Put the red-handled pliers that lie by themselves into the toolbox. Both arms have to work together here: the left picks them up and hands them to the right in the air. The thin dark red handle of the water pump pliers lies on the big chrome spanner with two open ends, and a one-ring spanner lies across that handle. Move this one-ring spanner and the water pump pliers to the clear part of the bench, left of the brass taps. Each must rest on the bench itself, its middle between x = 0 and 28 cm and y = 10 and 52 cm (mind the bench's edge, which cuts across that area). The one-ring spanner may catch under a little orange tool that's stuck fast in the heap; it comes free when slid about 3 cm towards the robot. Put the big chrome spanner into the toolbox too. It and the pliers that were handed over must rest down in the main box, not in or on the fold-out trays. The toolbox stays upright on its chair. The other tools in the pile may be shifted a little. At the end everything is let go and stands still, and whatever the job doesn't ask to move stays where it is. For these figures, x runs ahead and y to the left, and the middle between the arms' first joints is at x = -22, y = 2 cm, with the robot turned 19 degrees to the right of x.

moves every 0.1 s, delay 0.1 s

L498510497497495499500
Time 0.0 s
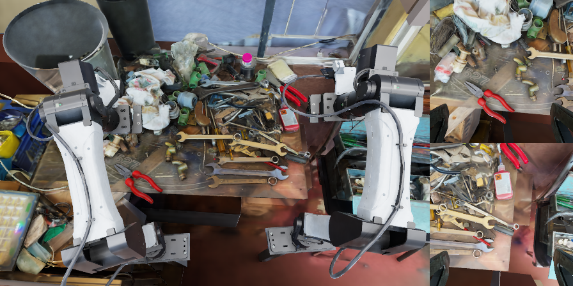C561 R573633355499586550600499503098 L436633348498589546600499507098

L496520495495490497500
L492541489489480495500
L488553484486471493500
L486561481484464493500
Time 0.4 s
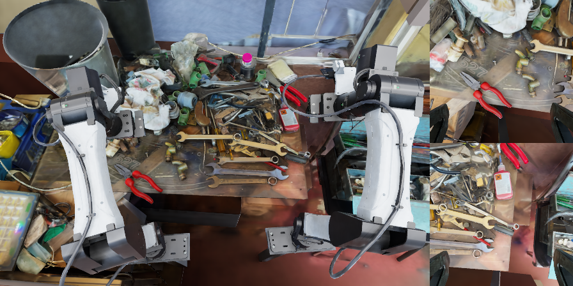C561 R573633355499586550600499503098 L435640346498592539599497513098

L484563481484460493500
L482563482484458493500
L480564483484457493500
L482563486484458494500
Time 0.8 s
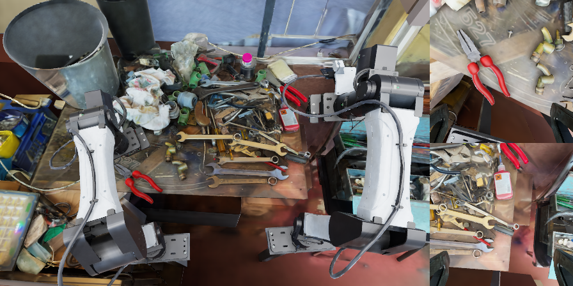C561 R573633355499586550600499503098 L432664338497599515586495551098

L484561487484460494500
L488551491489470496500
L490543493493479498500
L493538496497488500500
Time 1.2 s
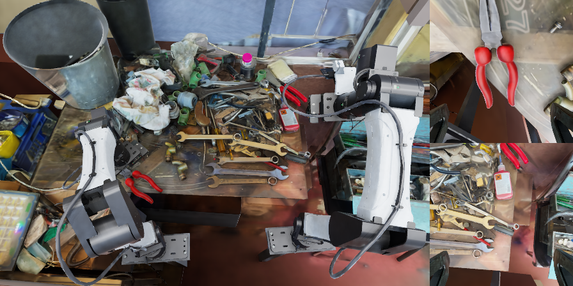C561 R573633355499586550600499503098 L429683334502600498563500578098

L495536498499493501500
L496530499499496501500
L496523500500497501500
L496513501
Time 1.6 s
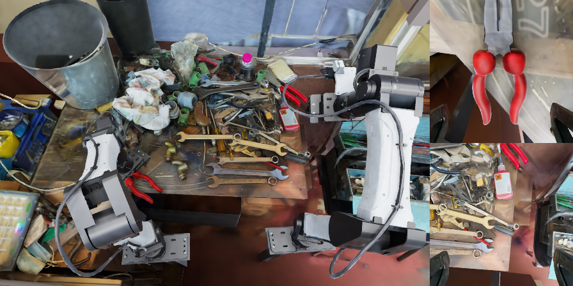C561 R573633355499586550600499503098 L428694333503600497558501581098

L496507499
L497504497
L498503494497498500500
L499504493496498500500
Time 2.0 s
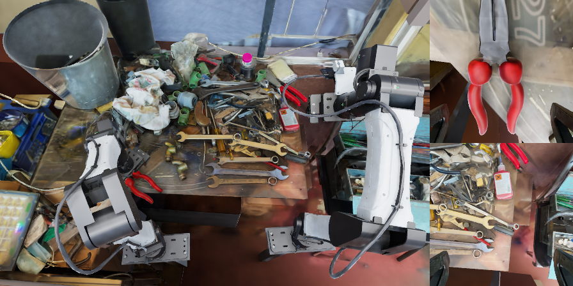C561 R573633355499586550600499503098 L427695335501600500558499582098

L499504493496498500500
L499503493496498500500
L500502493497499500500
L500501494
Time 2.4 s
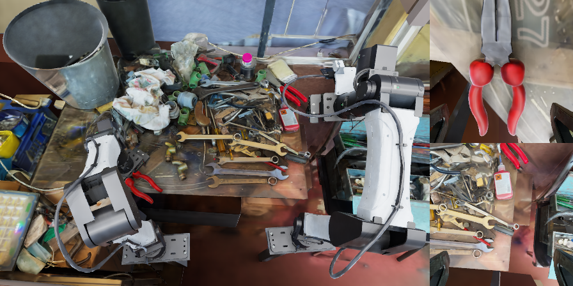C561 R573633355499586550600499503098 L427696335501600498556501583098

L501501495
L501500497
hold
hold
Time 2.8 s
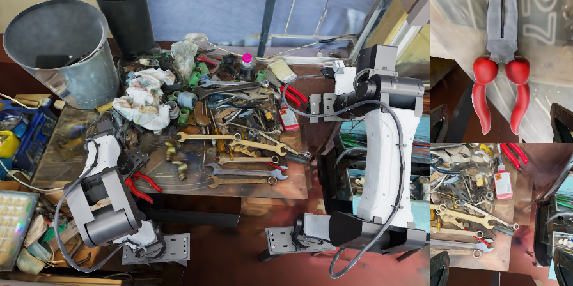C561 R573633355499586550600499503098 L427696333502600496556502583098

hold
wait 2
L501506500
L503513500
L503519500
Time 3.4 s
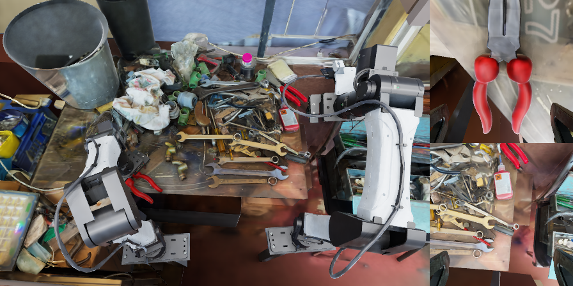C561 R573633355499586550600499503098 L428697332502600495556503583098

L503522503502502501500
L501523507503502501500
L500523509504501501500
L499518511504501501500
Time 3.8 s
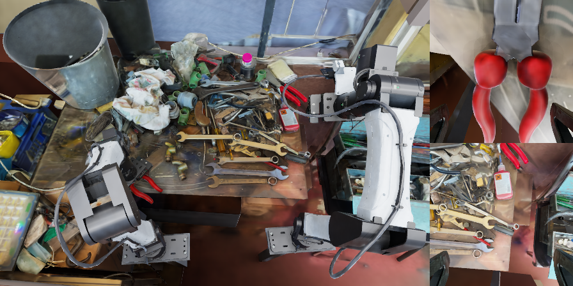C561 R573633355499586550600499503098 L429704330503600493556504583098

L499514511504501501500
L499509511504501501500
L499507509503501501500
L500504508503501501500
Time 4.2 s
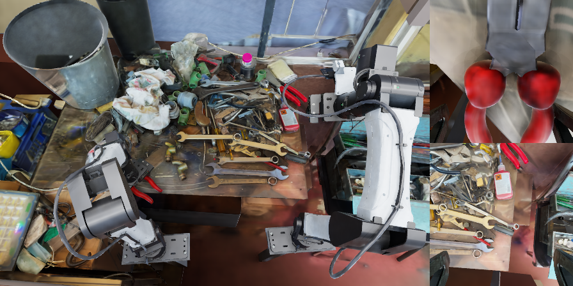C561 R573633355499586550600499503098 L428708330503600494556504583098

L500501507
L501500506502501501462
L501499506502501501462
L500499505502502501479
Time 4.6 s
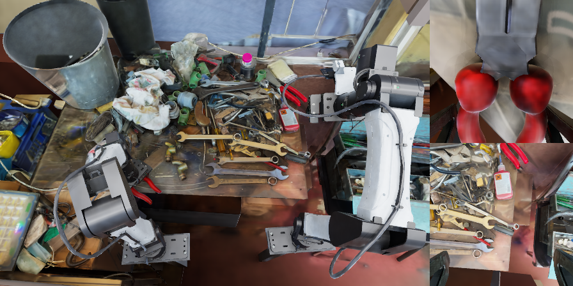C561 R573633355499586550600499503098 L428709331502600495556503583078

L500499505502502500487
L500499505502502500487
L501498505502501500487
L500485505
L500472505
L505456509503501500490
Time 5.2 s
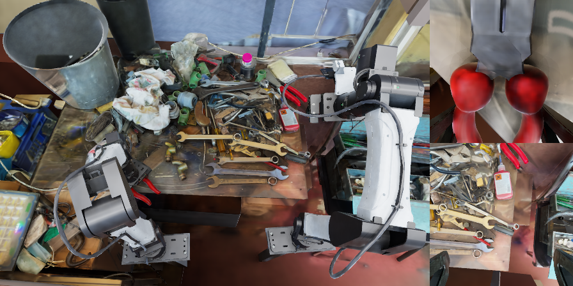C561 R573633355499586550600499503098 L428708331502600494556503583074

L509443514506500499490
L521444519515497494490
L530451520523493488490
L541458522528490483490
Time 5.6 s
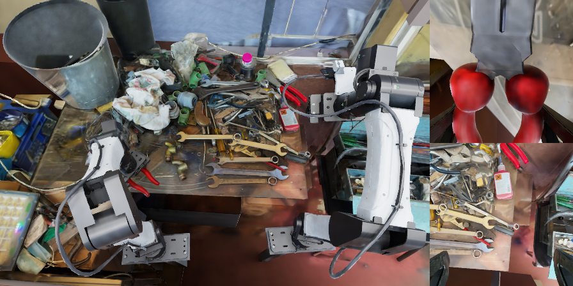C561 R573633355499586550600499503098 L430694336502600504556496583074

L547461528532490481490
L550463534534490479490
L549461541536489479490
R490501502500495501500 L547457546539488479490
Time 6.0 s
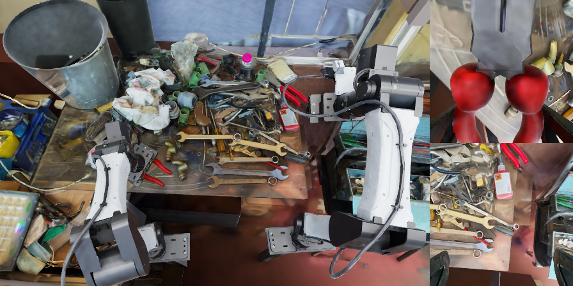C561 R573633355499586550600499503098 L443685340514594531546466582074

R481502503499490503500 L546453550541488479490
R463504507499481506489 L544449551542488479490
R447506510498473508489 L542444553543487479490
R437506511498468510486 L534444550541488481490
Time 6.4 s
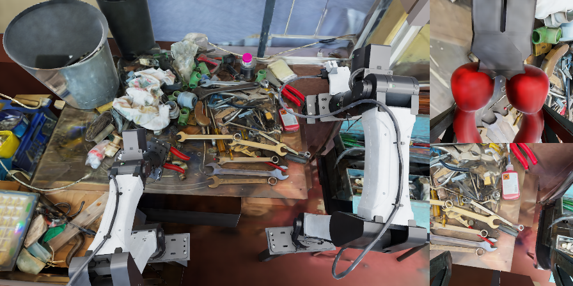C561 R567634356493587549599501513091 L458680348523578558531437571074

R433505511499466512491 L526443546539487483490
R433502511500465513488 L520442543536488485490
R433499511500465513492 L519440539534490487490
R432498512501464513488 L516443535530491488490
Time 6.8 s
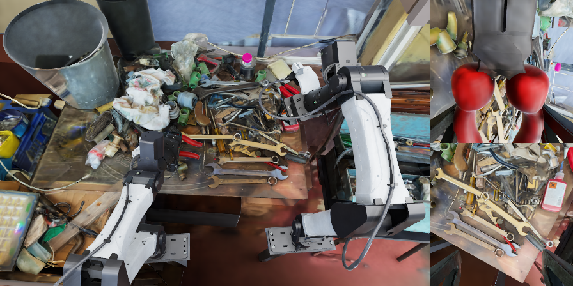C561 R548638359470587538589511544075 L467675356525559577518419556074

R431498511501464513492 L512449530527492490490
R431499508500464514488 L506457522522494492490
R432498508500464514492 L502462517518496494490
R433499506499464515488 L500465514516497495490
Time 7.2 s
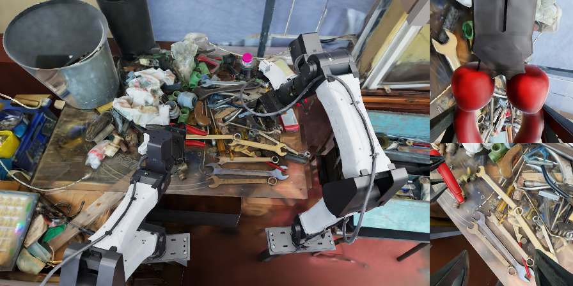C561 R527640363451584523567520572060 L471670362523547585510412546074

R434500504498464515492 L501467512514499496490
R442501499498467513491 L502469511513499496490
R451502496498471512495 L502471510512500496490
R462505492498480509500 L502472509512500497490
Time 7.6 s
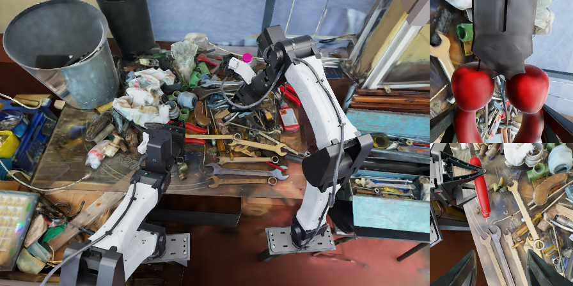C561 R508642367438579503537526589047 L470668363523544587509410543074

R468507490498488507500 L502476508510500497490
R474508490497494505500 L502480506508500498490
R478509494498497505500 L501485504506500498490
R485504497498499505500 L501489503504500499490
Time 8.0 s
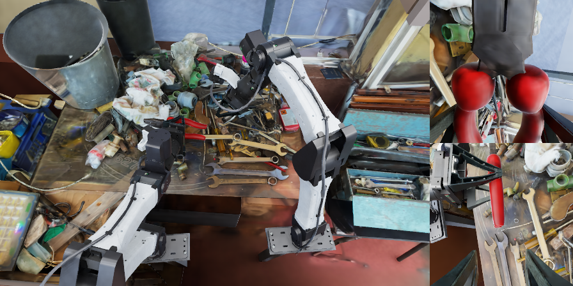C561 R499646365436577494525528593046 L471664364523538590507407537074

R491498498499500505500 L500492502
R493493497500500505500 L500495501
R494492496499499505500 L500496500
R495492495499499504500 L501496500
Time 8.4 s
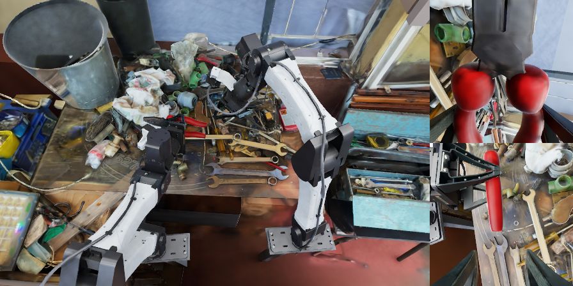C561 R498648366436577494525528593046 L471663365523535591506406535074

R495491494499499504500 L501496500
R495492495499499504500 L500497500
R496493495499500503500
R498494496
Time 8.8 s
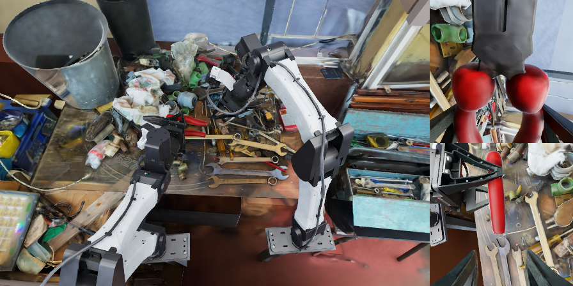C561 R497648365434575492523530592046 L471662365524534591506406534074

R500496498 L500502500
L500502500
L500502500
R500503501 L500503499
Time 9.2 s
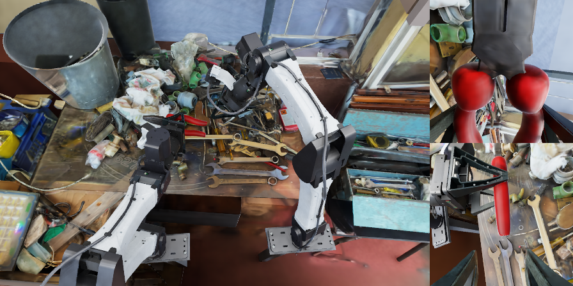C561 R496646364433573492523530593046 L471661365524534591506406533074

R500503501 L500503499
R500503501 L500503499
R501503501 L500503500
R500503501
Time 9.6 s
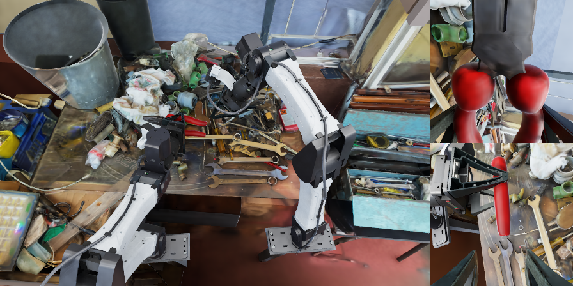C561 R496646364433573492523531592046 L471662365523534591506406534074

R501502501
hold
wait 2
R491508501
R482515501
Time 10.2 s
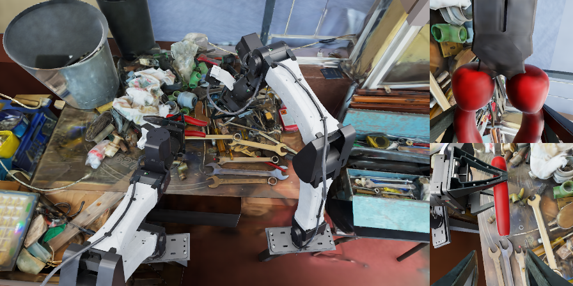C561 R496646364433573492523531592046 L471662365523535591506406534074

R475523501
R472525502
R475523505
R478521507504502500500
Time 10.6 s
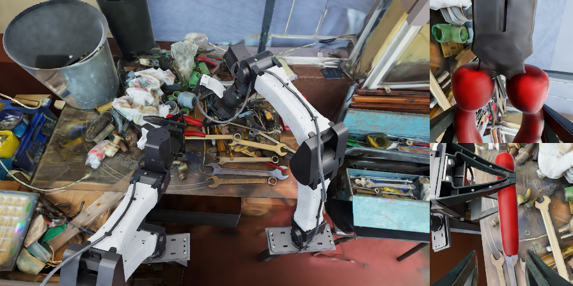C561 R489653362433574489521533592046 L471662365523535591506406534074

R484515508504502500500
R489510508504502500500
R494504508504502500500
R497504507503502499500
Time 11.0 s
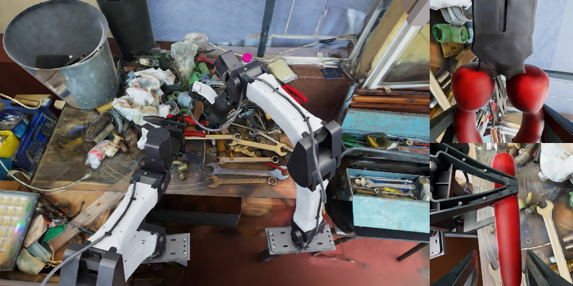C561 R484658362433573490521532592046 L471662365523535591506406534074

R498503505
R498503503
R498504503
R498505502
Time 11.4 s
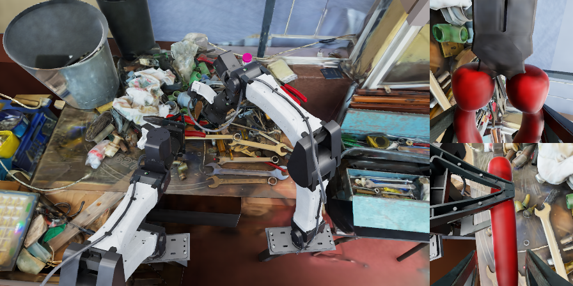C561 R483658363432573491522531592046 L471662365523535591506406534074

R499505502
R499506502
R499502503501501499460
R500499503501501499460
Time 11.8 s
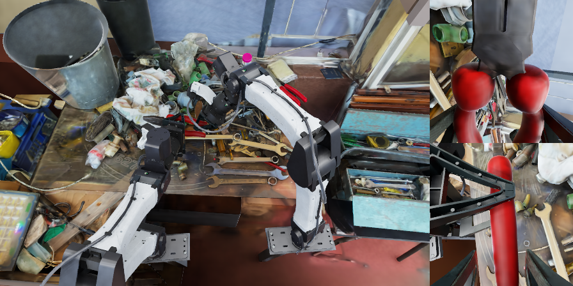C561 R483659363433574492523531592036 L471662365523535591506406534074

R500499502501500499474
R499498499499500500479
R499498499499500500479
R499498499500500500479
R499498499
R499498499
R499498499
R499498499
R499498499
R499498499
R499498499
hold
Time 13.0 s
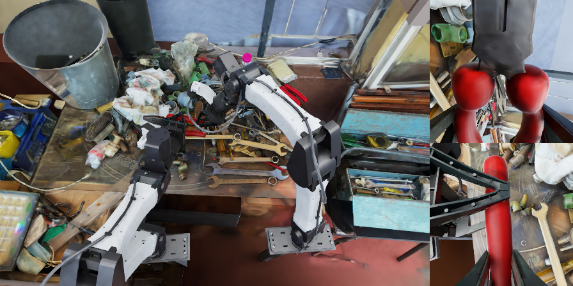C561 R483659364433574493523530593021 L471662365524535591506406534074

hold
hold
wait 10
L499501498500500500525
L499500497500500500525
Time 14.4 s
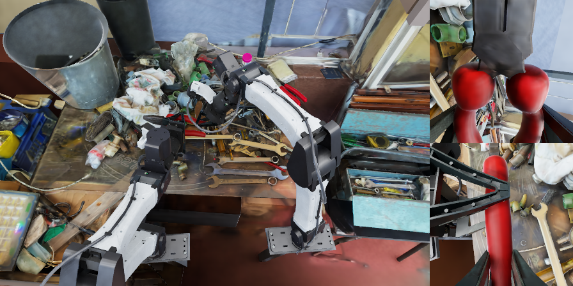C561 R483659363433574493524530593021 L471662365523534591506406534077

L496497485500500500518
R501498505 L494495473
R502498506 L493492460497502502500
R503499507 L495495453494503504500
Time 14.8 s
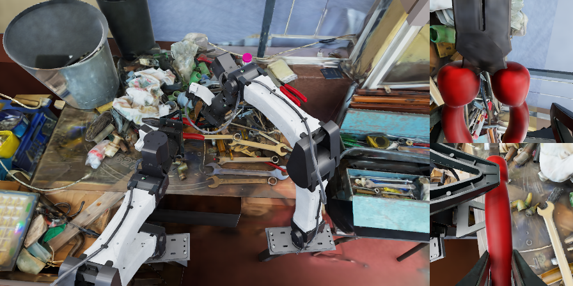C561 R482659361433574491523533592021 L470658361523531592505405530098

R512500508503506498490 L500503464487512514494
R521499508503511496490 L504516476479520525494
R540497508502523493490 L508523487473526532490
R554490508503533491490 L511529487470531535494
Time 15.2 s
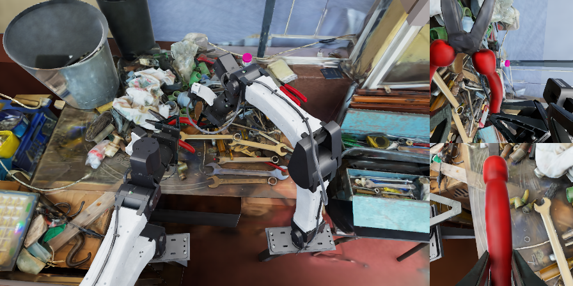C561 R485661362435576493529532590021 L469650353526535590519407531091

R563484510504540490490 L514530483469534536491
R565482514505544489490 L514527480470535536494
R565487517505545488490 L512527479470534535490
R567494517503546487490 L511524477471534535493
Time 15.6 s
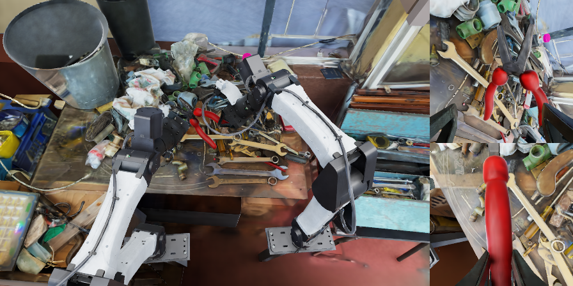C561 R504656363446583516562526574021 L472653356529566569559431542080

R569497516502547486490 L511524475471534535490
R572497514502548486490 L508523475471533536494
R574497511502549485490 L503522475471531537491
R576497508502549485490 L500520475471530538494
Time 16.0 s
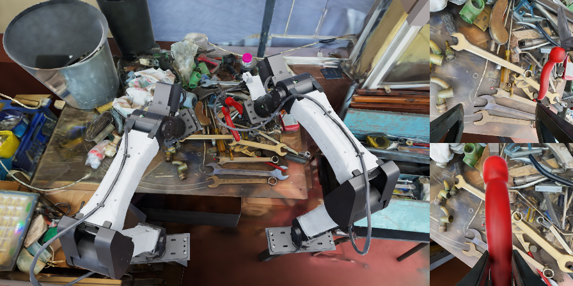C561 R521655367465587534587517546021 L478655357525585547585458531069

R577499505502549485490 L502521475476532535492
R579502502502549485490 L505522475481535531495
R585505498502549490490 L511525477489540523494
R591507495503549494490 L519525483494544516500
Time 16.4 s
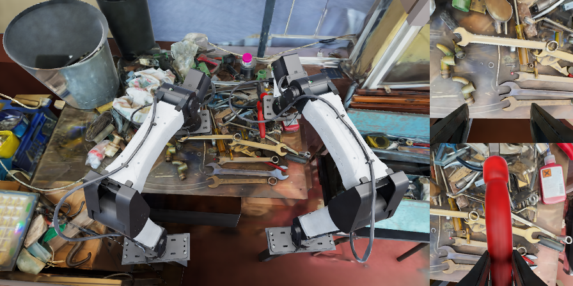C561 R542654368494590542600505504021 L484659357507596526600491505060

R595510492504549497490 L526527488498547511495
R593511490505548498490 L531532492500548509500
R588513490505546499490 L535536494500549508500
R586514491506545499490 L538535496501550506500
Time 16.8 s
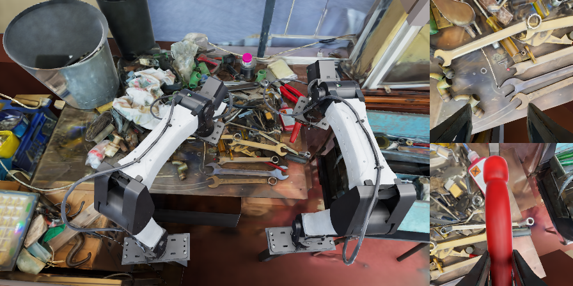C561 R573660365516592536587504451021 L494666355506597525589506455054

R586515492506545498490 L540534498501550505494
R587516492505544497490 L541533496501551504494
R588519492504544497490 L542534495501551504494
R589522491503544498490 L541534494500551504500
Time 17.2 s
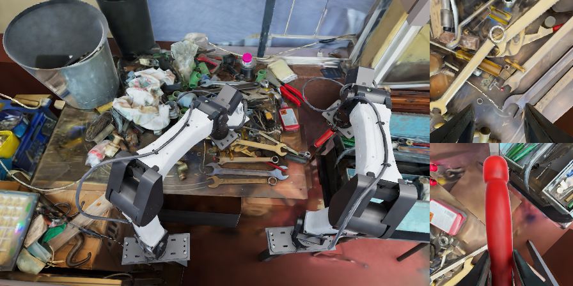C561 R598665360527592528557508418021 L506674358514595527558515420048

R588521490502544498490 L537535492500549504500
R588517491502544497490 L533533492500548504500
R581512494503541495490 L526531491497536503500
R574511494503539494490 L520531490493526504500
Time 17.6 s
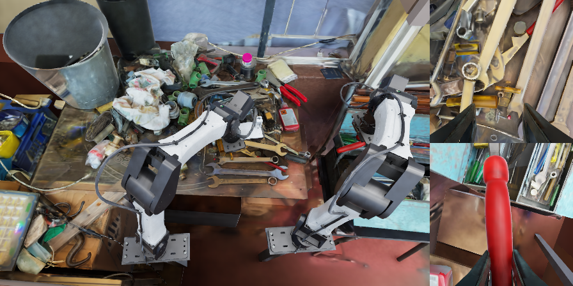C561 R623674357530594513516509402021 L517684360520595524515521403046

R561513493501528494490 L512533489490515504500
R552515493500519494490 L505535487487508505500
R545519494499511493490 L500531484487504505500
R542521496498507493490 L499525484488502504500
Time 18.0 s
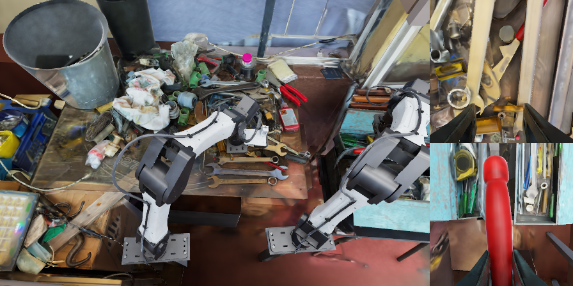C561 R639680356532595507490511401021 L520693360519597518499518402046

R540522499498504493490 L499515485490502502500
R539523500498503493490 L499509486491501501500
R533517500498501493490 L499507486491501501500
R528511501499501493490 L499507485491501501500
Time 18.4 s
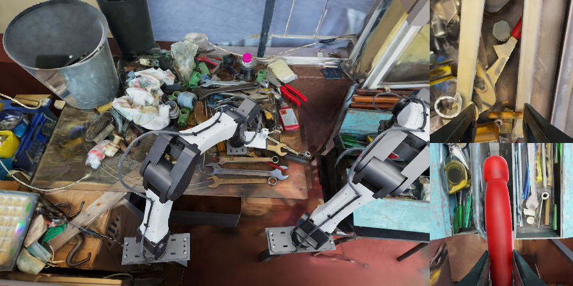C561 R647688355532595505485510402021 L520697360517597516497516401046

R521503501499500493490 L499507485491501501500
R517500501499501493490 L499507485491500501500
R515499500498501494490 L498507486491500502500
R513499499498501494490 L497505488493500502500
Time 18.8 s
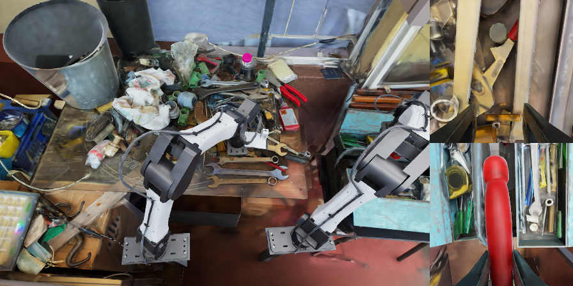C561 R650690356533594506486511402021 L521697359518598513497514401046

R513499498498501494490 L497503492495500501500
R512500498497501495490 L497501495
R511500497497501495490 L498500498
R509500496497502496490
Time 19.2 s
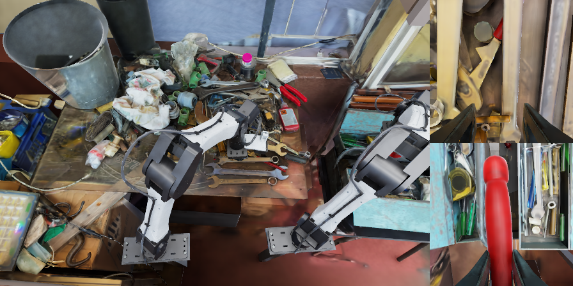C561 R651690356534594507487512402021 L521698357517598508496508400046

R506499496498501497490
R504498497
R502499498
hold
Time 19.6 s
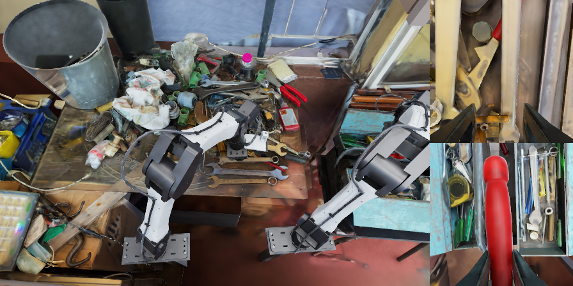C561 R653690355537593504486510402021 L521698356517598507496508400046

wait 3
L502505499499500501500
L505511498498501503500
L505517498497501504500
L506521497496501504500
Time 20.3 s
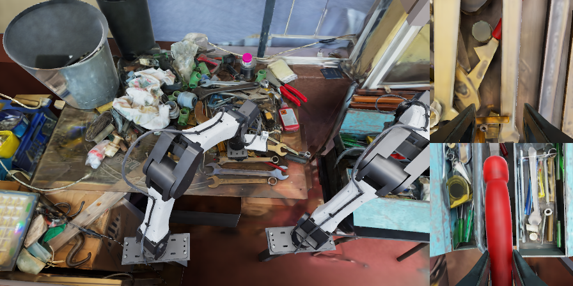C561 R653690355538593504486510402021 L521699356516598506496507400046

L503521496496501504500
L500519497496501504500
L500514499498501503500
L500510500498501503500
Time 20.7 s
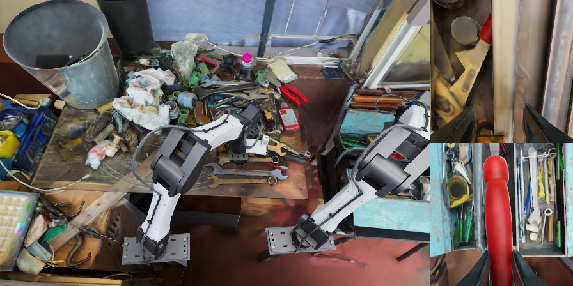C561 R653690355538593504486510402021 L521706355513599501495502400046

L499507500
L499507500
L498506500
L498505500
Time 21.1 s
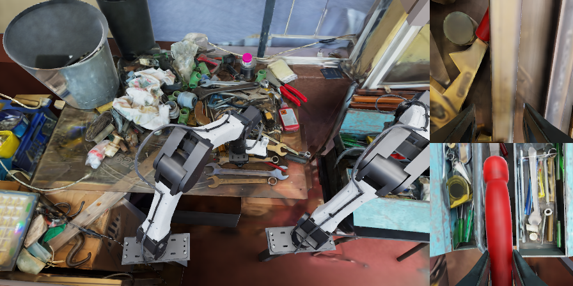C561 R653690355538593504486510402021 L521708355512599500495501400046

L499505500
L499505500
L499505500
L498505500
L499504500
L499503500
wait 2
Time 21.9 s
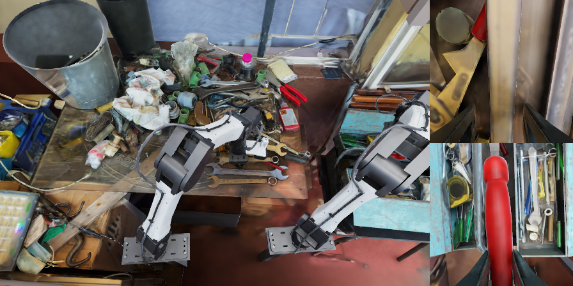C561 R653690355538593504486510402021 L521709355511599499495500400046

hold
R502510501500501501490 L500500501500500500460
R504521502500502503490 L500500500500500500460
R506532504501503504490 L500499500500500500475
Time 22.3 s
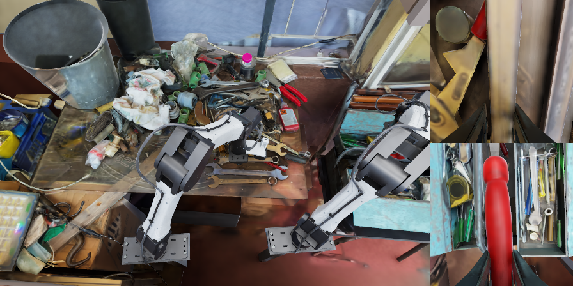C561 R653690355537593505486510402021 L521709355510599500495500400024

R507541504501504505490 L500499501500500500480
R506545505501503505490 L500499501500500500480
R505545506502503506490 L500499501500500500480
R503546506502502506490 L502498497500502498490
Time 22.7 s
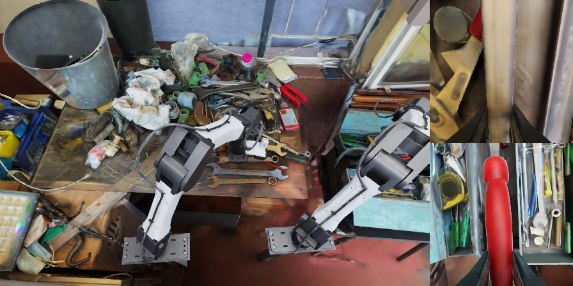C561 R655699356534594504484510402021 L521709355510599499495500400022

R501548505502501506490 L504497494500504496490
R500548505502501506490 L505496489500507495490
R500548505502501506490 L506496484499509495490
R499549505501500507490 L507494481499510495490
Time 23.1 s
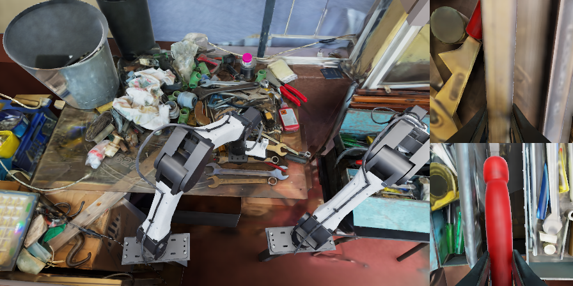C561 R657712358529596505483510402021 L521709354511599500492501400022

R499549505501500507490 L508493478498510495490
R499547506502500507490 L508485481498507496490
R502543508502500506490 L508478484498505496490
R503535509503500504490 L506466487498502497490
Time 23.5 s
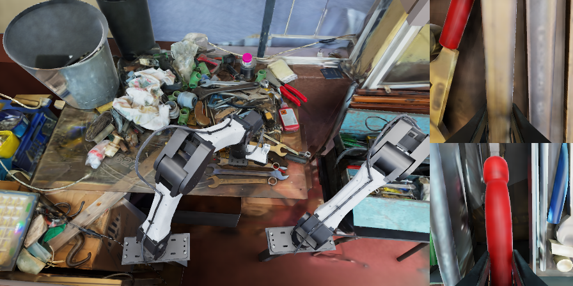C561 R656727359521598505482508402021 L522709351510599499484501401022

R503529508503500503490 L503455490499500498490
R501524506502500502490 L493442492500498499490
R501521504 L483433494501496499490
R500521504 L456428495501493500490
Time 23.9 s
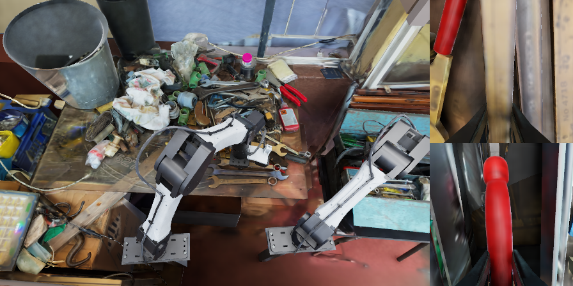C561 R657735361519598507482510402021 L522708350509600497482499402022

R499522503 L430423494501490501490
R498523502 L403421494502487503490
R498523502 L382424495503484506490
R497522503 L393460495501487505490
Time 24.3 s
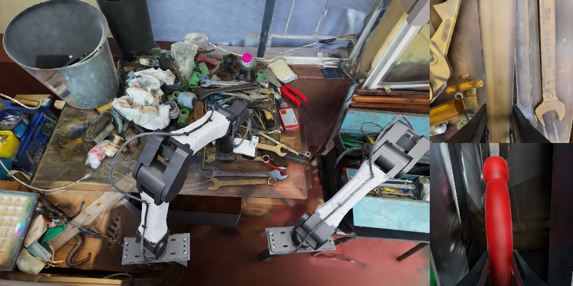C561 R657740361520598507482511402021 L505691351511599500492501400022

R497520503 L404495488496492506490
R497516503 L410508487495494506490
R497512501 L412504491498494503490
R497509501 L414498496502494502490
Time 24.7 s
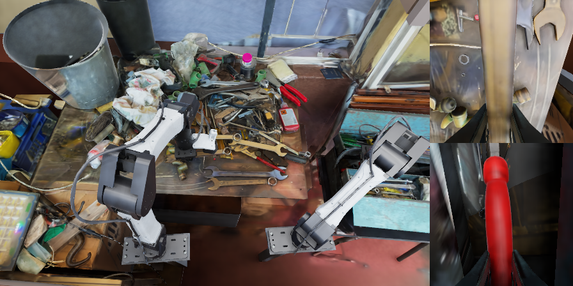C561 R658743362520598507482511402021 L472689349505600498508497400022

R497508501 L415498498503495502490
R496508501500501502514 L416501497503496502490
R496508500500501502509 L417503498503496502490
R495508499499500502508 L422504498502497502490
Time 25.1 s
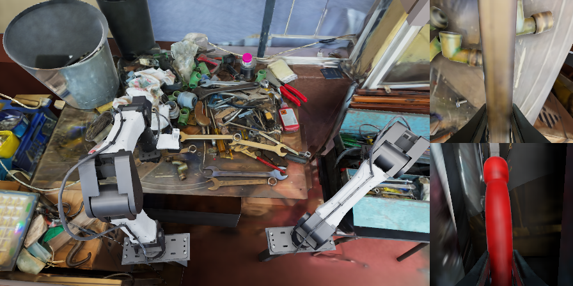C561 R658743362520598508482511402026 L443690349502600499521498402022

R494508497499500503500 L428507499501497502490
R493508496499501503500 L441510502501498502490
R494506496499501503500 L450511505502498502490
R495493496 L467517505503500502490
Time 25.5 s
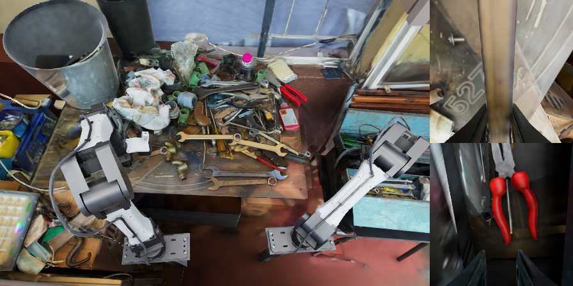C561 R658744362520598508482512402030 L420694347501600498530498404022

R495482494 L478523504503502501490
R495470493 L489527503503502501490
R496459493 L496532500
R498439493500500498500 L499527498
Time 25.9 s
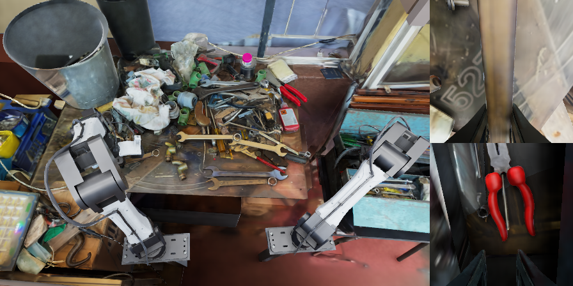C561 R657744361517598506481510402030 L413702348499600499529499404022

R499426492500500495500 L499521499
R498417488499500493500 L498513500
R496415485497500493500 L499510500
R492422483495500492500 L500506498
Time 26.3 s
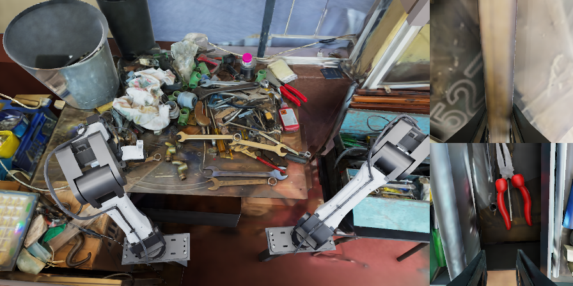C561 R657727362521597509482513403030 L412708348499600500528500404022

R488430482494499492500 L501503496
R484437482494499491500 L501501495499500499514
R478441484494497490500 L501501495499500499514
R477447486494497490500 L501501495499500499512
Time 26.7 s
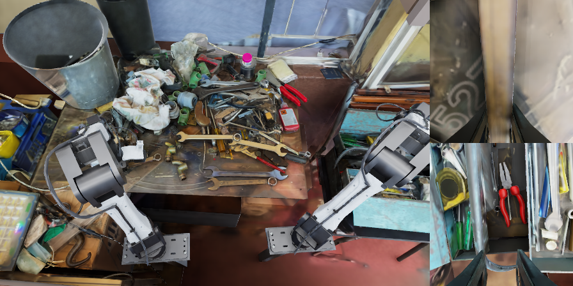C561 R656704359530595508483514403030 L412709349498600501528501404028

R480451487494497490500 L501501495
R487462488495498491500 L501490495
R490472487495498493500 L502479495
R493483487495499496500 L504465495
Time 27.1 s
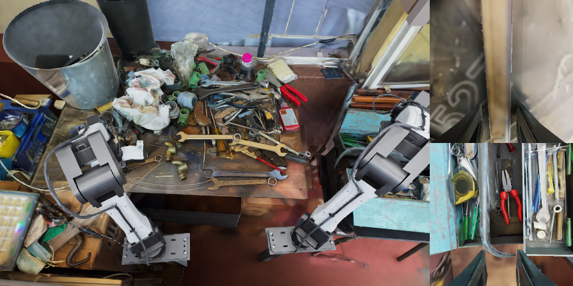C561 R652691358538592508487514402030 L412709349499600500528500404034

R495488489496499497500 L506451497
R496489491497499497500 L507447500
R496489492497499497500 L511450498
R496488493497499497500 L512463495
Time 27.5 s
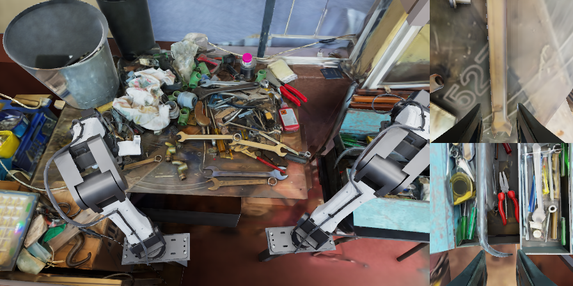C561 R651690357538592506487512402030 L412700349498600500528501404034

R496488493498499497500 L512472494
R497489494498499497500 L510481495
R498492496 L507484497
R500497498 L505486500
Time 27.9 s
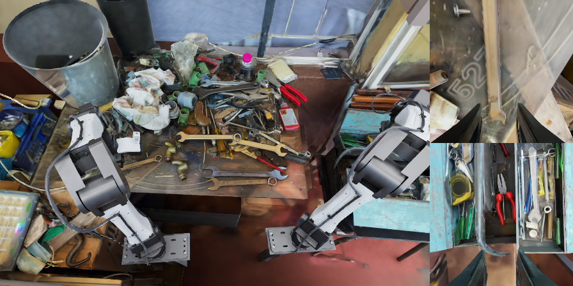C561 R650688355540591505487511401030 L414694347500600498528498404034

L505486501
R499503500 L504486502
R500502500 L504486503503499501500
L503488503
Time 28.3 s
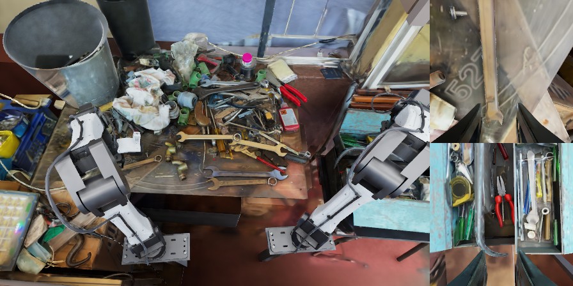C561 R650687355541591504488510401030 L414693347500600498528498404034

L502492502
L501498500
hold
hold
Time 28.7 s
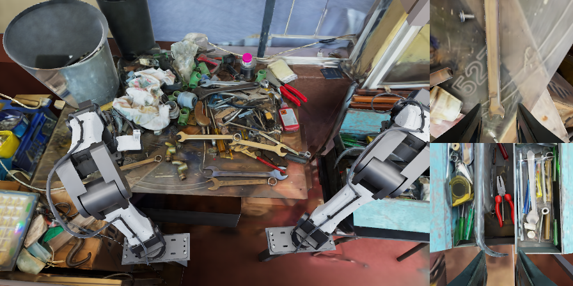C561 R650687355541591504488510401030 L415690348499600500529500404034

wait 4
L510501501500502499500
L519501501501504499500
L540500501501507498500
L556499500502510498500
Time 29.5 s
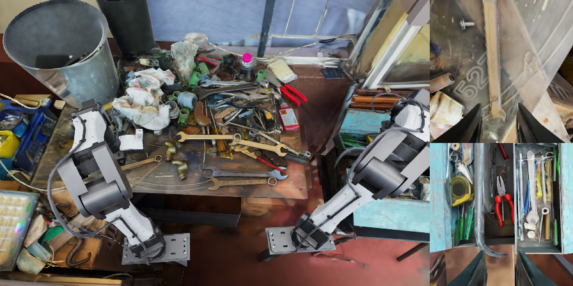C561 R650687355541591504488510401030 L418690348499600500526500403034

L572498501503512498500
L580499501504513497500
L583500502504512497500
L582501502504511497500
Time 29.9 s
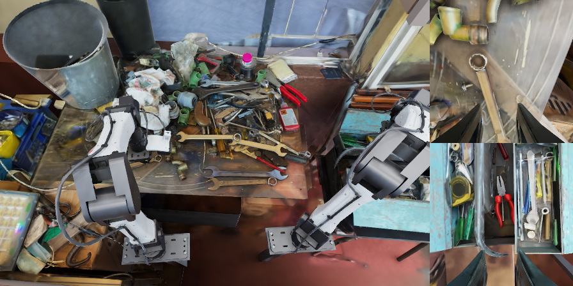C561 R650687355541591504488510401030 L442689349501600502508502400034

L582501503504511497500
L582501503504511497500
L582500505504510496500
L583500510504510496500
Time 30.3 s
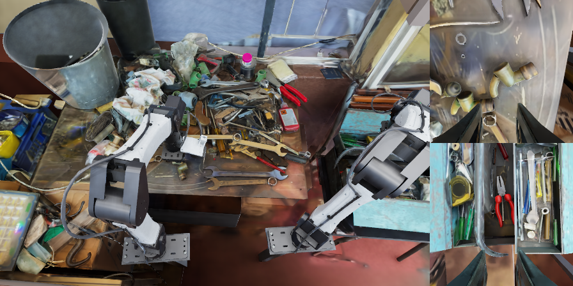C561 R650687355541591504488510401030 L470688349503600505488506401034

L584501512504510496500
L585503511504511497500
L585502509504511497500
L585502510504512497500
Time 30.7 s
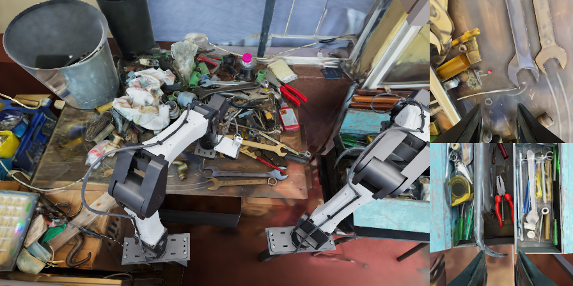C561 R650687355541591504488510401030 L498687351508599508472510405034

L582503510504512498495
L579504508503512499495
L569507505502511500500
L560509504502511501500
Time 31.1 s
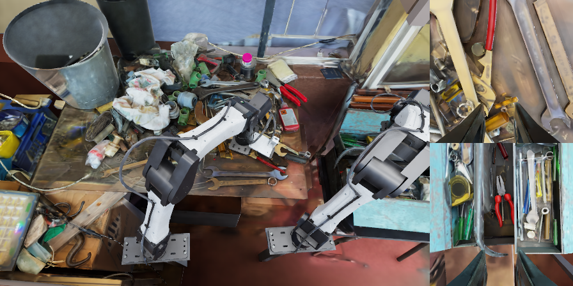C561 R650687355541591504488510401030 L527685355514598512457517411030

L542518503500508504500
L530526503498506506500
L512536501496503509500
L500542500495501510500
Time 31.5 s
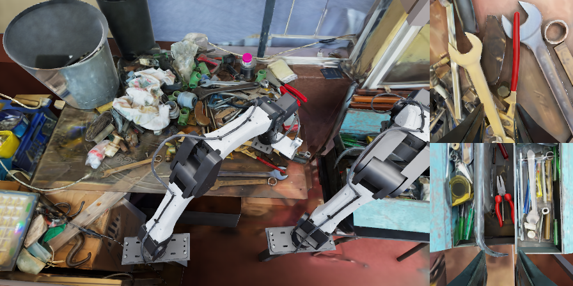C561 R650687355541591504488510401030 L544687356516598511450517415030

L494538499495500509500
L495530501497500507500
L497521503499501505500
L498515504500501503500
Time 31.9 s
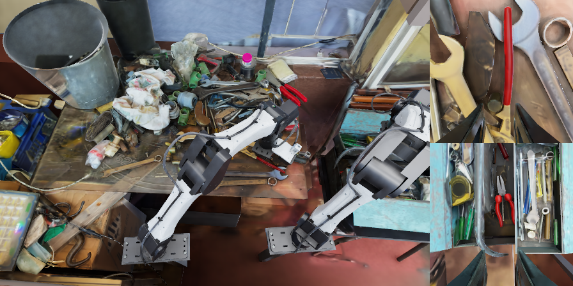C561 R650687355541591504488510401030 L543696354509599505448509415030

L499512504
L499511504
L499511505
L499511504
L499510504
L500507504
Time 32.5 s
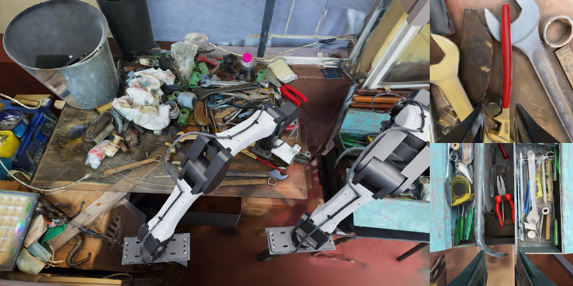C561 R650687355541591504488510401030 L543698354508600504448508415030

L500503504
L501500503
L502499502
L501499501
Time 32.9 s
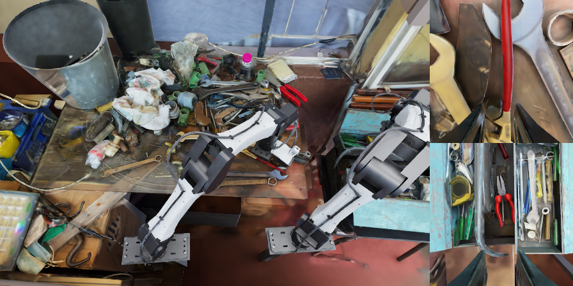C561 R650687355541591504488510401030 L543699355507600505447507415030

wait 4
L499506498499500502500
L498512496498501503500
L497519495497501504500
L495523494496501505500
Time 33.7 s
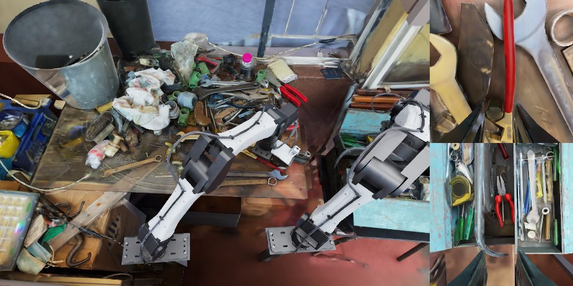C561 R650687355541591504488510401030 L543700355506600505447507415030

L495522495496501505500
L495520495496501505500
L496515496497501504500
L497511497498500503500
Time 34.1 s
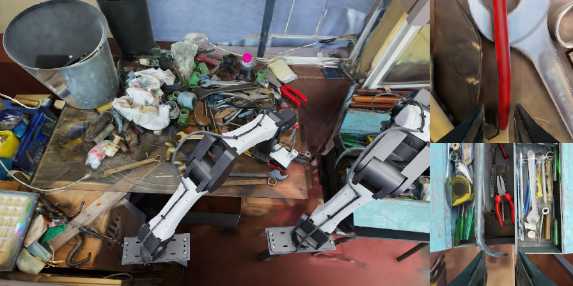C561 R650687355541591504488510401030 L542706354502600501446502416030

L498506497
L498503498
L498503498
L498503498
L498503498
L498502498
L498503498
L498502498
L498502498
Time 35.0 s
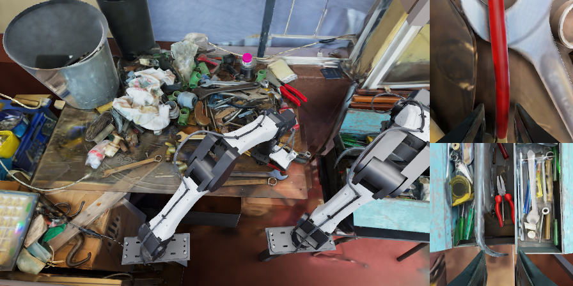C561 R650687355541591504488510401030 L542708354501600500446501416030

L499501498
L499501498
L499501498
L499500498
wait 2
L499500499500500500471
L499500500500500500471
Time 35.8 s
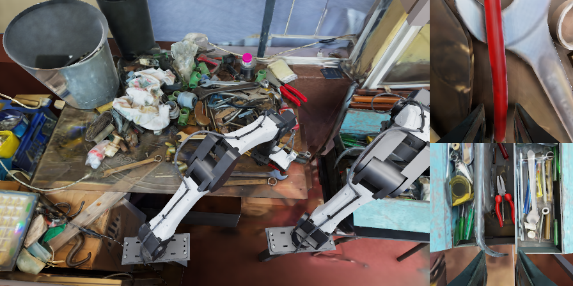C561 R650687355541591504488510401030 L541709354500600500446500416021

L499499500500500500489
L500499500500500499491
L500499500500500500491
L500499500500500500491
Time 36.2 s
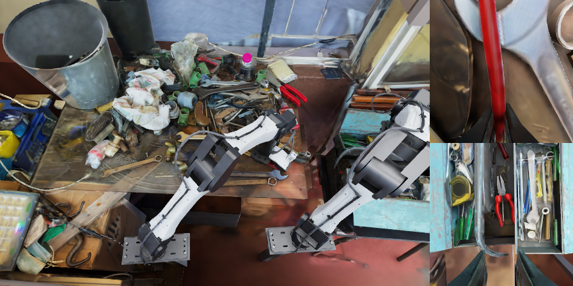C561 R650687355541591504488510401030 L541709354500600500446500416011

L502496496498501497491
L504494492496502495491
L507492487495502493491
L510490482494503491491
L514489476493503491491
L518488472492502491491
L520484469493502491491
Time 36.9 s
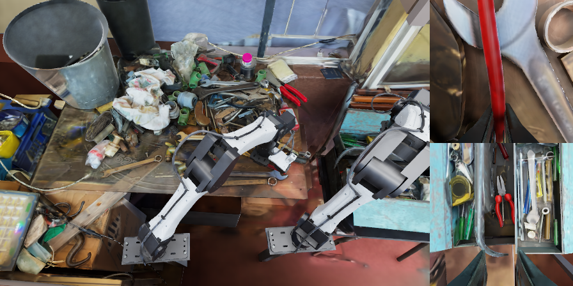C561 R650687355541591504488510401030 L541708351502600498444500417011

L521480468494501491490
L516471472496500493490
L511462479499499495490
L499447488501497498490
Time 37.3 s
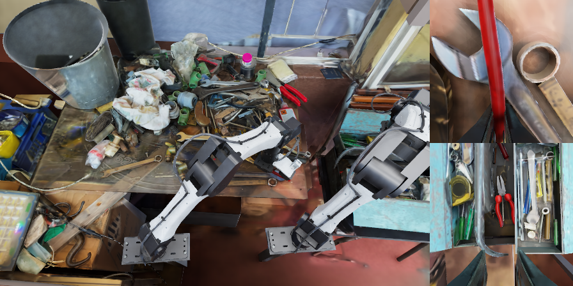C561 R650687355541591504488510401030 L545708345503600495443498418011

L490434494504496500491
R491499500500494500506 L467433499505492499491
R482498499500487499506 L446438502506489498491
R464497498499475498500 L423450500504486498491
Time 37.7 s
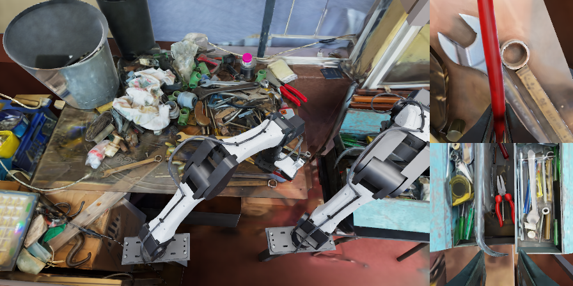C561 R650688355541591504489510401034 L540698340501600494446495416011

R450489499500465496500 L414462507505484498491
R445481503501458494500 L414475510506483497491
R445478505502455493500 L417483509506484497491
R445483505502454493500 L420489508507485496491
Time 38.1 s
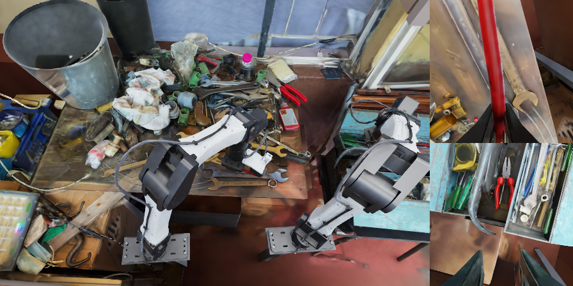C561 R635687352538592514520507402035 L511689338498600493462493408011

R443488503501453494500 L420493508507487496491
R442490502500453494500 L419496508508488497491
R441490502500453494500 L418498508507489497491
R440490501500453494500 L418500508507490498491
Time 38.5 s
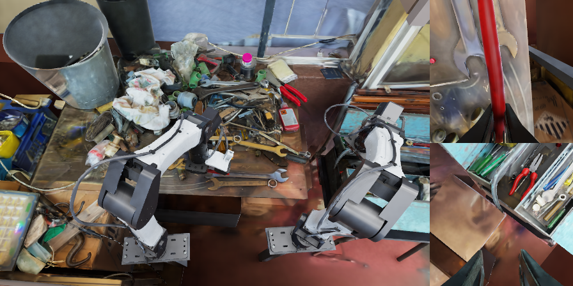C561 R617683352532590530560505420035 L482690336500600494482494402011

R438493499499453495500 L417501507507491499491
R436496496498453496500 L421502505507493500491
R435499494497453496500 L425502505507494501491
R435502492497453497500 L438505505507496501491
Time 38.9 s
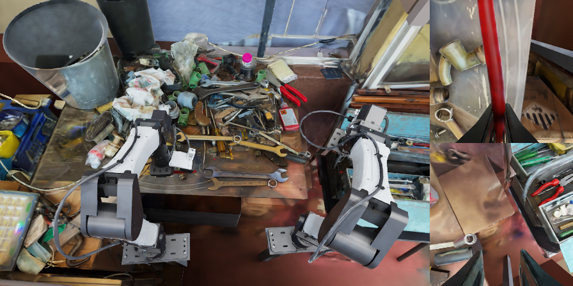C561 R600680352521588542589501455035 L455692335502600495500495400011

R435503491498453497500 L447509506506497501491
R435505490498453499500 L464517505506501501491
R435506490499453500500 L475525506505503501491
R435507490499454501500 L487531506504504501491
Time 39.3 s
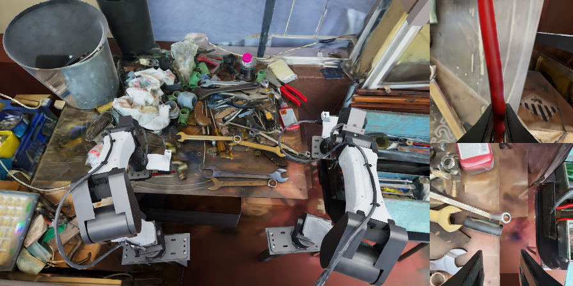C561 R583680351506589546600497493035 L440695335502600497508497400011

R435508489500454501500 L492533508504504502491
R435509488500454502500 L494525511506503502491
R436509488500454502500 L494518512506502502491
R437510487500454502500 L494511512506501502491
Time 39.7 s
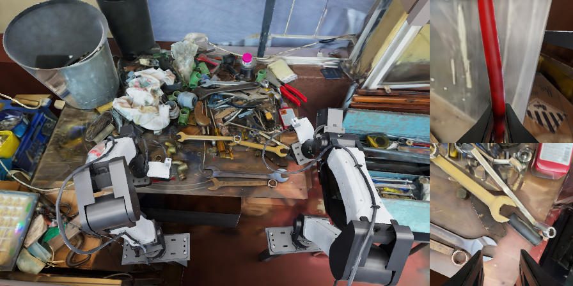C561 R564681350485589543592497538035 L438706333503600495506495400011

R437511487499455502500 L494509510505501502491
R438511487499455503500 L495505507504500502491
R439508489500455503500 L495502505503500501491
R440504492502455504500 L496501505503500501519
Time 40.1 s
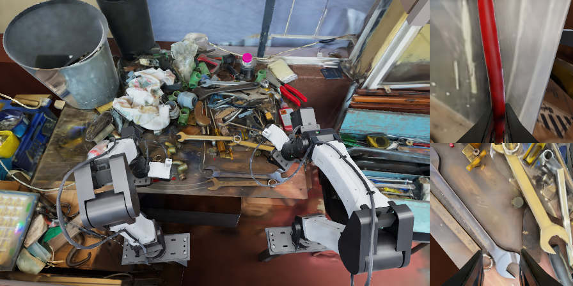C561 R542686346467591527561499579035 L437709335502600497505497400011

R440501494503455504500 L496501505503500501519
R448504494503459505500 L496501505504500501515
R456507494503463505500 L496501511506500501500
R468515494502475505500 L496491511506500501500
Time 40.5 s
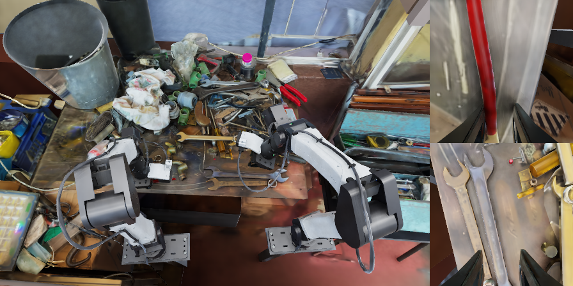C561 R525689344459591509523501597035 L438709333502600495505494400028

R475520495502485505500 L495481511506500501500
R483524496502492505500 L494468511506499501500
R489530495501495504500 L493455509506497501500
R492526495500497504500 L491449504504494500500
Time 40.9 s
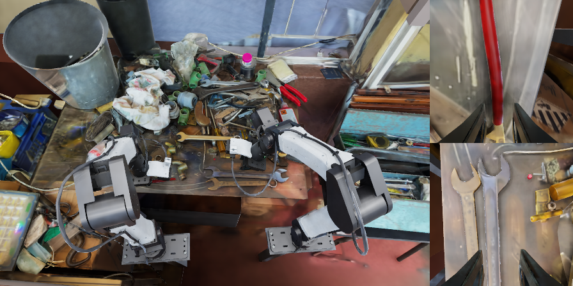C561 R519696344457590504508499600035 L437705335502600498505498400028

R492519496500497504500 L490449496502491499500
R493509497501497504500 L492456492500490498500
R493504496500497504500 L494462491499491498500
R495502493499498503500 L498471492499493498500
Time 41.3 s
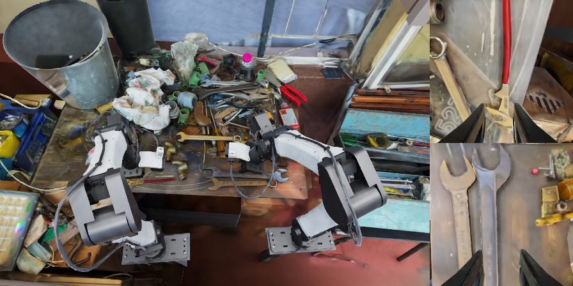C561 R519702344456590505507498600035 L433692336501600501512501401028

R496503491498498503500 L499478494500494498500
R496503490498498503500 L500484495501496498500
R496503490498498503500 L500488498502497498500
R497502491498498502500 L500489501503498499500
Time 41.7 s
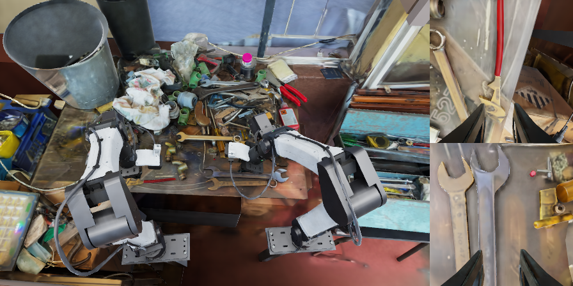C561 R518702344456590505507498600035 L433688334502600498516497401028

R497499495 L500489503504498499500
R498498498 L500490504504498499500
R499498499 L500490504504498499500
L500491503504499499500
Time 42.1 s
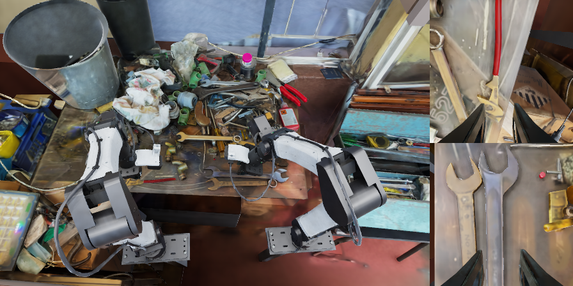C561 R518703342454589503506500600035 L433687334502600497517497401028

L500494502
L500498501
hold
hold
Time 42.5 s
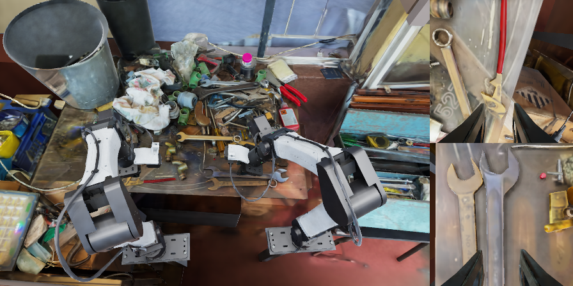C561 R517703342454589503506500600035 L433685335503600501518500402028

hold
hold
hold
R501506497
R502511495
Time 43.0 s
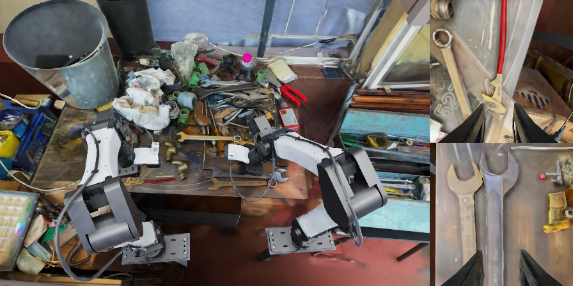C561 R517702342454589503505499600035 L433685335503600501519500402028

R502515494500501500500
R501516497
R499516501
R498517505
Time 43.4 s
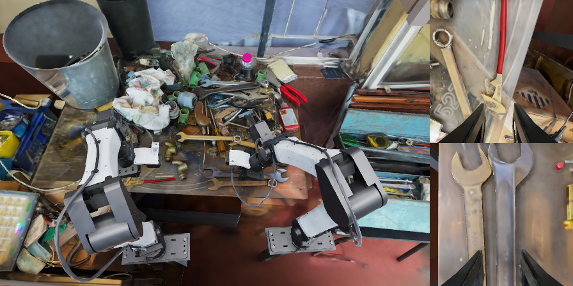C561 R518707339454589502505501600035 L433685335503600501518500402028

R498515507
R498515506
R499512505
R499510504
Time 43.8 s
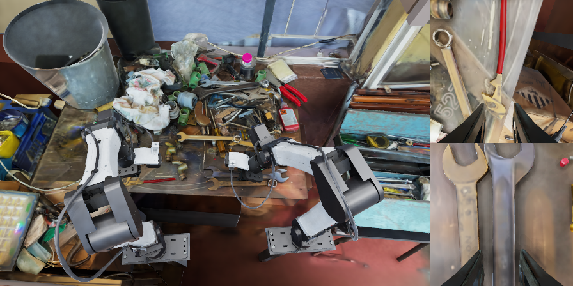C561 R518710340454589503505499600035 L433685335503600501518500402028

R500508503
R500507502
R501506501
R501507501
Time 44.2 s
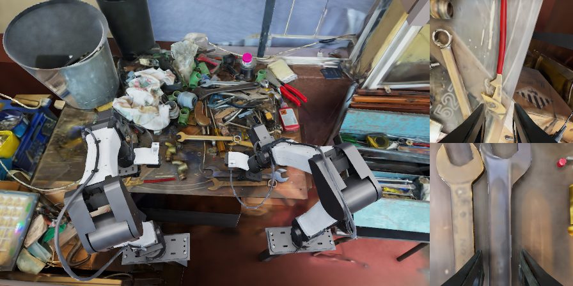C561 R518711341453588504505498600035 L433685335503600501518500402028

R501507500498502499500
R501505500
R501502501
R501502500
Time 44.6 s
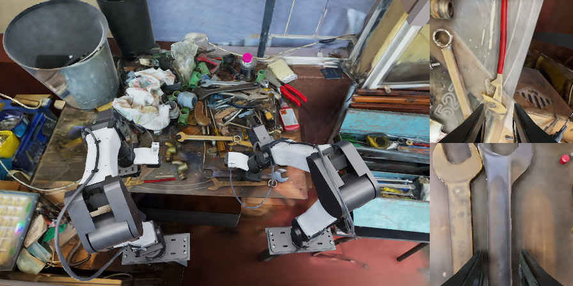C561 R518712341453588504505499600035 L433685335503600501518500402028

R501502500
R501502500
R501502500
R502502499
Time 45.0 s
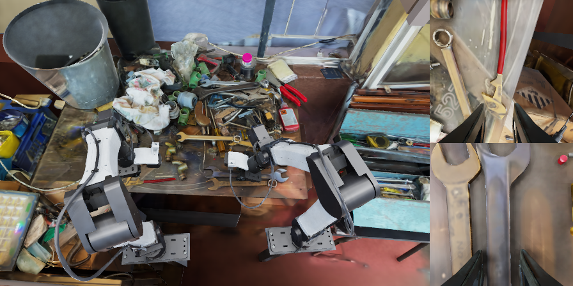C561 R517712341453588504506499600035 L433685335503600501518500402028

R502502499
R501502499
R502502499
R511501499
R521501499
R530501497
R537501494
R539500491499498497493
R541500489500497496493
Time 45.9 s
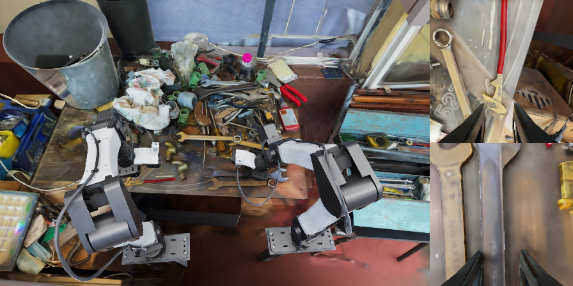C561 R524712342450586505509499600034 L433685335503600501518500402028

R537500489500497496492
R533500488500496496500
R524500489499496495500
R519500489499496496500
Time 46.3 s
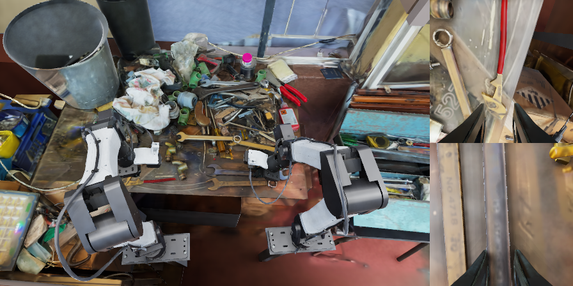C561 R534712342450586506510499600026 L433685335503600501518500402028

R516500490499496496500
R516500490499497496500
R513500491499497496474
R510500492499497496474
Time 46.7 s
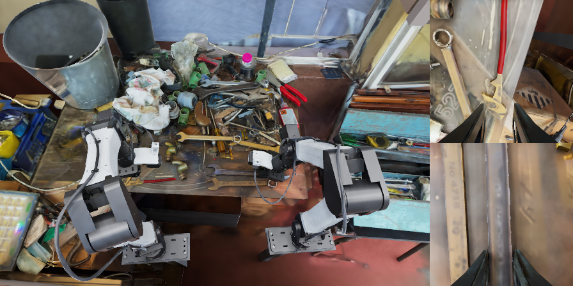C561 R537712341450586505508499600024 L433685335503600501518500402028

R508499492499498496479
R507499493499498496479
R507499493499498496479
R507499493499498496490
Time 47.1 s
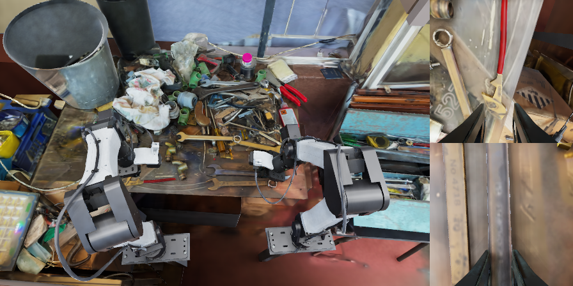C561 R537712341450586505508499600022 L433685335503600501518500402028

R506489494499498496490
R505479495499499497490
R503467498500503498490
R500457503501506500490
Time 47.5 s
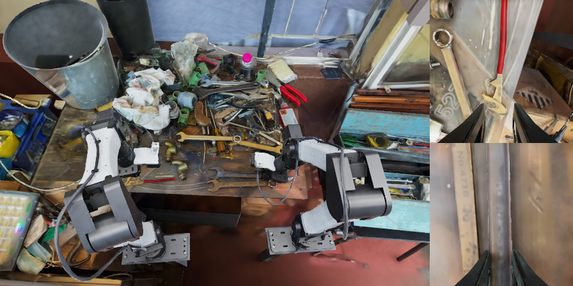C561 R540710339454589503507500600022 L433685335503600501518500402028

R499442507502514503490
R497429510503522506490
R508434514504532507490
R519444514503538507490
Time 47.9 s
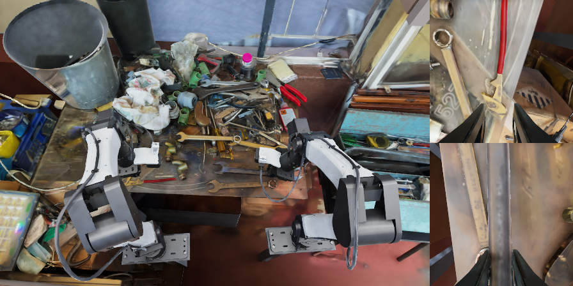C561 R544697337460591508518499598022 L433685335503600501518500402028

R533461514502543507490
R542470516502544507490
R547472521506545506490
R550471525508544505490
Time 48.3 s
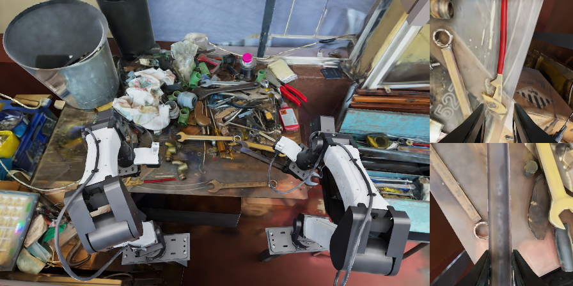C561 R557689338468592521559502581022 L433685335503600501518500402028

R551470528511543504490
R554469530512543503490
R557468532513543501490
R561468535514543499490
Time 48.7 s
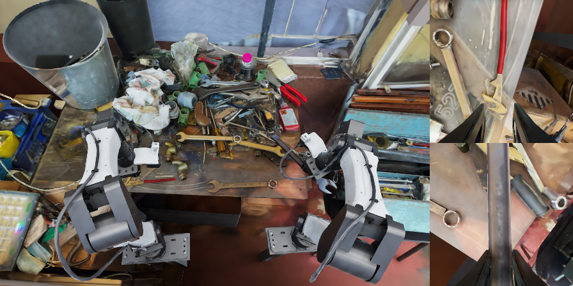C561 R575688338481594530589504546022 L433685335503600501518500402028

R564469537515543498490
R567472537515544497490
R570473537515545497490
R573472538516545496490
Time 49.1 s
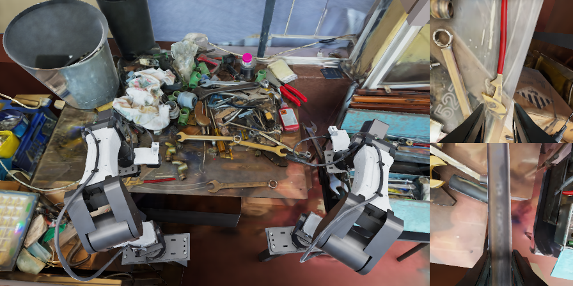C561 R592686340497595532600502503022 L433685335503600501518500402028

R576472538517546496490
R578472538518546495490
R579473537518546494490
R581474536518547493490
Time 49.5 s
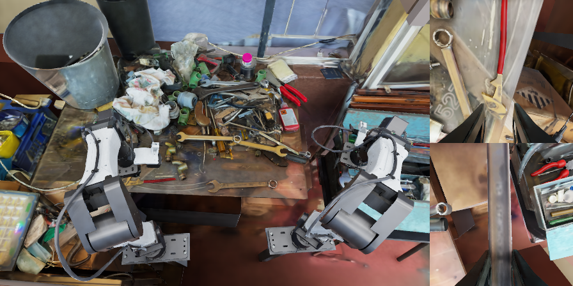C561 R610687342511595528591502459022 L433685335503600501518500402028

R582475536517547492490
R584475534517548491490
R586474533517548490490
R587474531516549490490
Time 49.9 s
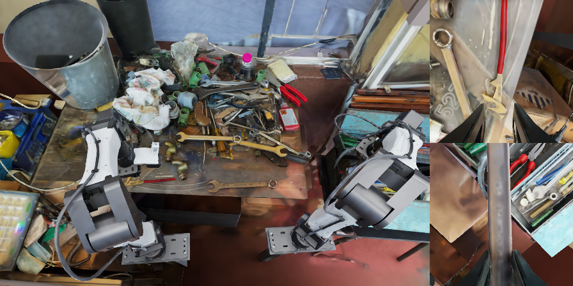C561 R628689345521596520565501424022 L433685335503600501518500402028

R587474530515549490490
R586476527514549490490
R577480523513548490490
R569485518511547491490
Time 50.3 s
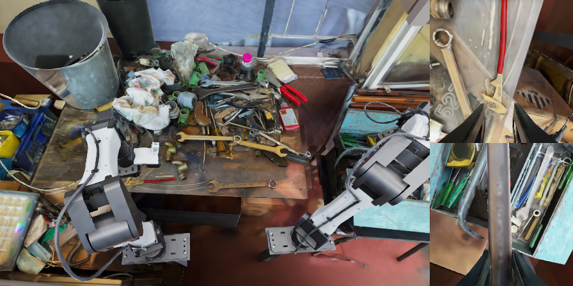C561 R649690350530595510525502403022 L433685335503600501518500402028

R558492515510535493490
R552498514509523494490
R543504512509513495490
R538507513509508495490
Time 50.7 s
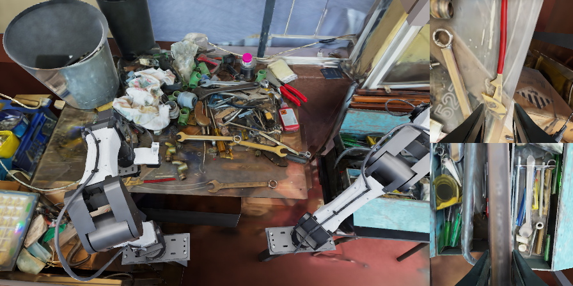C561 R662695351530595500494502400022 L433685335503600501518500402028

R532502517509505494490
R529496521510503493490
R527486523511502491490
R526479523511502489490
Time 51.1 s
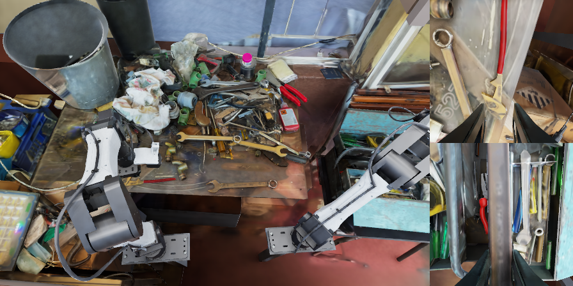C561 R665703349525597497490500401022 L433685335503600501518500402028

R525477522511502489490
R525477522510502489490
R525477522510502489490
R525477521510502489490
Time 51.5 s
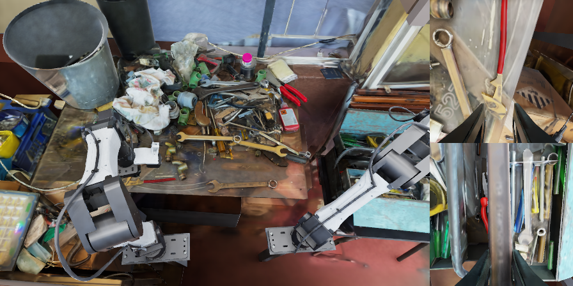C561 R665703350525597498490500400022 L433685335503600501518500402028

R521481518509502490490
R516488514507501492490
R510493509504501495490
R506495506503500497490
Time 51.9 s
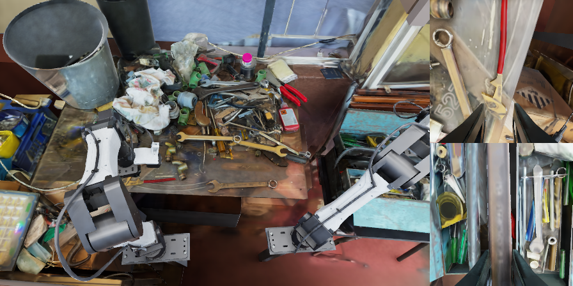C561 R670699354531595504488508401022 L433685335503600501518500402028

R504496503502500498490
R503497502
R501498501
hold
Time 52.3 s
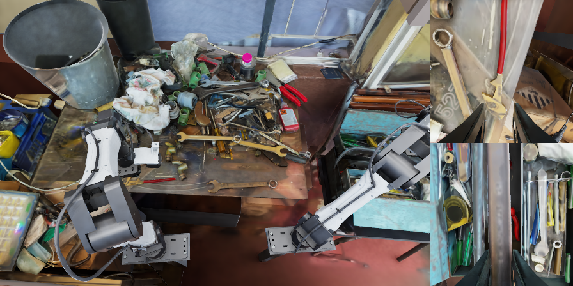C561 R672698355533594506488510401022 L433685335503600501518500402028

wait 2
R500509501500499503490
R500520503501498507490
R499534505501498511490
R496548504500497516490
R492556502500497519490
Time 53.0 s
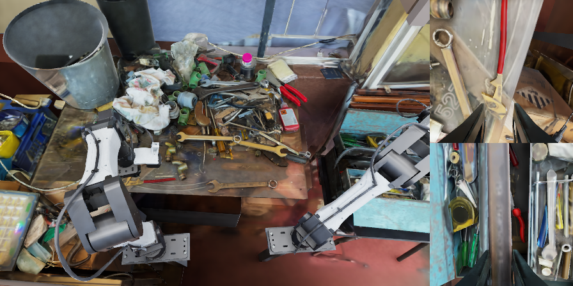C561 R674701358531595509489513402022 L433685335503600501518500402028

R489557501500496521490
R487552501500495521490
R487548502501495520490
R486544500500495518490
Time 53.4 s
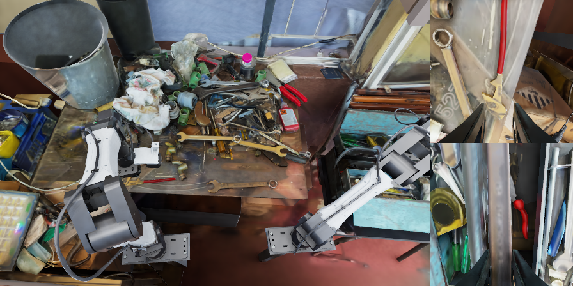C561 R674716360517598510488512402022 L433685335503600501518500402028

R484543498500496517490
R483542496499496517490
R483543495499496517490
R483538494499496516490
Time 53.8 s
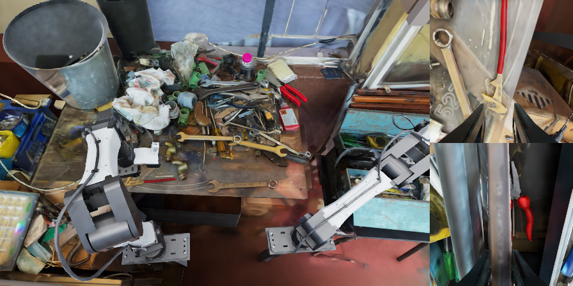C561 R675729362506599512489513401022 L433685335503600501518500402028

R481534493499497515490
R479528492499497514490
R480524493498497512490
R481522494499498511490
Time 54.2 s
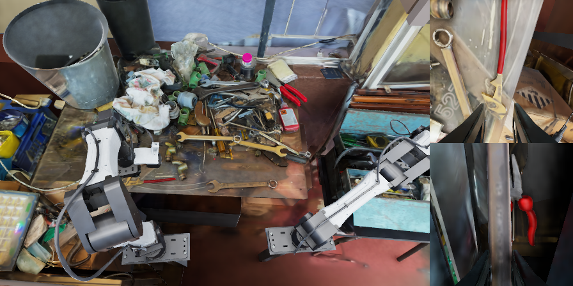C561 R675737362499599513489513401022 L433685335503600501518500402028

R481522494498498510490
R481523493498498511490
R482523493498498510490
R481519492499498510490
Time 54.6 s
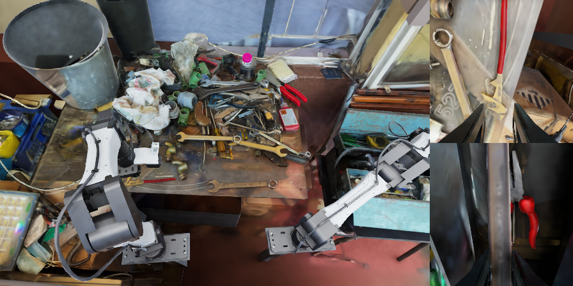C561 R675741362498599513489513401022 L433685335503600501518500402028

R479515491498498510490
R480512492498498510490
R480512492498498509490
R480511492498498509514
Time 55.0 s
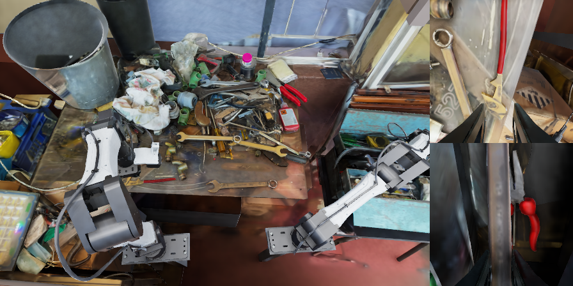C561 R675743363497599514489513401022 L433685335503600501518500402028

R480511492498498509506
R482510492498498509505
R483509494498499508500
R486509494498499506500
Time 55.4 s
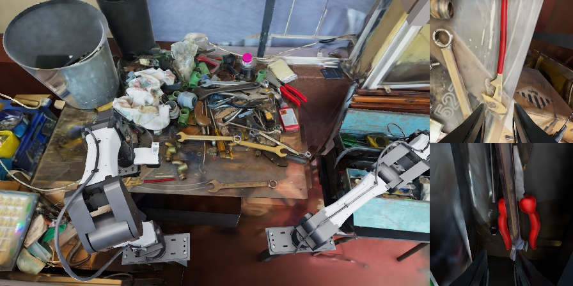C561 R674743362494599514490514401028 L433685335503600501518500402028

R491508495498500504500
R493497494498500503500
R497484494
R498472493
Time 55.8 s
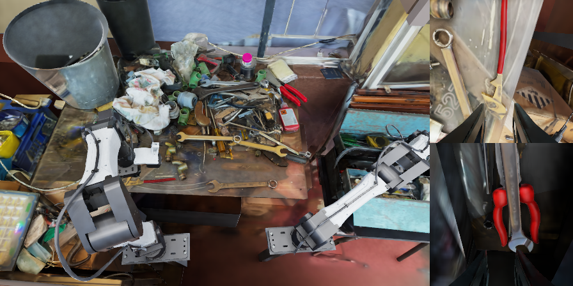C561 R671744361489599513491512401028 L433685335503600501518500402028

R501460494
R504438494500501495500
R508420495501501491500
R508409494501501489500
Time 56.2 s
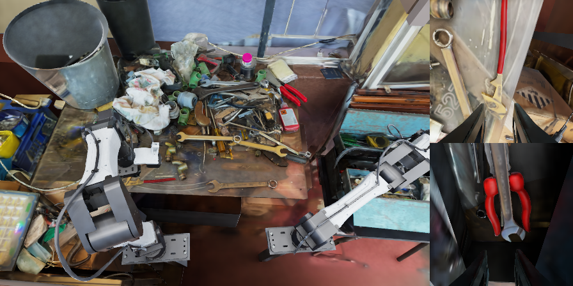C561 R668738358485598510490509401028 L433685335503600501518500402028

R509407494501501487500
R502419492499502485500
R494432490497503483500
R489441492496504478507
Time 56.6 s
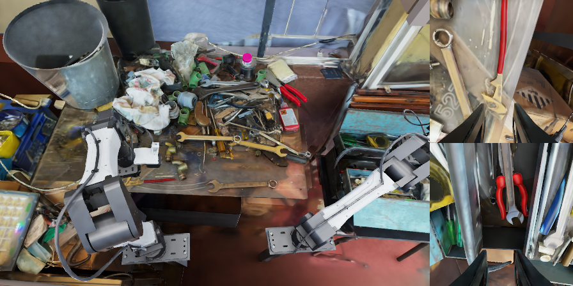C561 R669715357494599513491513401028 L433685335503600501518500402028

R493442499497505472507
R497444506498505468508
R503445508499505467505
R509455506500506472500
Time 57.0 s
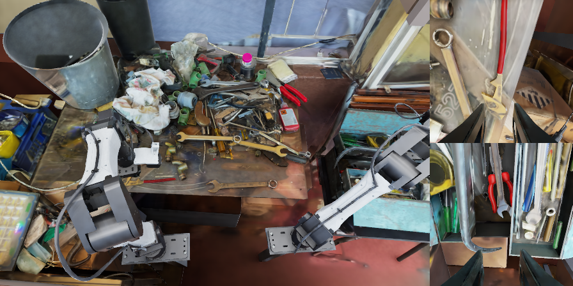C561 R659699353511599507493508401037 L433685335503600501518500402028

R513465502501506477500
R515475501501506484500
R513482500501505488500
R512483502502504490500
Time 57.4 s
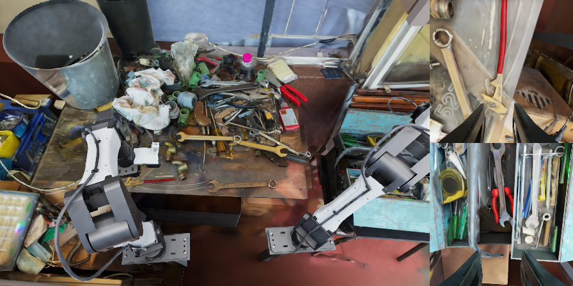C561 R659693353526596506493508401038 L433685335503600501518500402028

R510483503502504491500
R509484503502504492500
R509483503502503492500
R507484503502502493500
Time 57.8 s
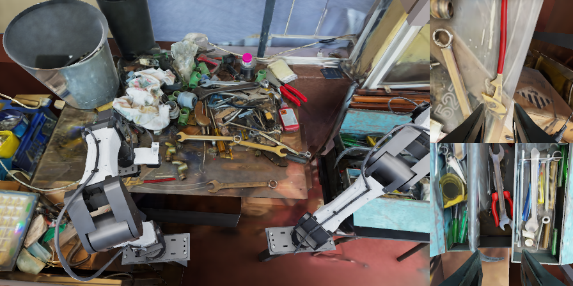C561 R660693353529596505491508401038 L433685335503600501518500402028

R506487502502502495500
R503493501501501497500
hold
R500503500
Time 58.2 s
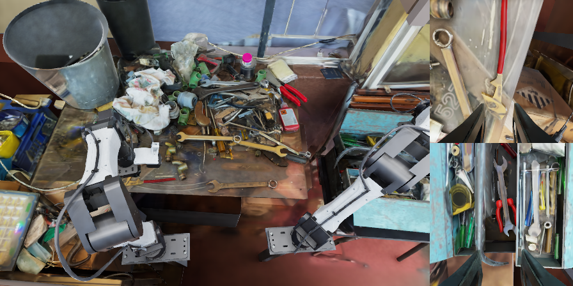C561 R662688354534594506490510401038 L433685335503600501518500402028

R499503500
R499503500
R499503500
R499503500
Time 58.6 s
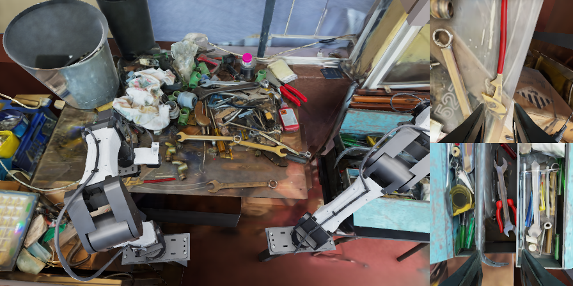C561 R662688354535594506490511401038 L433685335503600501518500402028

R499503500
R499503500
R499503500
R499503500
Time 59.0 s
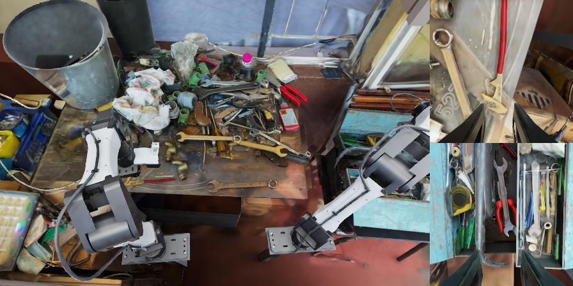C561 R662688354535594506490511401038 L433685335503600501518500402028

R499503500
R499503500
R499503500
R499502500
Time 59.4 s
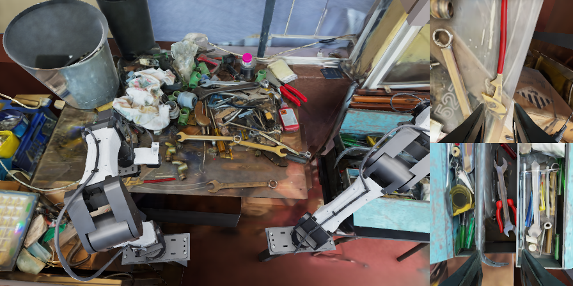C561 R662688354535594506490511401038 L433685335503600501518500402028

R499502500
R499502500
R499502500
R499502500
R499502500
R499502500
R499502499
R499502500
done
